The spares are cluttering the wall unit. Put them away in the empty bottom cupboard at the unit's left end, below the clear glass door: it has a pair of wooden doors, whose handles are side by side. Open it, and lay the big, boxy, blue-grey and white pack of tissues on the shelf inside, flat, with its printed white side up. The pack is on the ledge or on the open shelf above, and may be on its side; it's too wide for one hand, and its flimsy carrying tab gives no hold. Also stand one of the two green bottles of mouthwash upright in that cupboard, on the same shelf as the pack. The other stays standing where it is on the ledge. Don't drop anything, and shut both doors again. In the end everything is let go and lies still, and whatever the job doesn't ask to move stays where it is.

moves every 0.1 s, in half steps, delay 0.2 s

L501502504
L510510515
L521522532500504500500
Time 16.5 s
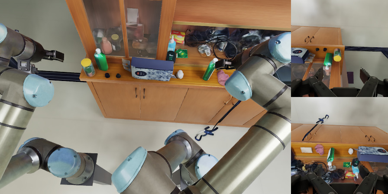C561 R591649368501588548400500503088 L405646374500587550400499503087

L533538549500506500500
L544550563501508499500
L557564573501510499500
L566576579503512500500
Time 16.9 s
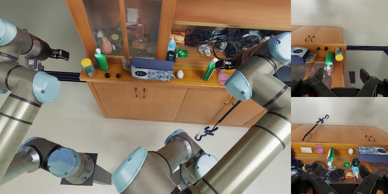C561 R591649368501588548400500503088 L410651382502587550400499506087

L574590581501512501500
L580604581503512500500
L584616577501514499500
L588626567501516499500
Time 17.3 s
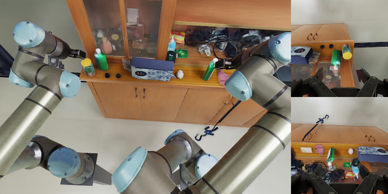C561 R591649368501588548400500503088 L423667397506586551401499513087

L590634557500516500500
L591642545503516500500
L585646530503518500500
L582646514503518500500
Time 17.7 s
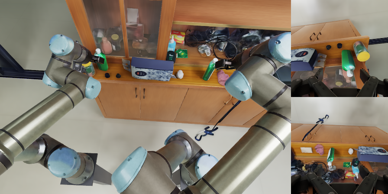C561 R591649368501588548400500503088 L441695409512585551403499524087

L575644501501518499500
L569640487501518499500
L561634476501518499500
L552626464501516499500
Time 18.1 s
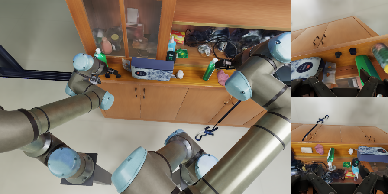C561 R591649368501588548400500503088 L455721409519584551406500535087

L544616456501516499500
L535604450501516499500
L528590446503516500500
L521578445503514500500
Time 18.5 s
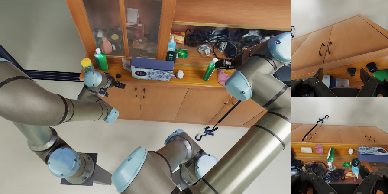C561 R591649368501588548400500503088 L462741401525583550410500544087

L514566446503514500500
L510556450501512499500
L505544455501510499500
L504534459500508500500
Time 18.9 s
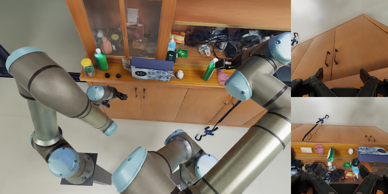C561 R591649368501588548400500503088 L465753391529582549414500552087

L501526467500506500500
L501518476500506500500
L500512486
L501504493
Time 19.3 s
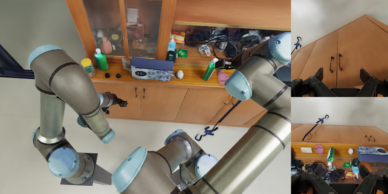C561 R591649368501588548400500503088 L465758386531582548416500555087

hold
hold
hold
hold
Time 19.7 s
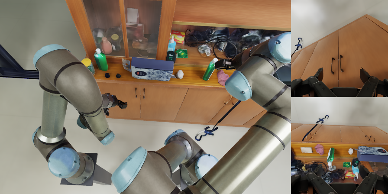C561 R591649368501588548400500503088 L465758385532582547417500555087

R500502503
R502510513
R504522527500496500500
R505538541500494500500
R502550555501490499500
R496564566501490499500
R488576575501488499500
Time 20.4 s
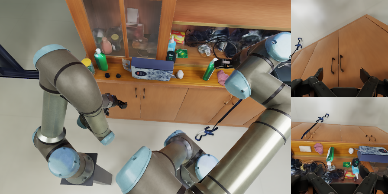C561 R592656376500587549400500499088 L465758385532582547417500555087

R478590579501488501500
R464600582503486500500
R451610581503486500500
R434618575503484500500
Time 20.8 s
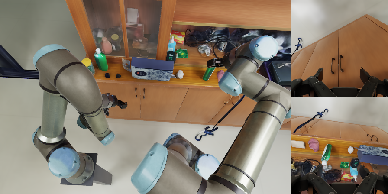C561 R588670389496587550400500492088 L465758385532582547417500555087

R420624567503484500500
R404630557503482500500
R394630545503484500500
R384630529501484501500
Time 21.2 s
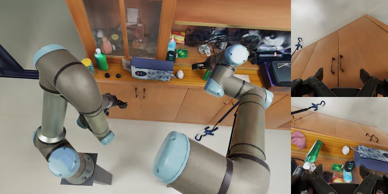C561 R575693402492586551402501482088 L465758385532582547417500555087

R378626512504484501500
R376622495504482501500
R377612480504484501500
R382602468501484501500
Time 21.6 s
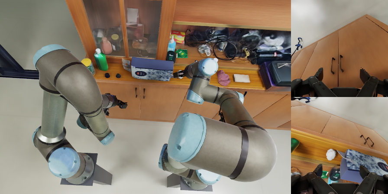C561 R550719405485584552404501470088 L465758385532582547417500555087

R389592458501486501500
R399582451503486503500
R409572444503488503500
R422560445503488503500
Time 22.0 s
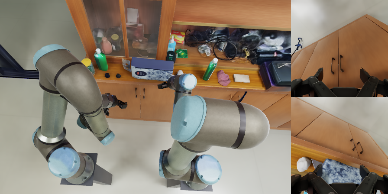C561 R530735397479583552408500462088 L465758385532582547417500555087

R435548450501490501500
R449536458501492501500
R464526468
R479514479
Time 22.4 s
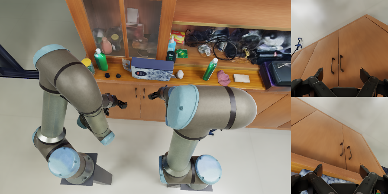C561 R520743389475582551410500457088 L465758385532582547417500555087

R490506490
R497502497
hold
hold
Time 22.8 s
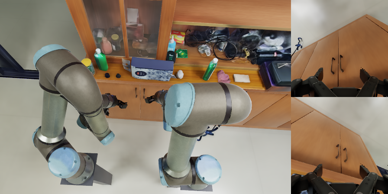C561 R517745387475582551410500456088 L465758385532582547417500555087

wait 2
R497510506501496501460 L504506507501502499460
R496522510501494501460 L506512514503504497460
R496530516503494503460 L509518520503506497460
R497524514503496500460 L506516517501506499460
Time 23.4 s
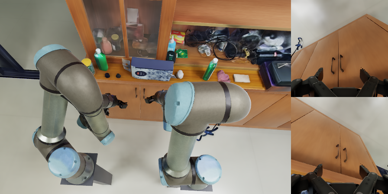C561 R517747388473582551411499454062 L466759386533581548418500557063

R497524514504496501471 L507516516501506499469
R497526514503494503477 L507518516503506497477
R496530516503494503493 L510520518503506497491
R497528517501494501500 L509520520503506497500
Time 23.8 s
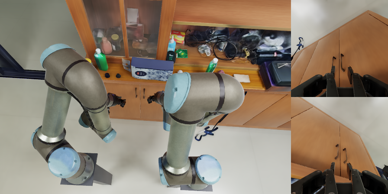C561 R516752390470580552413499451025 L467762389536580548420500560024

R496528516503496500500 L509518520503506497500
R496528516503494503500 L507518518503506497500
R496528516503496503500 L507518518503506497500
R496520513 L506514514
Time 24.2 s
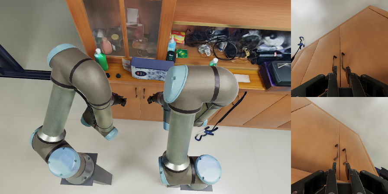C561 R515757392468579552414500449025 L469765392539579548422501563024

R496520513501496501500 L506516514501504499500
R496524513503494503500 L507516516503506497500
R496530516503494503500 L509520520503506497500
R497530514504496501500 L509520520503506497500
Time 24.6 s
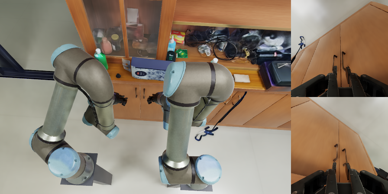C561 R514762395465578552416499446025 L471768396542577547425501566024

R496528516503494500500 L509520520503506497500
R496528516503494503500 L509520520503508497500
R497528517503494503500 L509520520503506497500
R497526514 L507518518503506497500
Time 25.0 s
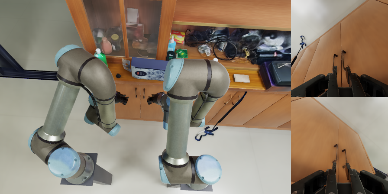C561 R514766397463577552418499443025 L472771399545576547427501568024

R497526514503496500500 L507520518503506497500
R496526516501494501500 L507518518503506497500
R494530514503494503500 L509520520503506497500
R496528516503494503500 L507520518503506497500
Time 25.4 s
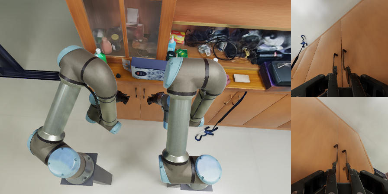C561 R513772400460576552420499440025 L474775403549574547430501571024

R497530514503496503500 L509520520503506497500
R497528517503494503500 L509520520503506497500
R497530514503494503500 L509520520503506497500
R497526514503494500500 L506520517501506499500
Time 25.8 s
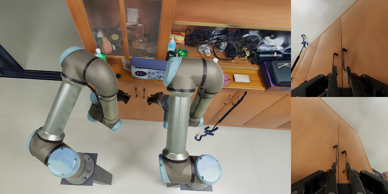C561 R512777403457574552422499437025 L476778406552572546433501574024

R497526514503496500500 L506518517501506499500
R496526516503496503500 L507518516501506499500
R494530514503494503500 L509518517503506497500
R497528514503494503500 L507518516
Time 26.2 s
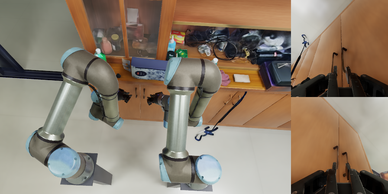C561 R512782405455573552424499435025 L477781409554571545435501576024

R496528516501494501500 L507518516501504499500
R496528516503496503500 L507518516501504499500
R496530516501494501500 L507520516503506497500
R499528513504496501500 L507518516
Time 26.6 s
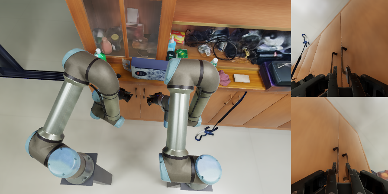C561 R511788408452571551427499432025 L479784412557570544438500578024

R497526514501496501500 L507516513
R494526514503496503500 L507514510500502500500
R492528517 L509514508
R493530516501496501500 L509514508
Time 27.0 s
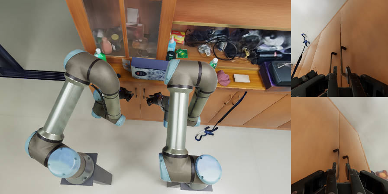C561 R510792410450570551428499430025 L480786415558569544439500579024

R493528516501496501500 L507514510501502499500
R492528514501494501500 L509514508
R494520511 L506510506
R492518511 L506510506
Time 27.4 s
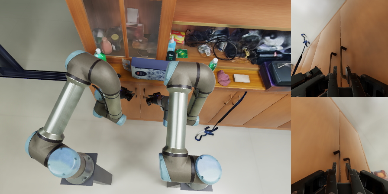C561 R508798413448569550430500428025 L482788416559568544440500580024

R489518514 L510514507
R483524517501498501500 L513516510
R489516511 L509512506
R487516510 L507512507
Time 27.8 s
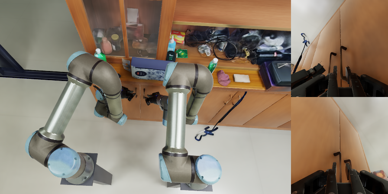C561 R507800415447569550431500428025 L484790418559568544440500580024

R486516514 L511516508
R482520519 L516520513
R482520516 L516520510
R483518511 L514518508
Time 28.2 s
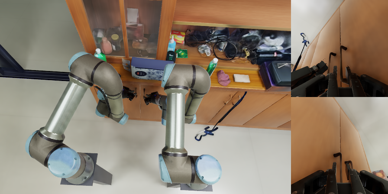C561 R504803418447568550431500427025 L486792419559568544440500580024

R482518510 L514516506
R483516509 L514514503
R483514506 L514514503
R490508496 L508512494500502500500
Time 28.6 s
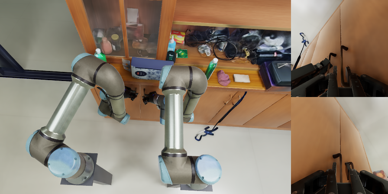C561 R501807420447568550431500427025 L489795421559568544440500580024

R494504486500496500500 L503508486500504500500
R500500475500492500500 L496504473500508500500
R501498470500488500500 L496504468499512501500
R501498467499490499500 L496506468499512501500
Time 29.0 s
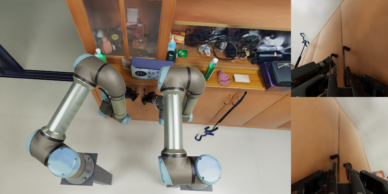C561 R500807418446568549433500426025 L489796419560568543442500581024

R501498470499490499500 L494506469499510501500
R503496469500490500500 L494506466499510499500
R501496467499488501500 L493504465499512499500
R501494467499488501500 L491506463500512500500
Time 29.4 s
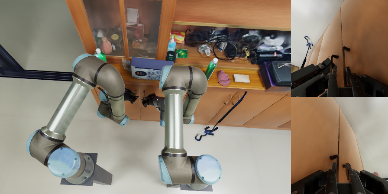C561 R501807412443569545439500421025 L488796413563568538448500586024

R501496476500492500500 L494506472500510500500
R501494476501492501500 L493504473500508500500
R503496475501492501500 L491504472499510499500
R505496466499488501500 L488506466499512501500
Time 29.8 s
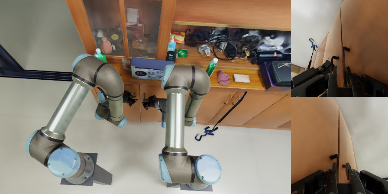C561 R501807407440568541443500418025 L487796408565568534454500589024

R507496467500488500500 L488506466500512500500
R507496467500488500500 L488506466500510500500
R505496469500490500500 L490504468499510499500
R507496470500490500500 L487504468500512500500
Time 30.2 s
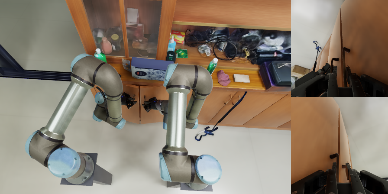C561 R502806402437568537449500414025 L485797403567568530459500591024

R508494469500490500500 L486506466499512501500
R508494469501488501500 L486504466500512500500
R510494470499488501500 L484506468497510500500
R510496470499488501500 L486504469499512499500
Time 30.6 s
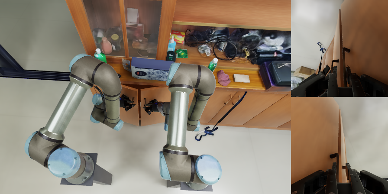C561 R504806396435569533455500411025 L483797397569568525466500594024

R510496470500490500500 L484506468500510500500
R511496469500490500500 L484504468500512500500
R508496474500492500500 L487504473500508500500
R508494474500490500500 L487504473497510500500
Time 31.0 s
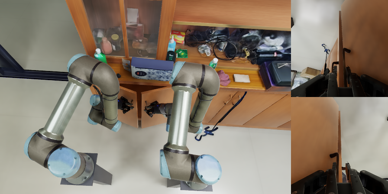C561 R506806390433568529461500408025 L481798392570568521472499596024

R511496474501490501500 L486504475500510500500
R513494470500488500500 L481504468500512500500
R514496472499490501500 L481504470500510500500
R514494472500490500500 L480504469499510499500
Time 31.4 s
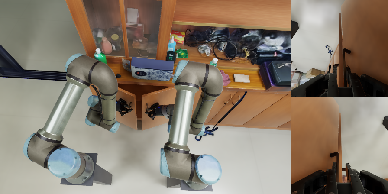C561 R508805385431568524467500406025 L478798387571568516479499598024

R515496470500490500500 L481506470497512500500
R515496470500488500500 L480506469500512500500
R514496472500488500500 L480504469499512501500
R515496473500490500500 L480502472500510500500
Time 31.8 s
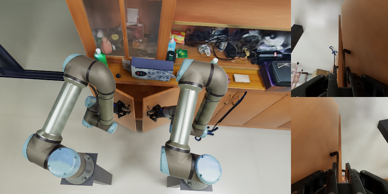C561 R510805380430569519474500404025 L475799382572568510486500599024

R517494472500490500500 L480504472500510500500
R520496472499490501500 L479504473500510500500
R518496473500488500500 L477504472499512499500
R518496473500488500500 L477504472497512500500
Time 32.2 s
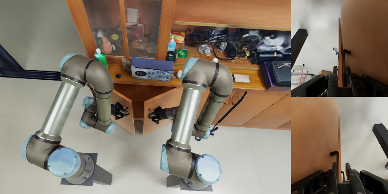C561 R514804375428568514481500402025 L471799377573568506492499600024

R518496473500488500500 L477502475500512500500
R518496473499490501500 L477502475500510500500
R518496473500490500500 L476502473500510500500
R513496482500494500500 L484502482500506500500
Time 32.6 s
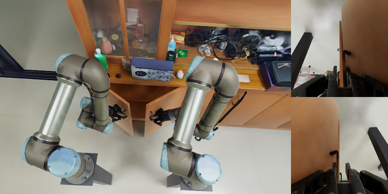C561 R517804369427568508489500401025 L466800372573568500500500600024

R514496483500494500500 L484502482500508500500
R515498482500492500500 L483502483499508499500
R522496474500488500500 L476504476499512499500
R522496474500488500500 L474502478500512500500
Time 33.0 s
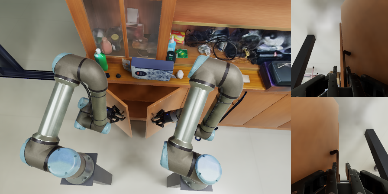C561 R520803366427568505494500400025 L463800369573568496506500600024

R522496474500490500500 L473502476500512500500
R521496476500490500500 L473502476499510501500
R522496474500490500500 L474502478500510500500
R522496474500488500500 L474502478500510500500
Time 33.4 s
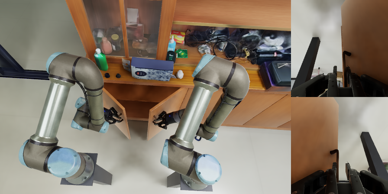C561 R524803361427568500501500400025 L458800365572568491513500599024

R524498476500488500500 L473504479500510500500
R522496477499488501500 L473504479499510499500
R524496479499490501500 L472504480500512500500
R525496477500490500500 L472502480500512500500
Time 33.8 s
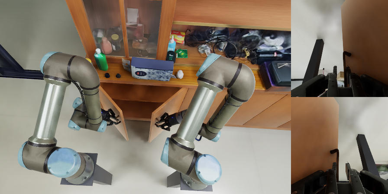C561 R528802357427568494508500400025 L454801361572568486520500598024

R527496479500490500500 L472502480499512501500
R527496479499488499500 L472502480499510499500
R525496480499488499500 L472502480500510500500
R525498480500488500500 L472504480500510500500
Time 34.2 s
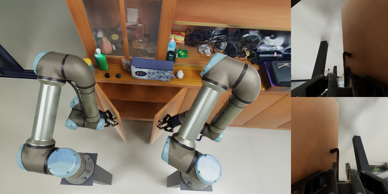C561 R533802354427568490514500401025 L449801358571568481526500597024

R528496480500490500500 L470504482499512501500
R528496480500490500500 L469504483497512500500
R528496483500490500500 L467502485500510500500
R528498483500488500500 L467502485500510500500
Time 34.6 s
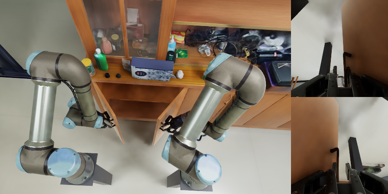C561 R538801350429568484522500402025 L443802355569568475534500594024

R528496483500488500500 L469504486500510500500
R530496481500488500500 L469504486500512500500
R528496483500490500500 L469504486500510500500
R530498481500490500500 L469502486500510500500
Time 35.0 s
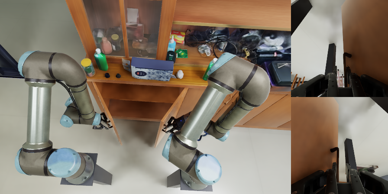C561 R542801347430568480528500404025 L439802353567568471539500592024

R518498487500494500500 L479502490500506500500
R520498489499492501500 L479502490500508500500
R521496490497492500500 L476504490500508500500
R531496486499488499500 L466504489499512501500
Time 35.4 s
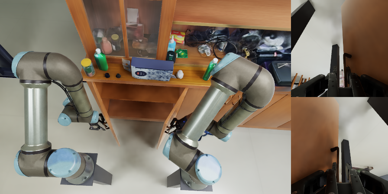C561 R547801344431568476534500406025 L434802351566568467545500589024

R531496486500490500500 L466504489499510501500
R532496487500488500500 L467502490500512500500
R532496487500490500500 L467504490500510500500
R532496487500488500500 L467504490500512500500
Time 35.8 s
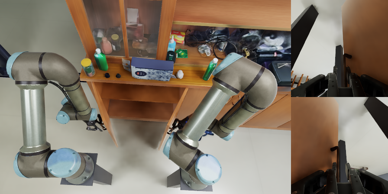C561 R552800342432568471539500408025 L429803349563568463550500587024

R532496487500490500500 L466504489500510500500
R520498491500492500500 L479502493500506500500
R521498493500494500500 L477502495500506500500
R524498493500492500500 L475502495500508500500
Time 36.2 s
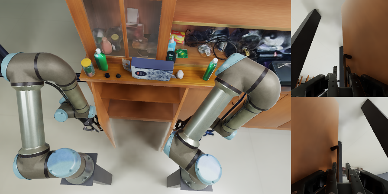C561 R557800340435568467545500411025 L423803348561568459556500583024

R532496490499488499500 L465504493500512500500
R532496490500488500500 L466504495500512500500
R534496491500488500500 L466504495499512501500
R534496491500490500500 L466502495500510500500
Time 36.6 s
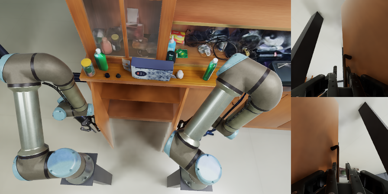C561 R562800338437568463551500414025 L418804347559568456561500580024

R534496491499490499500 L465502493500510500500
R534496491500490500500 L465502493500510500500
R523496494500492500500 L476502496499508501500
R521496496500492500500 L477502497499508501500
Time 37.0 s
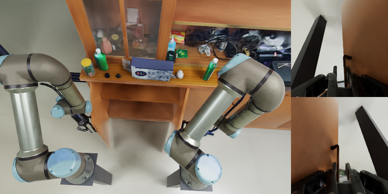C561 R568799337439568459556500417025 L412804346555568452566500575024

R525496497500492500500 L475502497500508500500
R532496496500488500500 L466504497500510500500
R535496496500488500500 L465504499500510500500
R535496496499488499500 L465504499500512500500
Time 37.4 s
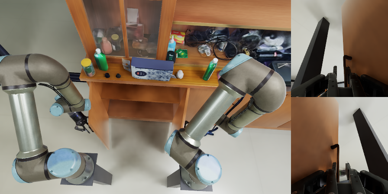C561 R573799336442568455561500421025 L407804346552568448570500571024

R535496496500490500500 L465504499500512500500
R535496496500490500500 L465504499500510500500
R525498497500492500500 L475504497500506500500
R527498498499492499500 L476504499500508500500
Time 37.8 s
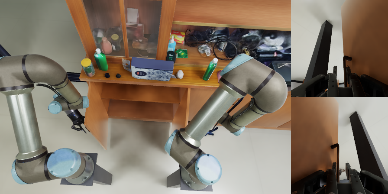C561 R578798335445568452566500425025 L402805346549568445575500566024

R527496498500492500500 L473504499500510500500
R534496500500488500500 L466504500499512501500
R535496498500488500500 L465504502500510500500
R537496500499488499500 L466504500500510500500
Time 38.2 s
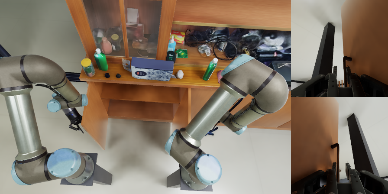C561 R583798335447568449570500429025 L397805346545568443578500562024

R530496498500490500500 L469504500500510500500
R531496500500490500500 L470504502499510501500
R531496500500490500500 L467506502499510501500
R535496501500490500500 L466506503500510500500
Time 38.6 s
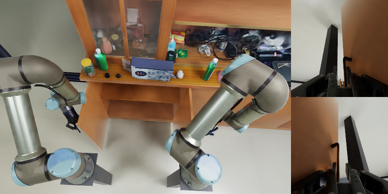C561 R589798335452568445575500434025 L391805347541568440583500556024

R534496503500490500500 L466506503500510500500
R524498501500492500500 L477504500499508499500
R524498501499492499500 L476504502499508499500
R524498501500492500500 L476504502499508499500
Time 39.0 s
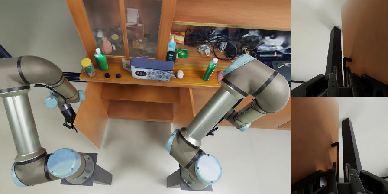C561 R594797336455568442579500439025 L385806348538568437586500551024

R527498501500492500500 L473504502499508501500
R518490510 L482494510
R516482518 L487484518
R516472532 L489472531
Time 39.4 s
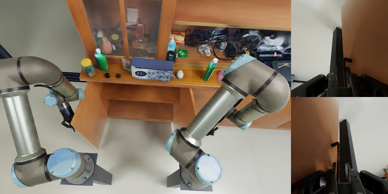C561 R598797336457568441581500442025 L382806349535568436588500548024

R516466538 L488468538501498499500
R514468537 L489470537
R514470531 L490474533
R509484520 L493484518
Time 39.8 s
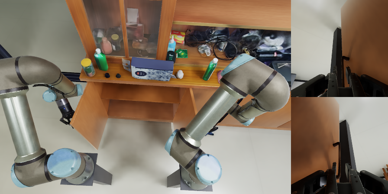C561 R600791342457568441581500442025 L380801355535568436588500548024

R504492510 L497494509
hold
hold
hold
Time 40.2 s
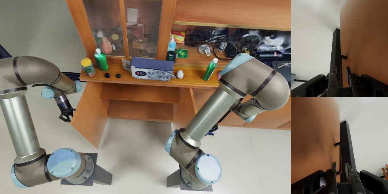C561 R601789344457568441581500441025 L379799357536568436588500548024

R501496504500510500500
R501492507500518500500
R502486513500532500500
R502482516503538500500
R503476520503544500500
R503474520501544501500
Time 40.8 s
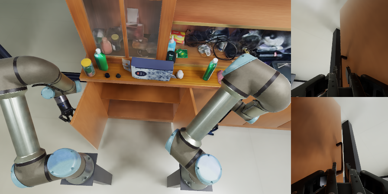C561 R601788346448568449570501429025 L379799357536568436588500548024

R502470524501544501500
R502470524501546501500
R502464527501546501500
R503464528501546501500
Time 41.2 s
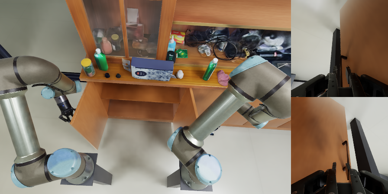C561 R602782351436569467548502412025 L379799357536568436588500548024

R502458533501544501500
R502456535501544501500
R503452540501544501500
R503450542503546503500
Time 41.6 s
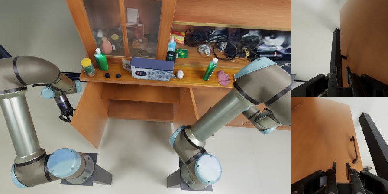C561 R602775357428568487521503402025 L379799357536568436588500548024

R503444545504546501500
R503440548503546500500
R503436551501544501540
R503436554501544501540
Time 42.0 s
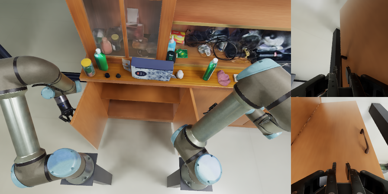C561 R603765365427568510492505400025 L379799357536568436588500548024

R502434555503546503540
R502434555503546500540
R500434557503546503536
R500434557501544501523
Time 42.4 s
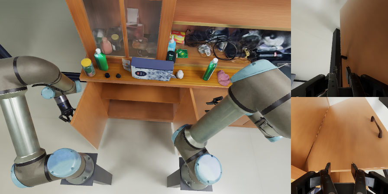C561 R603753375432567531463506407065 L379799357536568436588500548024

R499436555503544503510
R498436554501544501500
R498440554503544503500
R496442552503546503500
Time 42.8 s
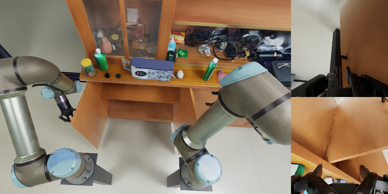C561 R603740387445565552436507424088 L379799357536568436588500548024

R498446551504546501500
R496448550503546503500
R496454547503544503500
R496456544503544503500
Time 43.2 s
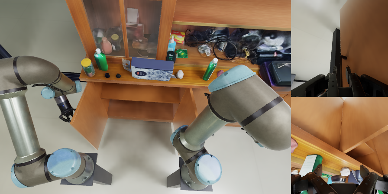C561 R603730397462563567416508446088 L379799357536568436588500548024

R497462540503544503500
R497466537501544504500
R497474531501544504500
R497476528503544503500
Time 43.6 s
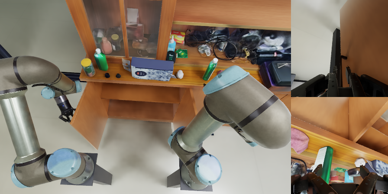C561 R603723403479562576405507468088 L379799357536568436588500548024

R499482524503546503500
R499482521503546503500
R500486517501544504500
R500488514503544503500
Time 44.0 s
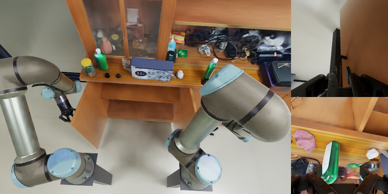C561 R603718409504560580400506500088 L379799357536568436588500548024

R502492513503544503500
R501492510503546503500
R504494507504544504500
R503496506504544504500
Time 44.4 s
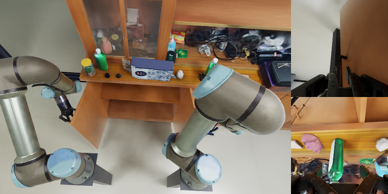C561 R603717411523559578403504525088 L379799357536568436588500548024

R503500503503544503500
R501500501503544503500
R501502499501534501500
R501502499501526501500
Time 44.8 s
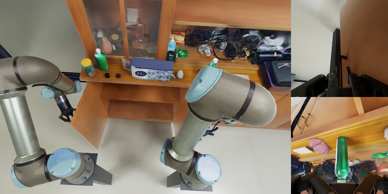C561 R604716411545558569416501554088 L379799357536568436588500548024

R501502499500514500500
R500502500501506501500
hold
hold
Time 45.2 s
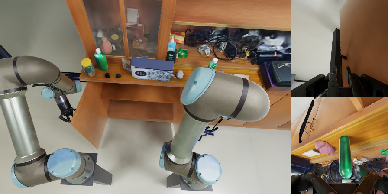C561 R604716411550557565421500561088 L379799357536568436588500548024

R503504497
R503504497
hold
hold
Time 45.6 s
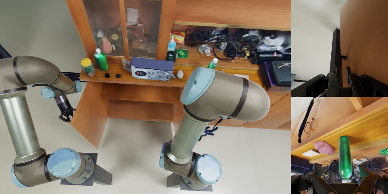C561 R604716411550557565421500561088 L379799357536568436588500548024

hold
R500496511
R503492523500498500500
R504488532500496500500
R503492523
R506498523
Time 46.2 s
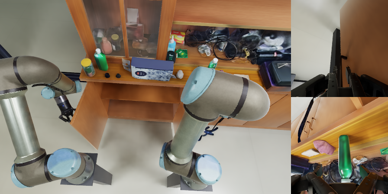C561 R604715414549557566420500560088 L379799357536568436588500548024

R510502524500498500500
R512504531
R512504531
R510504530500498500500
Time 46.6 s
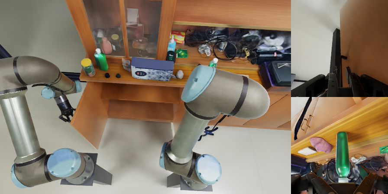C561 R606715419548557566419500559088 L379799357536568436588500548024

R513508527
R514514523
R517518523
R516516524
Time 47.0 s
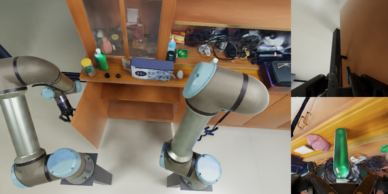C561 R608717423547558567419500558088 L379799357536568436588500548024

R511512517
R511512517
R513514518
R516516524
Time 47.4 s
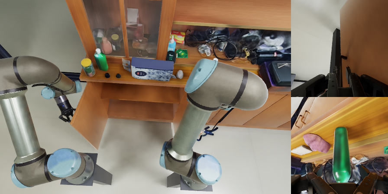C561 R610720427547558567419500558088 L379799357536568436588500548024

R510510515
R506504508500500500460
R501498501500500500460
R501498501500500500460
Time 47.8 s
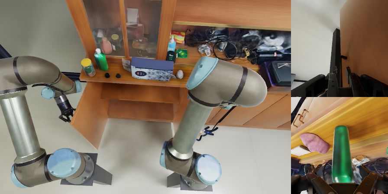C561 R612722429547558567419500558088 L379799357536568436588500548024

R501498501500500500460
R501498501500500500460
R501498501501500499460
R500498500501500499460
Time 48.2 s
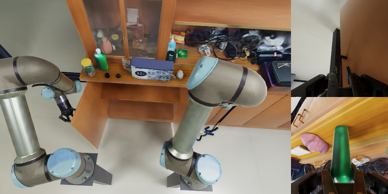C561 R612722429547558566419500558046 L379799357536568436588500548024

R500498500500500500460
R499502499499500501460
hold
hold
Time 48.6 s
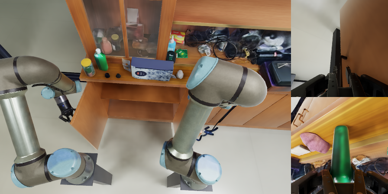C561 R612722429547558566419500558046 L379799357536568436588500548024

hold
hold
R500480500
R500458500
R484436487501492499490
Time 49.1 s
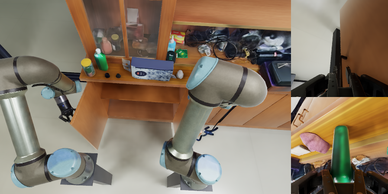C561 R612721429547558566419500558046 L379799357536568436588500548024

R466432475501484499490
R442430454500484500490
R429428444500488500490
R419426437500492500490
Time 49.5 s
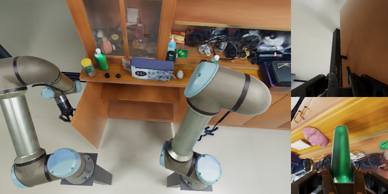C561 R607710425543558570415500552046 L379799357536568436588500548024

R420426436500492500490
R420426436500494500490
R422426437500494500490
R419426437500494500490
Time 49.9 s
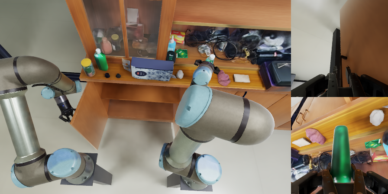C561 R593696413539558572412500548046 L379799357536568436588500548024

R420426436500494500490
R422430437501492499490
R425432440501490499490
R445448457500486500490
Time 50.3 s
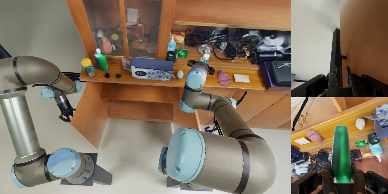C561 R576681400536557574410500544046 L379799357536568436588500548024

R462464471500484500490
R484486487500488500490
R493496493
hold
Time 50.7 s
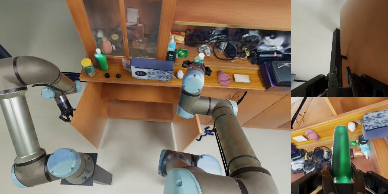C561 R570675395530557576407500536046 L379799357536568436588500548024

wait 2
R499508501499502501490
R494532506496506504490
R486570509490512507490
R477608509487516510490
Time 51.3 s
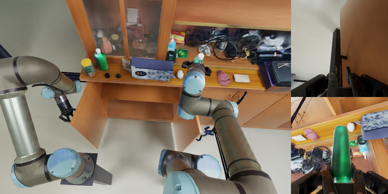C561 R570677396530558575407499538046 L379799357536568436588500548024

R469640503485522510490
R465664493483526509490
R457678478482528504490
R456686459483530500490
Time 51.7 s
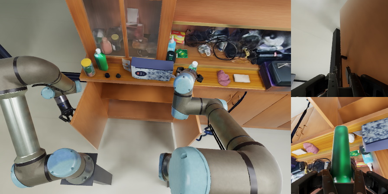C561 R565701396536567565413498550046 L379799357536568436588500548024

R454684441489530494490
R460676424491530489490
R467660411496526484490
R477640404500522480490
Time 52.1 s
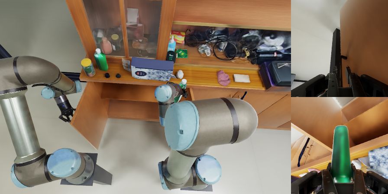C561 R556738384551570550426506567046 L379799357536568436588500548024

R484618403506518480490
R492596405508514480490
R498572417510510482490
R502554429510506482490
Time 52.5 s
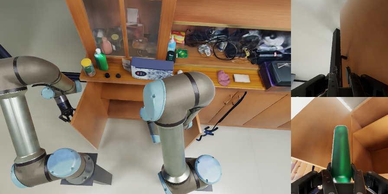C561 R554757369563563545434512575046 L379799357536568436588500548024

R502536446508502486490
R503520466506500491490
R500508486
hold
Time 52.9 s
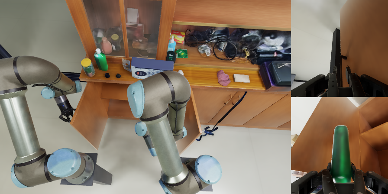C561 R554765358570554547437514577046 L379799357536568436588500548024

hold
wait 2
R497506509
R490522533499500501490
R479546569497498506490
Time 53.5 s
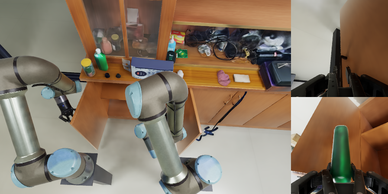C561 R554766359570554547437514577046 L379799357536568436588500548024

R471570606497498509490
R468590637499496510490
R471602663500494511490
R479612681502492513490
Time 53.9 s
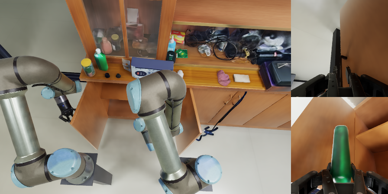C561 R548779379566558548435511575046 L379799357536568436588500548024

R489614691502490513490
R500612691504488510490
R514606685504486507490
R525596674507486504490
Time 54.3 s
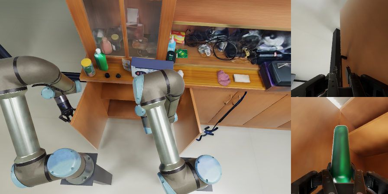C561 R546799414558561553430505571046 L379799357536568436588500548024

R534586657507486501490
R538572633508488500490
R538558607507488499490
R533540578507492499490
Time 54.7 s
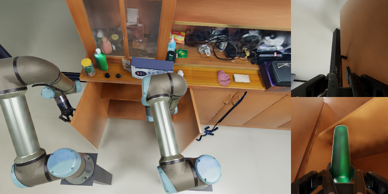C561 R551813440553560560424502565046 L379799357536568436588500548024

R522524547504494499490
R510510518
R503502506
hold
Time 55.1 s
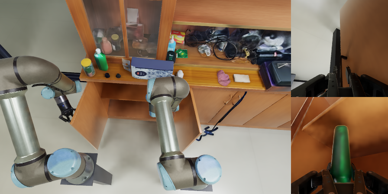C561 R555819450551557564422500562046 L379799357536568436588500548024

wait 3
R501502501
R500504500
R500506500
R500506500
R500506500
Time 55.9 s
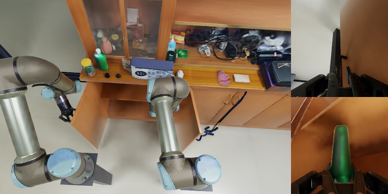C561 R556819450551557564422500562046 L379799357536568436588500548024

hold
hold
R500502500
R500504500
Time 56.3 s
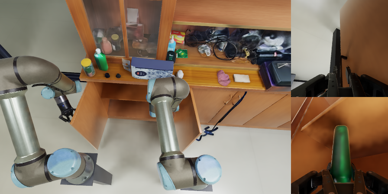C561 R556820450551558564422500562046 L379799357536568436588500548024

R500506500
R500504500
R500504500
R500504500
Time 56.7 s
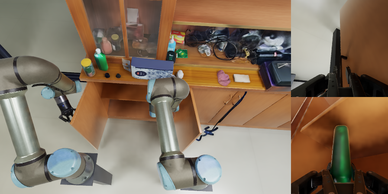C561 R556821450551557564422500562046 L379799357536568436588500548024

R500506500
R500506500
hold
R500504500
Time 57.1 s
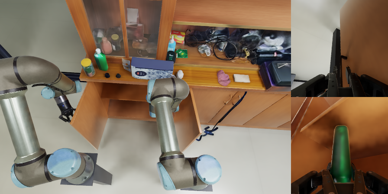C561 R556822450551557564422500562046 L379799357536568436588500548024

R500506500
R500500500
R500500500
R500498497
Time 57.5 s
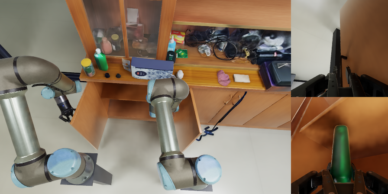C561 R556822451551557564422500562046 L379799357536568436588500548024

hold
R500498500500500500540
R501498501500500500540
R501498501500500500540
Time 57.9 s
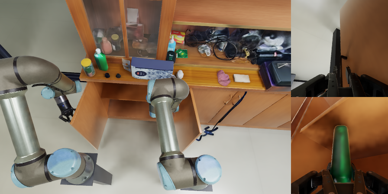C561 R556822450551557564422500562046 L379799357536568436588500548024

R500498500500500500535
R499498501500500500521
R499500501500500500508
hold
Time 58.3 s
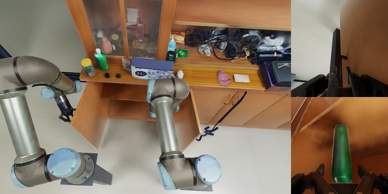C561 R556822450551557564422500562088 L379799357536568436588500548024

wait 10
R490484485 L500486500500500500491
R479470470 L500470500500500500491
R464444454 L500450500500500500491
R456432448 L499440501
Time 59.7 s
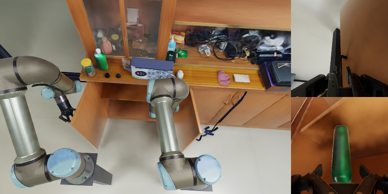C561 R553819447551558564422501562088 L379796357536568436588500548016

R459428445503500503460 L499438510499492501500
R467434448504500504460 L499440521499484501500
R483446452507500507460 L499448538496470501500
R491452455510500510460 L498452551493462501500
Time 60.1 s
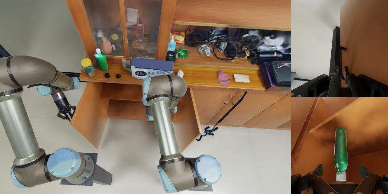C561 R546807437550558565422498562062 L379785359540567437584501554015

R497458458510500513462 L499456558493456501500
R497456460509500514468 L500456557493456501500
R498456462507500513484 L503456554493456501500
R500458460509500511500 L505454555493456501500
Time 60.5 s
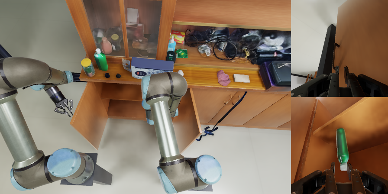C561 R545800429546558568422489562016 L379777369555565447567505574015

R500458460509500511500 L506456554494456503500
R501460462510500513500 L506456554494456503500
R501458465509502514500 L507458552494456503500
R501460465507502513500 L510458552496456501500
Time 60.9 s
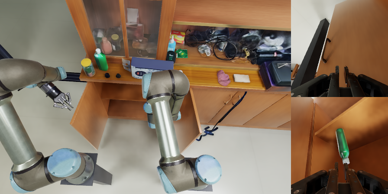C561 R545794422542557570423481561016 L380770377565564459546509588015

R500458466507502513500 L513460549496456501500
R500460466507500513500 L514460548494456500500
R500462469509500514500 L517462545493456501500
R501462470507502513500 L520462545496456501500
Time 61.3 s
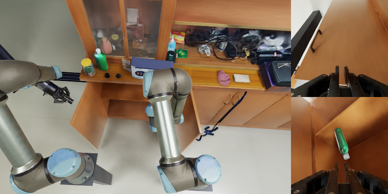C561 R545787415538557573425473561016 L383763387574563477520512597015

R501462473509502514500 L524464541496456501500
R501462473507502513500 L526464539496456501500
R500462475507502516500 L529466537496456501500
R501462476506502514500 L531466537496456501500
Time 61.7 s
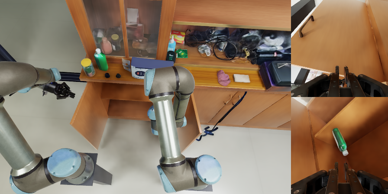C561 R545780409533557575429463560016 L387756395577564499488516598015

R501462479507502516500 L536466532497456500500
R503464480506502514500 L537466531497456500500
R501464482507502516500 L540468528497456500500
R503462483507502516500 L541468527496456499500
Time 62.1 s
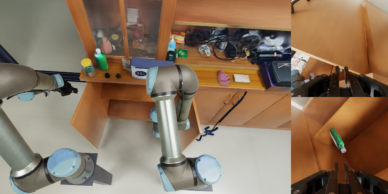C561 R545775405529557577433455559016 L392751400575564517464518592015

R504462484507502516500 L545468522496456499500
R506462486507504516500 L547468521497456497500
R504468490506502514500 L540474517497464497500
R503474494506502511500 L533478512496472496500
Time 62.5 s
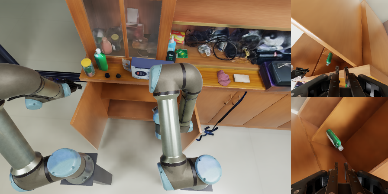C561 R545769402525557579439446558016 L400746405568564536440520577015

R504478496504500510500 L527482510496478496500
R503480494506502508500 L524484507499480496500
R504480496506502508500 L524484507499480496500
R503478497506502508500 L525486505499478496500
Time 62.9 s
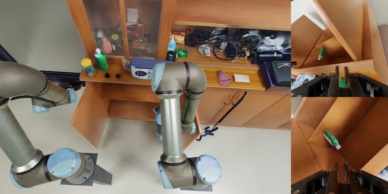C561 R545765401521556580443440557016 L406742407562563546428524565015

R504476499504500510500 L528484505497478494500
R503478497504500510500 L525484505499480496500
R504480499506500508500 L527484504497480494500
R504480499507500510500 L528484505497480492500
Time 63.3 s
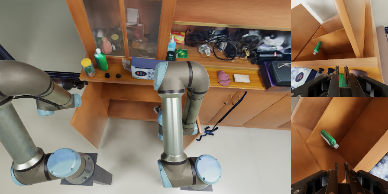C561 R546761400518555582447435555016 L411740408557562553420527554015

R506478500507500510500 L528482505497478492500
R504480499504502510500 L525484505497480492500
R504478499506502508500 L527484504497480492500
R506478500506500511500 L528482505497482489500
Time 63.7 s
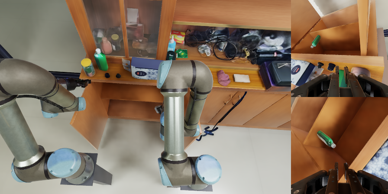C561 R546759400515553583451431553016 L415737409553561559416532544015

R506478500507500510500 L530482504498480487500
R506482500504500510500 L527484504497482489500
R507474501509500511500 L534480505497476483500
R510468501511500517500 L542474505496472479500
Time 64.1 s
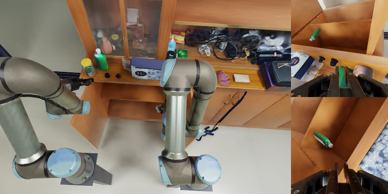C561 R547755400513551585455426551016 L420734410550558565414539532015

R511464503513500518500 L550468507496468470500
R510466501511500520500 L548470505494470469500
R510466504511500520500 L545470508496470468500
R511466506513500518500 L545472505496472468500
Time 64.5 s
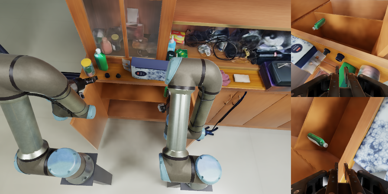C561 R549750401507546588464419545016 L428729411546552572417553515015

R511468506513500518500 L542474505496474465500
R511468506513500518500 L542476505497476463500
R510470504513500518500 L540476505498476462500
R511470506513500515500 L540476505498476462500
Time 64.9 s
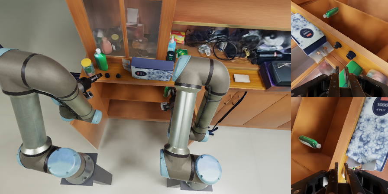C561 R551743402501538592475411537016 L436723412543543579431573498015

R511472503513500515500 L537476505498478462500
R511472506511500517500 L537476505498478462500
R510474504511500517500 L537478505498478462500
R511472506511500517500 L537478505498478462500
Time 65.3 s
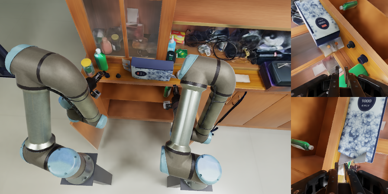C561 R552739403498532595484406531016 L442719413541534584449586490015

R511472506513500515500 L534478505500480460500
R513472507513500515500 L534478505500480460500
R510474507511500514500 L534478505501480462500
R510476507510500515500 L533480504500482463500
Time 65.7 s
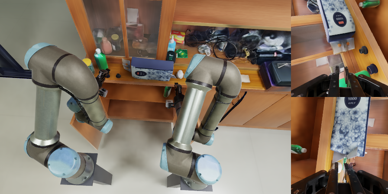C561 R554733404494523597495403523016 L449715414536524590477596484015

R509480506509500511500 L524484504501486470500
R509482503507500510500 L520488503500488475500
R504490501504500504500 L511492503501494487500
R503496500 L506496500
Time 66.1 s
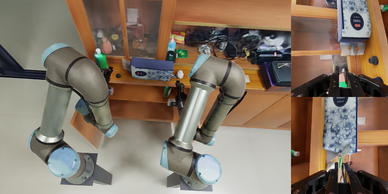C561 R555730405493518598501402518016 L453712415531518593495598483015

hold
hold
hold
hold
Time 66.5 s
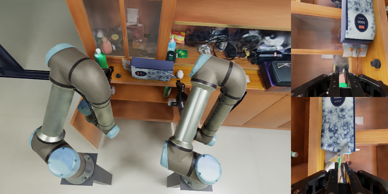C561 R556730405493517598502402517016 L454712415531517594498599483015

R499498507 L509508503
R497498514 L517518508
R497498520 L523524511
R499498516 L516518510
R499500516 L517518508
R497500517 L518520510
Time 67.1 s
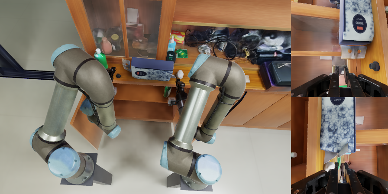C561 R555730407493517598502402518016 L457715417531517594498599483015

R497498520 L523524511
R497498520 L520522511
R497498520 L520522511
R497500520 L521522510
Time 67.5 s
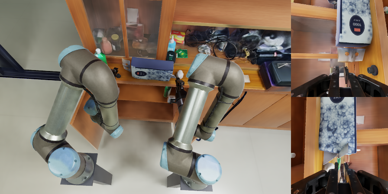C561 R555730411493517598502402518016 L460719418531517594498599483015

R497498520 L521522510
R497500520 L521520513
R497500520 L518520515
R497500523 L520522517
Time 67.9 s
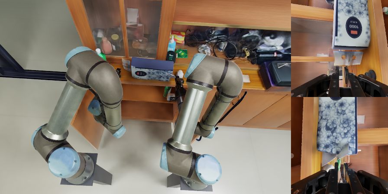C561 R555730414493517598502402518016 L464723420531517594498599483015

R497500523 L521522515
R497500523 L521522515
R497502523 L521520515499498501500
R497500523 L520522517
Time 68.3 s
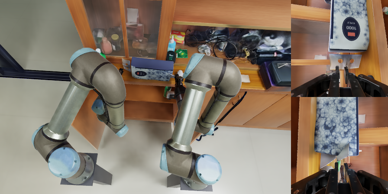C561 R555731418493517598502402518016 L467727423531517594498599483015

R497500517 L516516513
R497500514 L511512517
R497500514 L510506521
R497502517 L512506528
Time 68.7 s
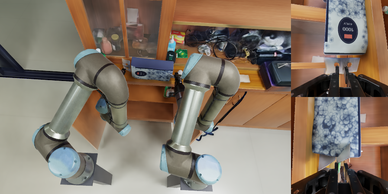C561 R554731422493517598502402517016 L470730427530517594497598483015

R496500516 L507506527
R497500514 L507506524
R497500511 L507506521
R497500511 L507504518
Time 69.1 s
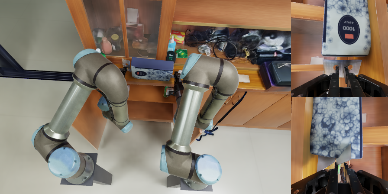C561 R554732424493517598502402518016 L472731431530517594497598483015

R496500510 L506504517
R497500509 L504504516
R496500507 L507504513
R493500504 L509502508
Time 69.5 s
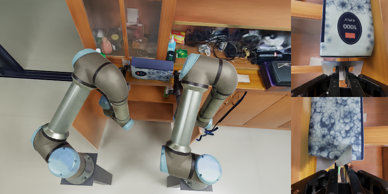C561 R553732426493517598502402517016 L473731434530517594497598483015

R492500503 L511502506
R493500501 L511502506
R494500503 L510502504
R494500503 L507502504
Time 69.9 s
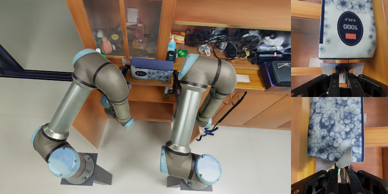C561 R552732427493517598502402517016 L475732435530517594497598483015

R494500503 L509502503
R494500503 L507502504
R496500501 L506502503
R496500501 L504500501
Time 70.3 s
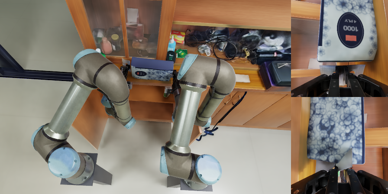C561 R552732427493517598502402517016 L476732436530517594497598483015

R494500500 L506500500
R493500501 L507500499
R493500501 L508500500
R493500501 L507500499
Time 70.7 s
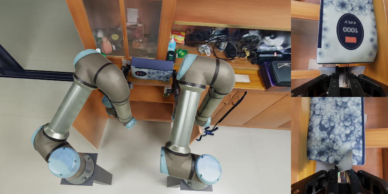C561 R551732427493517598502402517016 L477732436530517594497598483015

R493498501 L506500500
R493498501 L506500500
R493498501 L506500500
R493498501 L508500500
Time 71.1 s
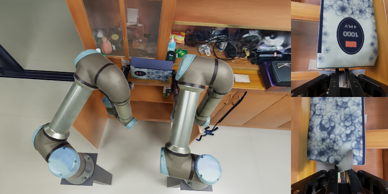C561 R550732427493517598502402518016 L478732436530517594497598483015

R493498501 L508500500
R494498500 L508500500
R494498500 L507500499
R494498500 L504500499
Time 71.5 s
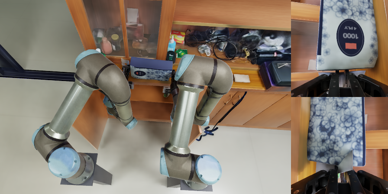C561 R549732427493517598502402518016 L478732436530517594497598483015

R494498500 L504500499
R497498500 L504500499
L504500499
L504500499
hold
R497498500
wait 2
R494498500 L507500499
R490498501 L510500499
R490488501 L510490499
R492478500 L508480497
R493464499 L508466497
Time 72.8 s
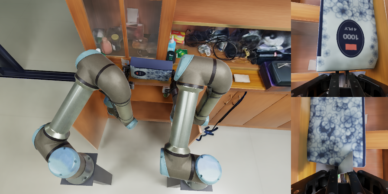C561 R549732428494517598502402518016 L479732436529517594497598483015

R493460499 L508460497
R493470499 L508470500
R493486499 L507486499
R493498499 L507496499
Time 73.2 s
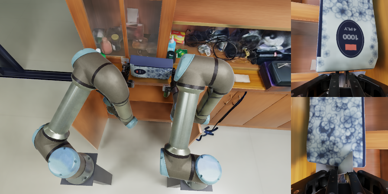C561 R549726428494517598502402517016 L479726436529518594497598483015

R493498499 L507496499
R493498499 L507496499
R493498499 L507498499
R493498499 L507498499
R493498499 L507496499
R490492490497498500500 L507492487497502497500
R489486480493498501500 L505486477493502499500
R486482472492498500500 L504482470492502500500
R486482472492496500500 L504480470492502500500
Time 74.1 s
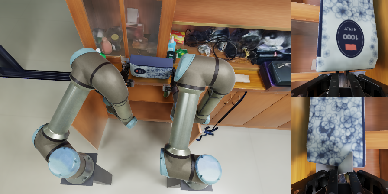C561 R548725425494520598503402520016 L478725434529520594498598480015

R486484472492496500500 L503484469492502500500
R487484470490496501500 L504484467490502499500
R487486470490498501500 L504486467492502500500
R487484470490498501500 L505484469492502500500
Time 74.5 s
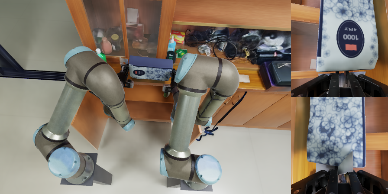C561 R547723421493525597503403525016 L477723429529525592497597475015

R487486470490498501500 L504486467492502500500
R486484469490498501500 L504484467489500500500
R486486469492498500500 L504486467489500500500
R486486472493496501500 L504486470492502500500
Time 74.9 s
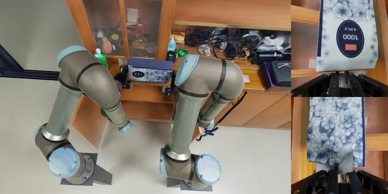C561 R546721416493532595503405532016 L476721423528531591497595469015

R487492470490496501500 L505492469490502499500
R487496470489496503500 L507496467490502499500
R488498469487498502500 L507498465487502499500
R488498469489498500500 L507498465489502500500
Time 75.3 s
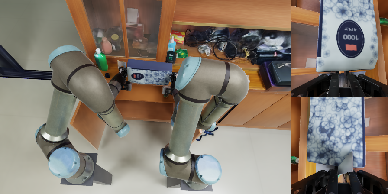C561 R545719410492537592504407538016 L475720418527537589497593463015

R488496466489498500500 L507498465487502499500
R487498468487496502500 L505498466487502499500
R487498468489496503500 L504498465487502499500
R489498477492496503500 L507498473492502500500
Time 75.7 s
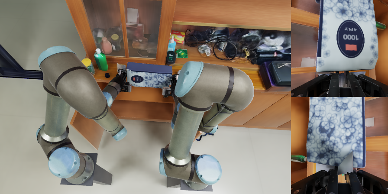C561 R545719404492546589504411546016 L474720412527545585496589455015

R490506479493498501500 L510506476492502500500
R490516479490498501500 L508514477490502499500
R490520476489498500500 L508520472487502499500
R490520476487496502500 L508520472487502499500
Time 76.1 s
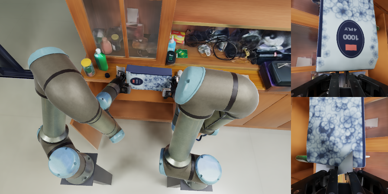C561 R544721401492550586504414550016 L474721408527549583496586450015

R490520476489496503500 L508520474489502500500
R491520475489496503500 L510520473489502500500
R490520476489498503500 L510520473489502500500
R491516480490498501500 L510516476490502499500
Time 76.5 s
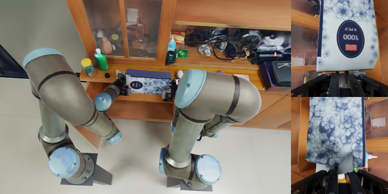C561 R544725396490556582505418557016 L474726403526556579496582444015

R490520482493498501500 L508518480490502499500
R489524483493498501500 L507522482491502497500
R489528483490498501500 L507526482490502499500
R489528483490498501500 L507526482490502499500
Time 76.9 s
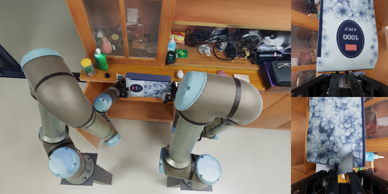C561 R544728393490561579505421561016 L473730400525561575495579438015

R489528483490496501500 L507528482490502499500
R489530483493496501500 L507528482490502499500
R489530483492496503500 L507528482490502499500
R489530483492498503500 L507526482490502499500
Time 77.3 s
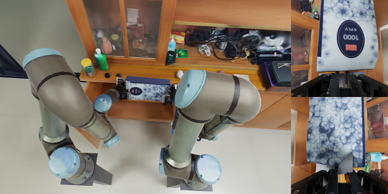C561 R543734391490565575505425566016 L473735397525565572495575434015

R489518489493498501500 L508518486494502497500
R489520492493498501500 L506520489496502499500
R486524492494498503500 L504522490496502499500
R484530490494498503500 L503528489493502499500
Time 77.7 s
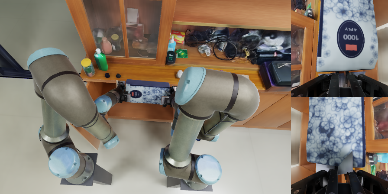C561 R543739388490569571505429570016 L472740395525568569495572431015

R484530490496498501500 L503528489493502499500
R484530490493496501500 L503528489493502499500
R484530490493496501500 L503528489493502499500
R483530492493496501500 L501528490493500499500
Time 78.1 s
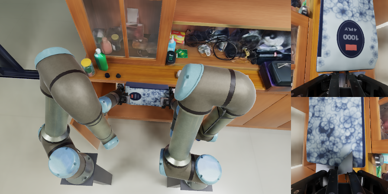C561 R542744387489572569505431573016 L471746393525571566495569427015

R483530492494498503500 L501528490494500497500
R486520494 L504518493
R484520496497498503500 L503518494497502497500
R482522499497498500500 L500520497496502499500
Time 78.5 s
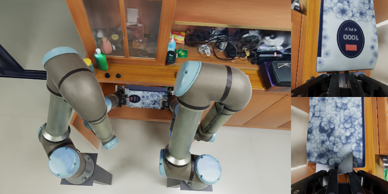C561 R540749386489574566506434575016 L470750391524573564495566425015

R479530499496498501500 L497528497
R479530499496498501500 L499528499496502499500
R479530499 L499528499496502499500
R479530499496496501500 L499526499494502497500
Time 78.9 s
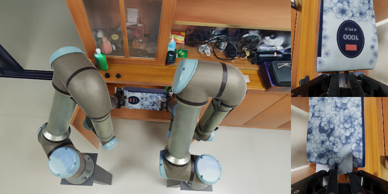C561 R538754386489576564506436576016 L468755391524575562495565424015

R479530499496498501500 L499526499
R479530499494498503500 L499526499494502497500
R483520497 L501518499
R483516503 L500516503
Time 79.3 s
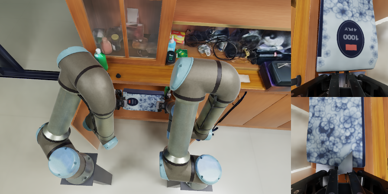C561 R536759385489577562506438578016 L466761391524577560495562422015

R477518506499496501500 L497520506
R475526509 L493524510499500499500
R476528507496498501500 L494524509
R476528507 L494522509497502497500
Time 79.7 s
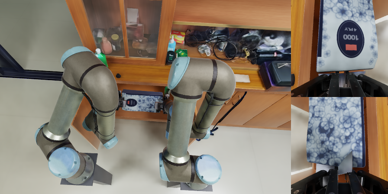C561 R534763387488578561505439579016 L463765392523578558495561421015

R476526510 L494524509
R475526509 L493524510497502497500
R476526510499498501500 L493524510
R480518506 L499514507
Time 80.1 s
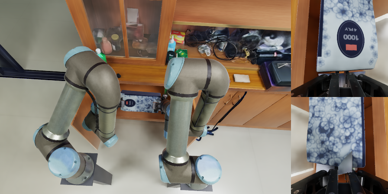C561 R531769389488579560506440580016 L460770394523579557495560420015

R482516507 L500514508499502499500
R480518509497498503500 L499516513
R476524513 L494522514
R476524516 L494522514
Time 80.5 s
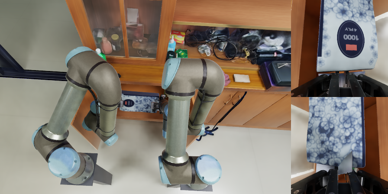C561 R529772390488580559506441581016 L458773395523579556495559419015

R475524514 L494520514499502499500
R476522516 L494520517
R476524513499498501500 L494522514
R476524513 L494522514497502497500
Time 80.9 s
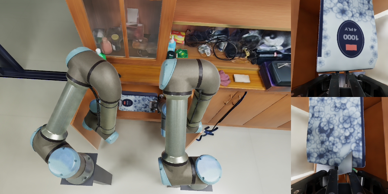C561 R526776393488580558506442581016 L456777398523580556495558419015

R480516509 L499514510
R482516510 L499512513
R482518513499498501500 L500516514
R479524519 L496520518
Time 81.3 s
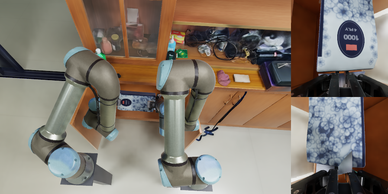C561 R524780395488580558506442581016 L453781400523580555495557418015

R477522517 L496520518
R477522517499498501500 L496520518
R477522517 L496520518499500499500
R477524517 L496520518
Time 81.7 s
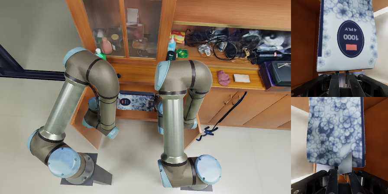C561 R521785399487581557506443582016 L451786404523581555495557418015

R477524517 L496522518
R483516511 L502514513
R485514513499496501500 L502514513
R483516514 L502516516
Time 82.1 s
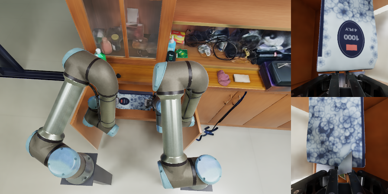C561 R519788402487581557506443582016 L449789407523581554495557418015

R480522520 L499522521
R480524520 L499520521
R482522519497498503500 L499520521499502499500
R482522519 L499520521
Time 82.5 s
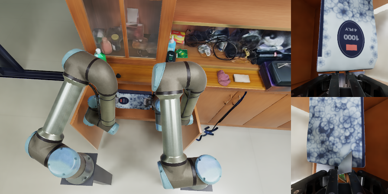C561 R518792405487581557505444582016 L447793410523581554495557418015

R482522519 L499522521
R480524520 L497522520
R485516513 L502514513
R485514513 L503514514
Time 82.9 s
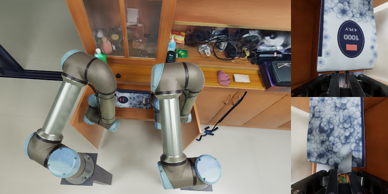C561 R516796409486582556505445583016 L446797414523581554495556417015

R487516516 L506516517499502499500
R485522521 L503522523
R485522521 L503520523
R485522521 L503520523
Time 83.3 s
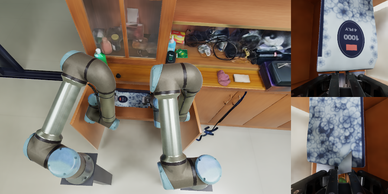C561 R515800413486582556505445583016 L445800418522582553495556417015

R486522520 L503520523
R486522520 L504520521499502499500
R486522520 L502520521
R487516516499498501500 L504514516
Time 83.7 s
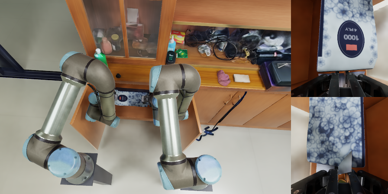C561 R514804417486582556505445583016 L444804422522582553495555417015

R487516516 L504514516
R489516517 L506516517
R487520521 L506520523499500499500
R487522521 L506522523
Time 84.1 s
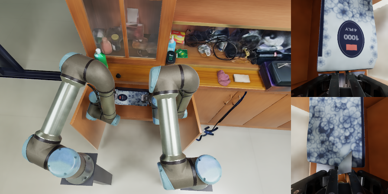C561 R513807420486582555505445583016 L443807425522582553495555417015

R489522523 L506520523
R489522523497498503500 L506520523
R489522523 L506520523
R489522523 L507520524499502499500
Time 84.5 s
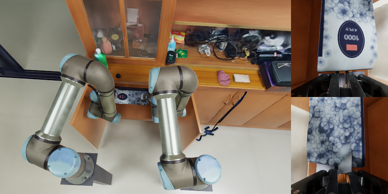C561 R513811425486583554506446584016 L442812429522582553496555416015

R490514516 L507514516
R492514514 L509514517
R492516517 L509516517
R492522523 L507520524
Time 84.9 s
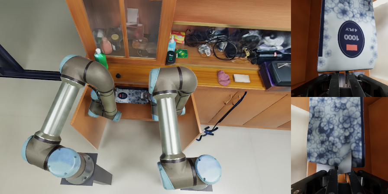C561 R513815428486583554506446584016 L442815433522583552495554416015

R492522523 L509520523
R492522523 L509520523
R492522523 L509520523497502500500
R492520523 L507520524
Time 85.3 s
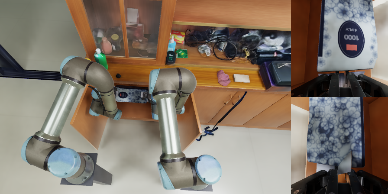C561 R513818432486583554506446584016 L442818436522583552495554416015

R492520523 L507520524
R492522523499498501500 L509520523
R492522523 L510520521
R493522521 L510522521
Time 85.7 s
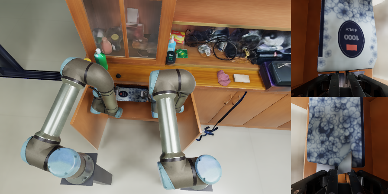C561 R512822436486583554506446584016 L442822441521583551495553415015

R493522521 L509522523
R492518517 L509516517
R492518511 L509516511
R493520504 L509518506
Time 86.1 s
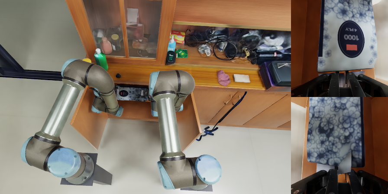C561 R513826440486583554505447584016 L442826445521583551495553415015

R493522504 L510522507
R492520506 L510520507
R493514513 L509514511
R493512516 L510510515
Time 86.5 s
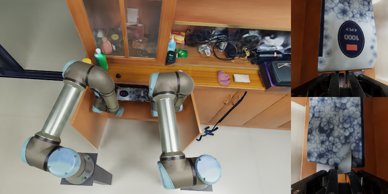C561 R513830442486583554506447584016 L442830446521583551495553415015

R493510516 L510506518
R493508516 L511506520
R493508516 L511506520
R493508518 L510506521
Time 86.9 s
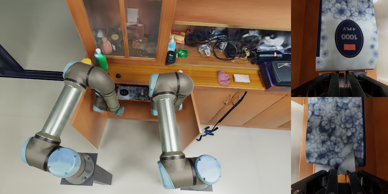C561 R513831445486583554506446584016 L442832449521583551495553415015

R493510518 L509508520
R493510518 L510508518
R494510517 L510508518
R493510516 L510508518
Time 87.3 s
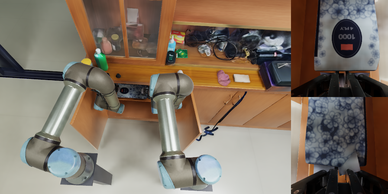C561 R513833449486583554506447584016 L443833453521583551495553415015

R493508510 L509506511
R492508509 L510506510
R492508509 L510506510
R493508510 L510506513
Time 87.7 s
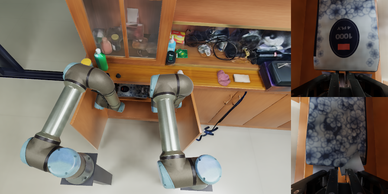C561 R513835452486583554506447584016 L443835456521583551495553415015

R492506509 L510506510
R492506509 L509506508
R492508509 L509506508
R493506507 L510506507
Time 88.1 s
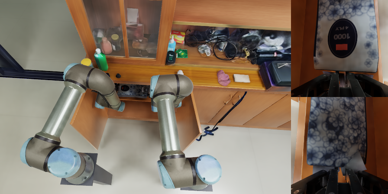C561 R513836454486583554506447584016 L443836458521583551495553415015

R493506504 L510506507
R493506504 L509504506
R492506506 L509504506
R492504503 L507504504
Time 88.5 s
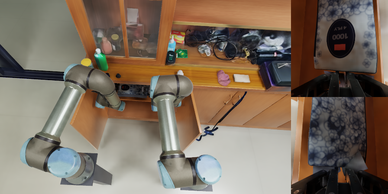C561 R514837455486583554506447584016 L443837459522583551495553415015

R492504503 L509504506
R492504503 L509504503
R492504503 L509502503
R493502501 L509502503
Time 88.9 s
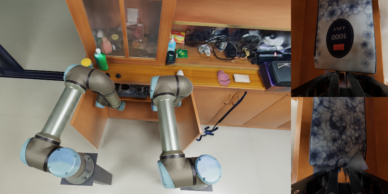C561 R514838456486583554506447584016 L443838460522583551495553415015

R493502501 L509502503
R492504503 L509504503
R492504503 L509504503
R492504503 L509504503
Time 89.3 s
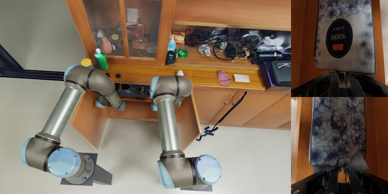C561 R514838456486583554505447584016 L443838461522583551495553415015

R493504501 L509504503
R492504503 L509504503
R492504503 L509504503
R493502501 L509502503
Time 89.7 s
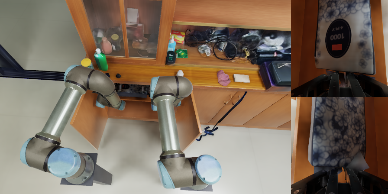C561 R514839457486583554505447584016 L443839461522583551495553415015

R493500499 L508500500
R491500497 L508498500
R491500497 L507498499
R490500499 L508498500
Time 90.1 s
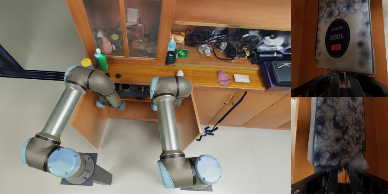C561 R514840457486583553505447584016 L443839461522583551495553415015

R492500500 L508498500
R492500500 L508498500
R491498497 L508498500
R491498497 L508498500
R491498497 L508498500
R492498500 L508498500
R492498500 L508498500
R496498501 L503498500500500500500
R500498500499500499500 L499498501500498503500
R507498499500502497500 L493498501
R514498500500504494500 L489498503500498506500
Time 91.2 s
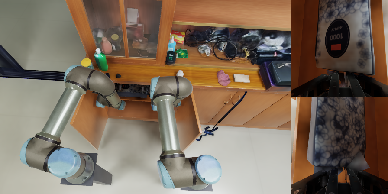C561 R514840457485583553505447585016 L443840461521583551495553415015

R517496500500504494500 L483496503500496506500
R518496501499504493500 L480496503501496507500
R510480484506502494500 L489480486507496504500
R503464469513500498500 L494464469513500501500
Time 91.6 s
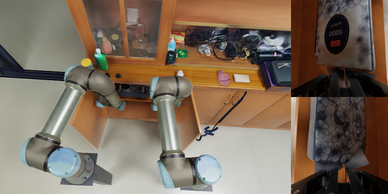C561 R517840456490584553505447585016 L440839461516584552495553415015

R495442445523500500500 L497442446523500500500
R494432435525500500500 L498432436527500498500
R499426429517492489485 L498428431521508507485
R507426431505484477485 L500428435511518514485
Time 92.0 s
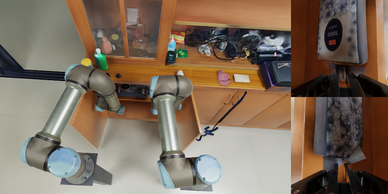C561 R517832448491578562505438578016 L439832453516578561495562422015

R514426435496478468485 L498428439504526521485
R516426432493476468500 L500428438502528521500
R521426433491474466500 L500428438502530524500
R522424432491474466500 L501426436502530524500
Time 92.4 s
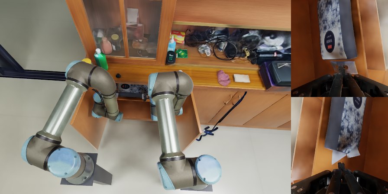C561 R520817433498579561482440578000 L438818439516577562475564427000

R525424432494472466500 L500426435502532524500
R526422431493470468500 L497424435502532524500
R533420429496468470500 L495422434502532524500
R536418429496468470500 L495420434502532524500
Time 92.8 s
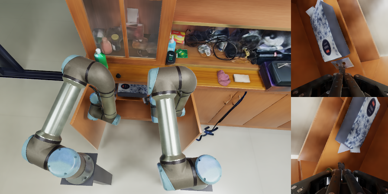C561 R524806422503582558459449575000 L438806428516579559454559434000

R546418430498466476500 L494420432500534525500
R549418433498462479500 L492420434500534525500
R556418437498460484500 L490422436502534524500
R556420440498458487500 L490422439502532521500
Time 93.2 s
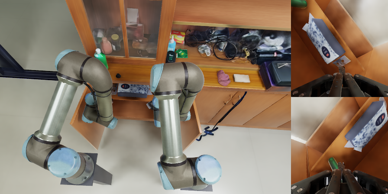C561 R533789407503583556433460563000 L436790413516582556430549448000

R560424447499458493500 L484426442502532521500
R563428450499456496500 L483430444502532518500
R565432457497456500500 L476436448503532517500
R566436459497456503500 L471438449503532514500
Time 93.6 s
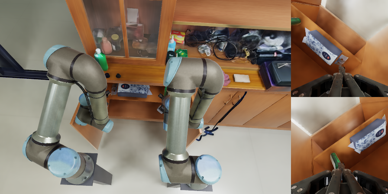C561 R544776397492583555417464542000 L433777403516583553415539465000

R568438463496456504500 L466440452504532513500
R568440463497458503500 L461442454504532510500
R570440463500458503500 L453442454506534508500
R573440460503458503500 L447440454506538506500
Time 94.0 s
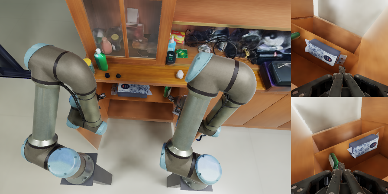C561 R555766391477584549410463521000 L427768395520583552408533482000

R575440458506458503500 L442440457509542503500
R573440457510460501500 L437440461510542499500
R568444457514464500500 L435444464511542497500
R566446459517468500500 L433444465510542496500
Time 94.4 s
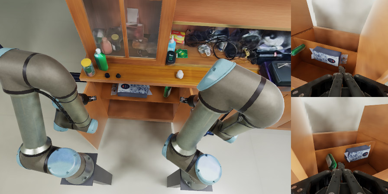C561 R568755383463583543408461496000 L417757386531582549405531508000

R561450459518472498500 L436448471511542494500
R561450461521476498500 L436448474510540493500
R548460469518482498500 L448460482508532494500
R537468477516486498500 L459466488506524494500
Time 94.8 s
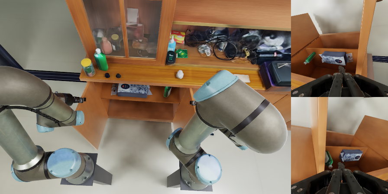C561 R580745375455577545411464472000 L404747380548577543413534537000

R518484487507492499500 L480484494503512497500
R508492494 L491492497
hold
hold
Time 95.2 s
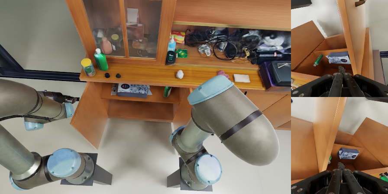C561 R584742372453575546412466466000 L400744379553575540417535544000

hold
R503502500501494499500 L497500500503508503500
R507506499503486494500 L494504500504514504500
R514510497506474491500 L486506500506524508500
R517514494507466487500 L482508499507530510500
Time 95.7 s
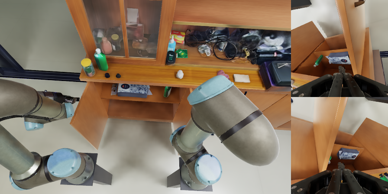C561 R584743372452575545413467463000 L400744379553575539419533548000

R521516493508462486500 L479510499510536513500
R521516493507460484500 L479512499510536513500
R521516493507460484500 L479512499509536514500
R520516494507458484500 L477512497509538514500
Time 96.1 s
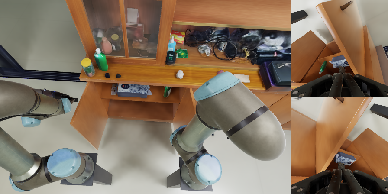C561 R588745371449578538421477443000 L396746378555577532428524565000

R520518491508460486500 L476512499509538514500
R521516493508460486500 L476512499510538513500
R521516493508460486500 L477512500510538513500
R520516494507460484500 L479512499510538513500
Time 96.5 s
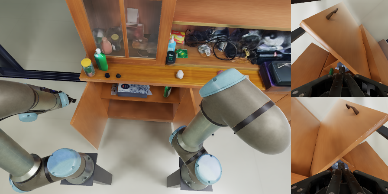C561 R593748370449581527439488421000 L392749378554581522447513584000

R520518494507460484500 L479512499509538514500
R520518491507460484500 L477514497509536514500
R514522494506472489500 L483514497507528510500
R504528496503484494500 L490516499504518507500
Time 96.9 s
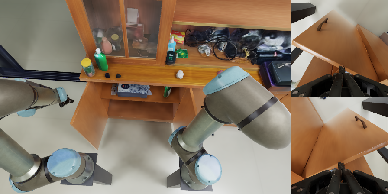C561 R596751369451585519458496409000 L388751378552584515465505594000

R499534499501492499500 L494516500501512504500
R497536497501492499500 L494516500501512504500
R497534497501494499500 L494516500503512503500
R497534497501494499500 L496516499503512503500
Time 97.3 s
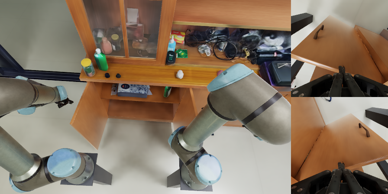C561 R597757368452586517466499406000 L387754377550586511476502597000

R490530499 L500522500503508503500
R483528497 L503528500
R477526497 L504534499
R479526496 L504534499
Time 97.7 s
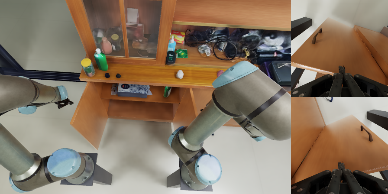C561 R596762368452586516468500405000 L387758377549587510480500598000

R479526499 L506532497
R477524497 L507532499
R477526497 L507532499
R483520497 L504526499
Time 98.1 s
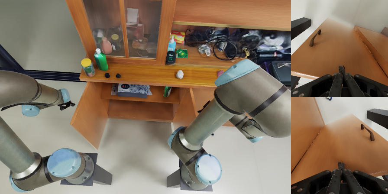C561 R593766368452586516468500405000 L387763377549587510480500598000

R477514497499502501500 L513518496499498499500
R470510499499504501500 L521512496
R463510497500506503500 L530510496499496499500
R463512497500506503500 L530510496500496500500
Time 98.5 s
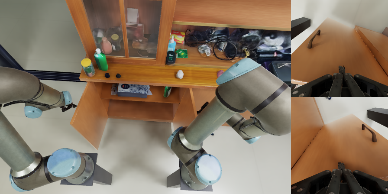C561 R589769368453587517467500406000 L389767377549586510479500598000

R463512497500506503500 L528510494501494499500
R462512499 L530512493
R463510497500504503500 L530512493500496497500
R466510497501504504500 L528510494
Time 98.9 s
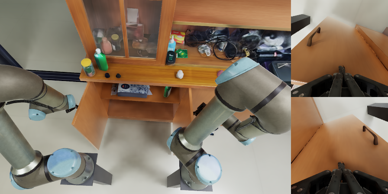C561 R583771368453586519463500407000 L394769376549586512476500597000

R466510500501506504500 L528510497500494497500
R466510503500506503500 L530510498500492497500
R465510504500506503500 L533510498500490497500
R465510504500506503500 L531508497500490497500
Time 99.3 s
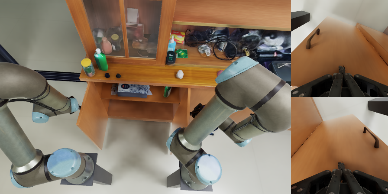C561 R578772368452585521460500408000 L399770375550586514473500596000

R465510504500506503500 L531508497500490497500
R465510504500506503500 L531510497500490497500
R465510504500506503500 L533510498500490497500
R465510504501506504500 L530510498500490497500
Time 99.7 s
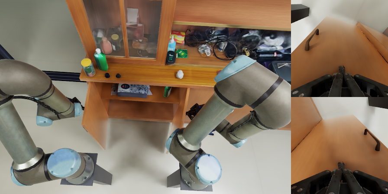C561 R573774369452585523457500410000 L405772375550585518467500594000

R466510506500506503500 L530508501501490496500
R468510507500508503500 L530508501501492496500
R466508512500508503500 L531508503501492496500
R466508512503508503500 L531508503500490497500
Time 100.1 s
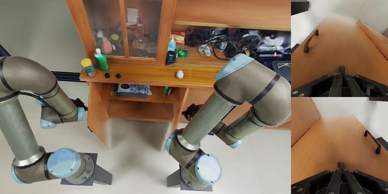C561 R567776371452584526453500412000 L410773375550584522461500592000

R466508512503506503500 L533510504500490497500
R468508510500506503500 L533510504500490497500
R466508512500506503500 L530510504500490497500
R468508510500508503500 L527508504500490497500
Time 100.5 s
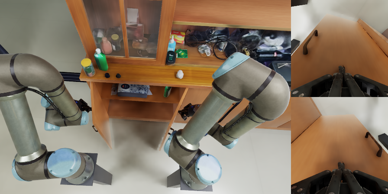C561 R561777373452583529448500414000 L416775376550583526455500589000

R470508513503508503500 L528508505501490499500
R470508513501508504500 L530508507501492499500
R470508516501508504500 L531508508501490499500
R469506517500510503500 L528506508500490497500
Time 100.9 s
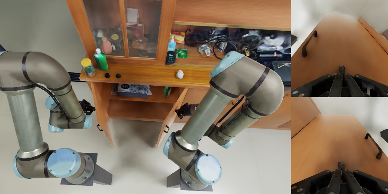C561 R556779376453582533444500417000 L421776377549582530449500586000

R470506519501510501500 L530506510501490496500
R470506519503510503500 L527508510501490496500
R473508519501508504500 L530508510501490499500
R475508517501508504500 L527508510501490499500
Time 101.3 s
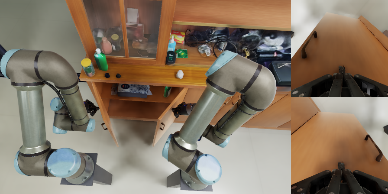C561 R551780379454581536438500421000 L426778379549580534443500582000

R476506519501508501500 L528506511501492499500
R476506521501510501500 L527508513501490496500
R476506524503512503500 L528506517501490499500
R478506523503512503500 L528508517501490499500
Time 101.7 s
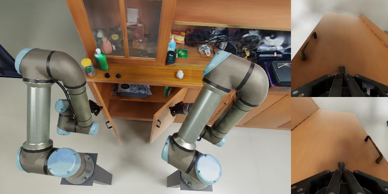C561 R548781383455580539435500424000 L431779381548580537439500579000

R476506521503512503500 L528506517501490499500
R476504521500510503500 L528506517503490497500
R476506521501510504500 L528506517503488497500
R482504519501508501500 L523506514501492499500
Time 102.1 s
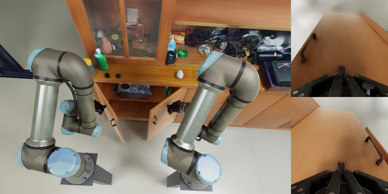C561 R543782388457579544428500430000 L436780384546578542433500574000

R485504518501508501500 L521506515500492497500
R486504520501510501500 L521504518501492499500
R485504521503512503500 L526504522503490497500
R485504521503512503500 L526504522503490497500
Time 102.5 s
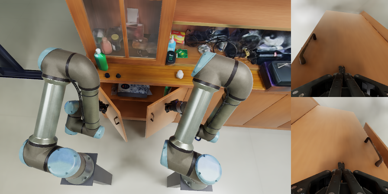C561 R540782391459578548424500435000 L440781387544578545429500570000

R485504521503510503500 L526506522503490497500
R485504524503510503500 L526506522503488497500
R485504524501510501500 L524506521501488499500
R489504517501508501500 L518504515501492499500
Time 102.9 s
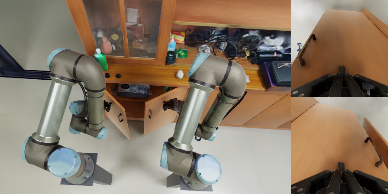C561 R538783396461576552420500440000 L445782391542576549424500565000

R490504516503508500500 L519504518501492499500
R490504516503510500500 L519504521503492497500
R489502523501512501500 L521504527503490497500
R489502523503512503500 L520504525503490500500
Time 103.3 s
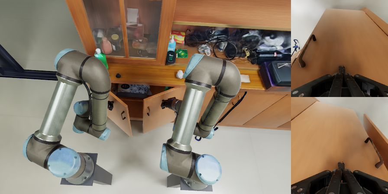C561 R536783398464575555417500445000 L448782394541575552421500561000

R489502523503512503500 L521504527503488500500
R489502523504512501500 L521504527501488499500
R490504521501510501500 L521504527503488497500
R493502516501508501500 L516502518501492499500
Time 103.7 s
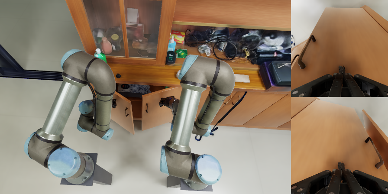C561 R535783403467574559412500452000 L451783399537574556417500555000

R494502514501508501500 L514502520503492500500
R494502517503510500500 L513502524501492499500
R493502521503510500500 L517502531503490497500
R493502521503512500500 L516502530503490497500
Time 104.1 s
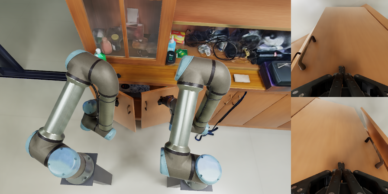C561 R533784406471573562409500458000 L455783404534573559413500550000

R493502521503512503500 L516502530504488499500
R493502521504512501500 L516504530503488500500
R493502521503512503500 L516504530503488500500
R496502513501508501500 L511504520501494499500
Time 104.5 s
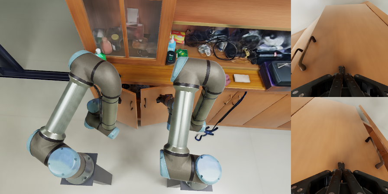C561 R533784410474571565407500464000 L457784408531571563410500544000

R497502514501508501500 L509500523503494497500
R497502514503508500500 L507502524501492499500
R497502520503510500500 L507500530503490500500
R499502516503510500500 L509500525503490500500
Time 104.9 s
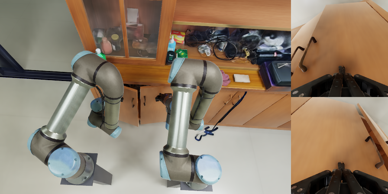C561 R532784413478570568405500469000 L459784413528570565408500540000

R497502514503508500500 L509498523503492500500
R497502511503508500500 L507500521501492499500
R497500511500506500500 L507500518
R499500510500506500500 L506498520501494499500
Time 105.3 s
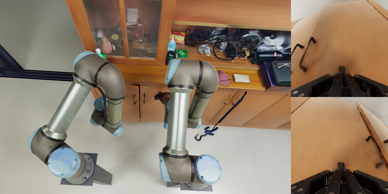C561 R532784416482569570403500475000 L460785417524570567406500534000

R499500510500506500500 L506498517503494500500
R499498510 L504498516503494500500
R499500507501504501500 L504500510
R497502506 L501502510501498499500
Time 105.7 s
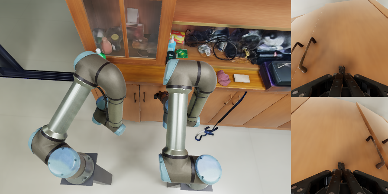C561 R532784418485569571402500479000 L461784420522569569405500531000

R499502507503504500500 L501500510
R499502504 L502500513501496499500
R499500504 L501500510
R500500503500502500500 L501500510500496500500
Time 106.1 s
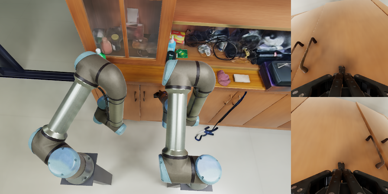C561 R531784419486568572402500481000 L461784421522568570405500530000

R499500504 L501500507
R500500506500504500500 L503498508501496499500
R500500506 L503498508
R499500504 L503498508
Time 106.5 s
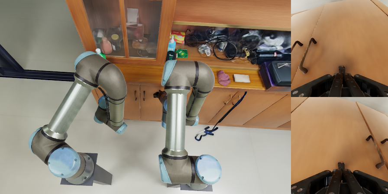C561 R531784419487568572402500482000 L461785422521568570404500528000

R500498503501502501500 L501500507
R499498504 L500500506500498500500
R499498504 L500500506
R499500504501502499500 L499500507
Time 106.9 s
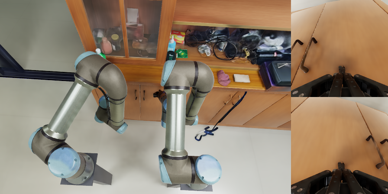C561 R531784420488568572401500483000 L462785424520568571404500527000

L501498507501498501500
R500502503 L501498507
R500502503500502500500 L501498507
R499502504 L501498507501498499500
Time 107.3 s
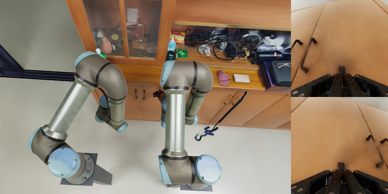C561 R531784420489568573401500484000 L462785424519568571403500526000

L503498506
L501498504
hold
hold
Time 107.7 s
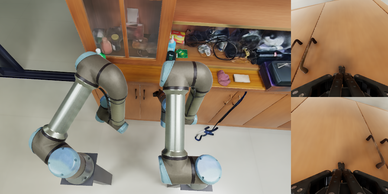C561 R531784421489568573401500485000 L462785425519567571403500525000

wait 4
R500500503 L500498503
L501498504
L501498504
L500498506
R500498503 L500498506
R500498506 L500498506
R500498506 L500498506
R500498506 L500498506
R500498503 L500498506
R500498506 L501498504
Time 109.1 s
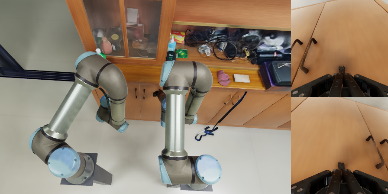C561 R531785421489568573401500485000 L462785426519567572403500525000

R500498506 L501498504
R500498506 L500498506
R500498503 L500498506
R500498503 L500498506
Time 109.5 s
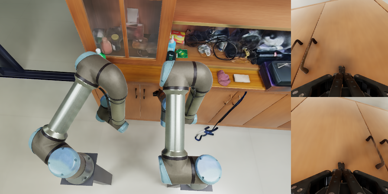C561 R531785422489568573401500485000 L462785426519567572403500525000

R501498504 L500498506
R500498506 L500498506
R500498506 L500498506
R500498506 L501498504
R501498504 L501498504
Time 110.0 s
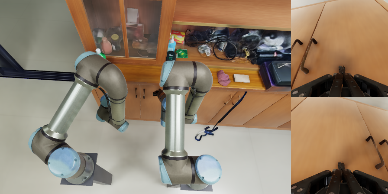C561 R531785422489568573401500485000 L462785427519567572403500525000

R500498506 L500498506
R501498504 L500496506
R500496506 L500496506
R500500500 L500500500
R500500500 L500500500
R500498489
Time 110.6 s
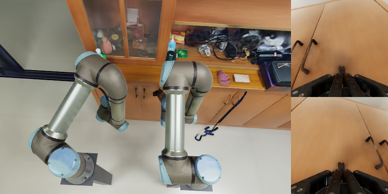C561 R531785422489568572401500485000 L462785427519567572403500525000

R500498492
R501500490
hold
R503488483 L496488484
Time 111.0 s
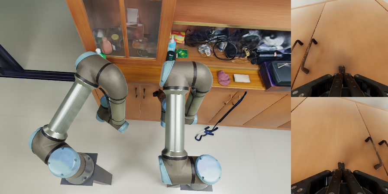C561 R531784421489568573401500485000 L462785426519567572403500525000

R504474470 L493474470
R508448446500500500540 L487448448499500501540
R511434432500500500540 L485432435500500500540
R514424421500500500540 L481422425500500500540
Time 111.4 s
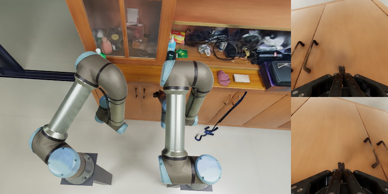C561 R532781416489568573401500485001 L461781421518568571403500525000

R512426422500500500540 L482424424501500499540
R509440436500500500540 L485438438500500500540
R507452450500500500540 L488452452500500500540
R505476475500500500534 L494476477500500500536
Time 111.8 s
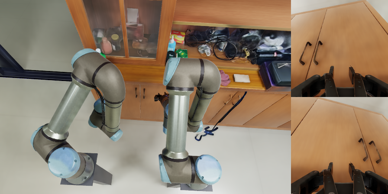C561 R534767402489568573401500485054 L457768408518568571403500525051

R503488489500500500520 L497488492501500499523
R500500500500500500507 L501498501501500499510
hold
hold
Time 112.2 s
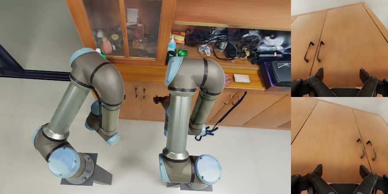C561 R535764399489568573401500485088 L457765405518567572403500525087

hold
hold
hold
hold
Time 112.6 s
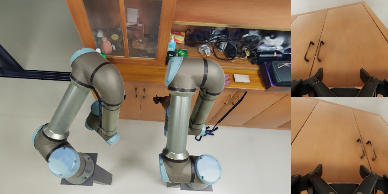C561 R535764399489568573401500485088 L457765405518567572403500525087

hold
hold
hold
hold
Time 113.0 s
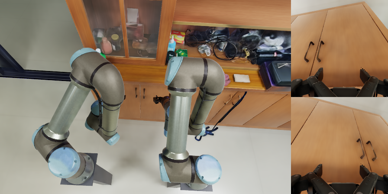C561 R535764399489568573401500485088 L457765405518567572403500525087

hold
hold
hold
hold
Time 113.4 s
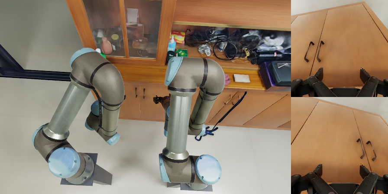C561 R535764399489568573401500485088 L457765405518567572403500525087

done
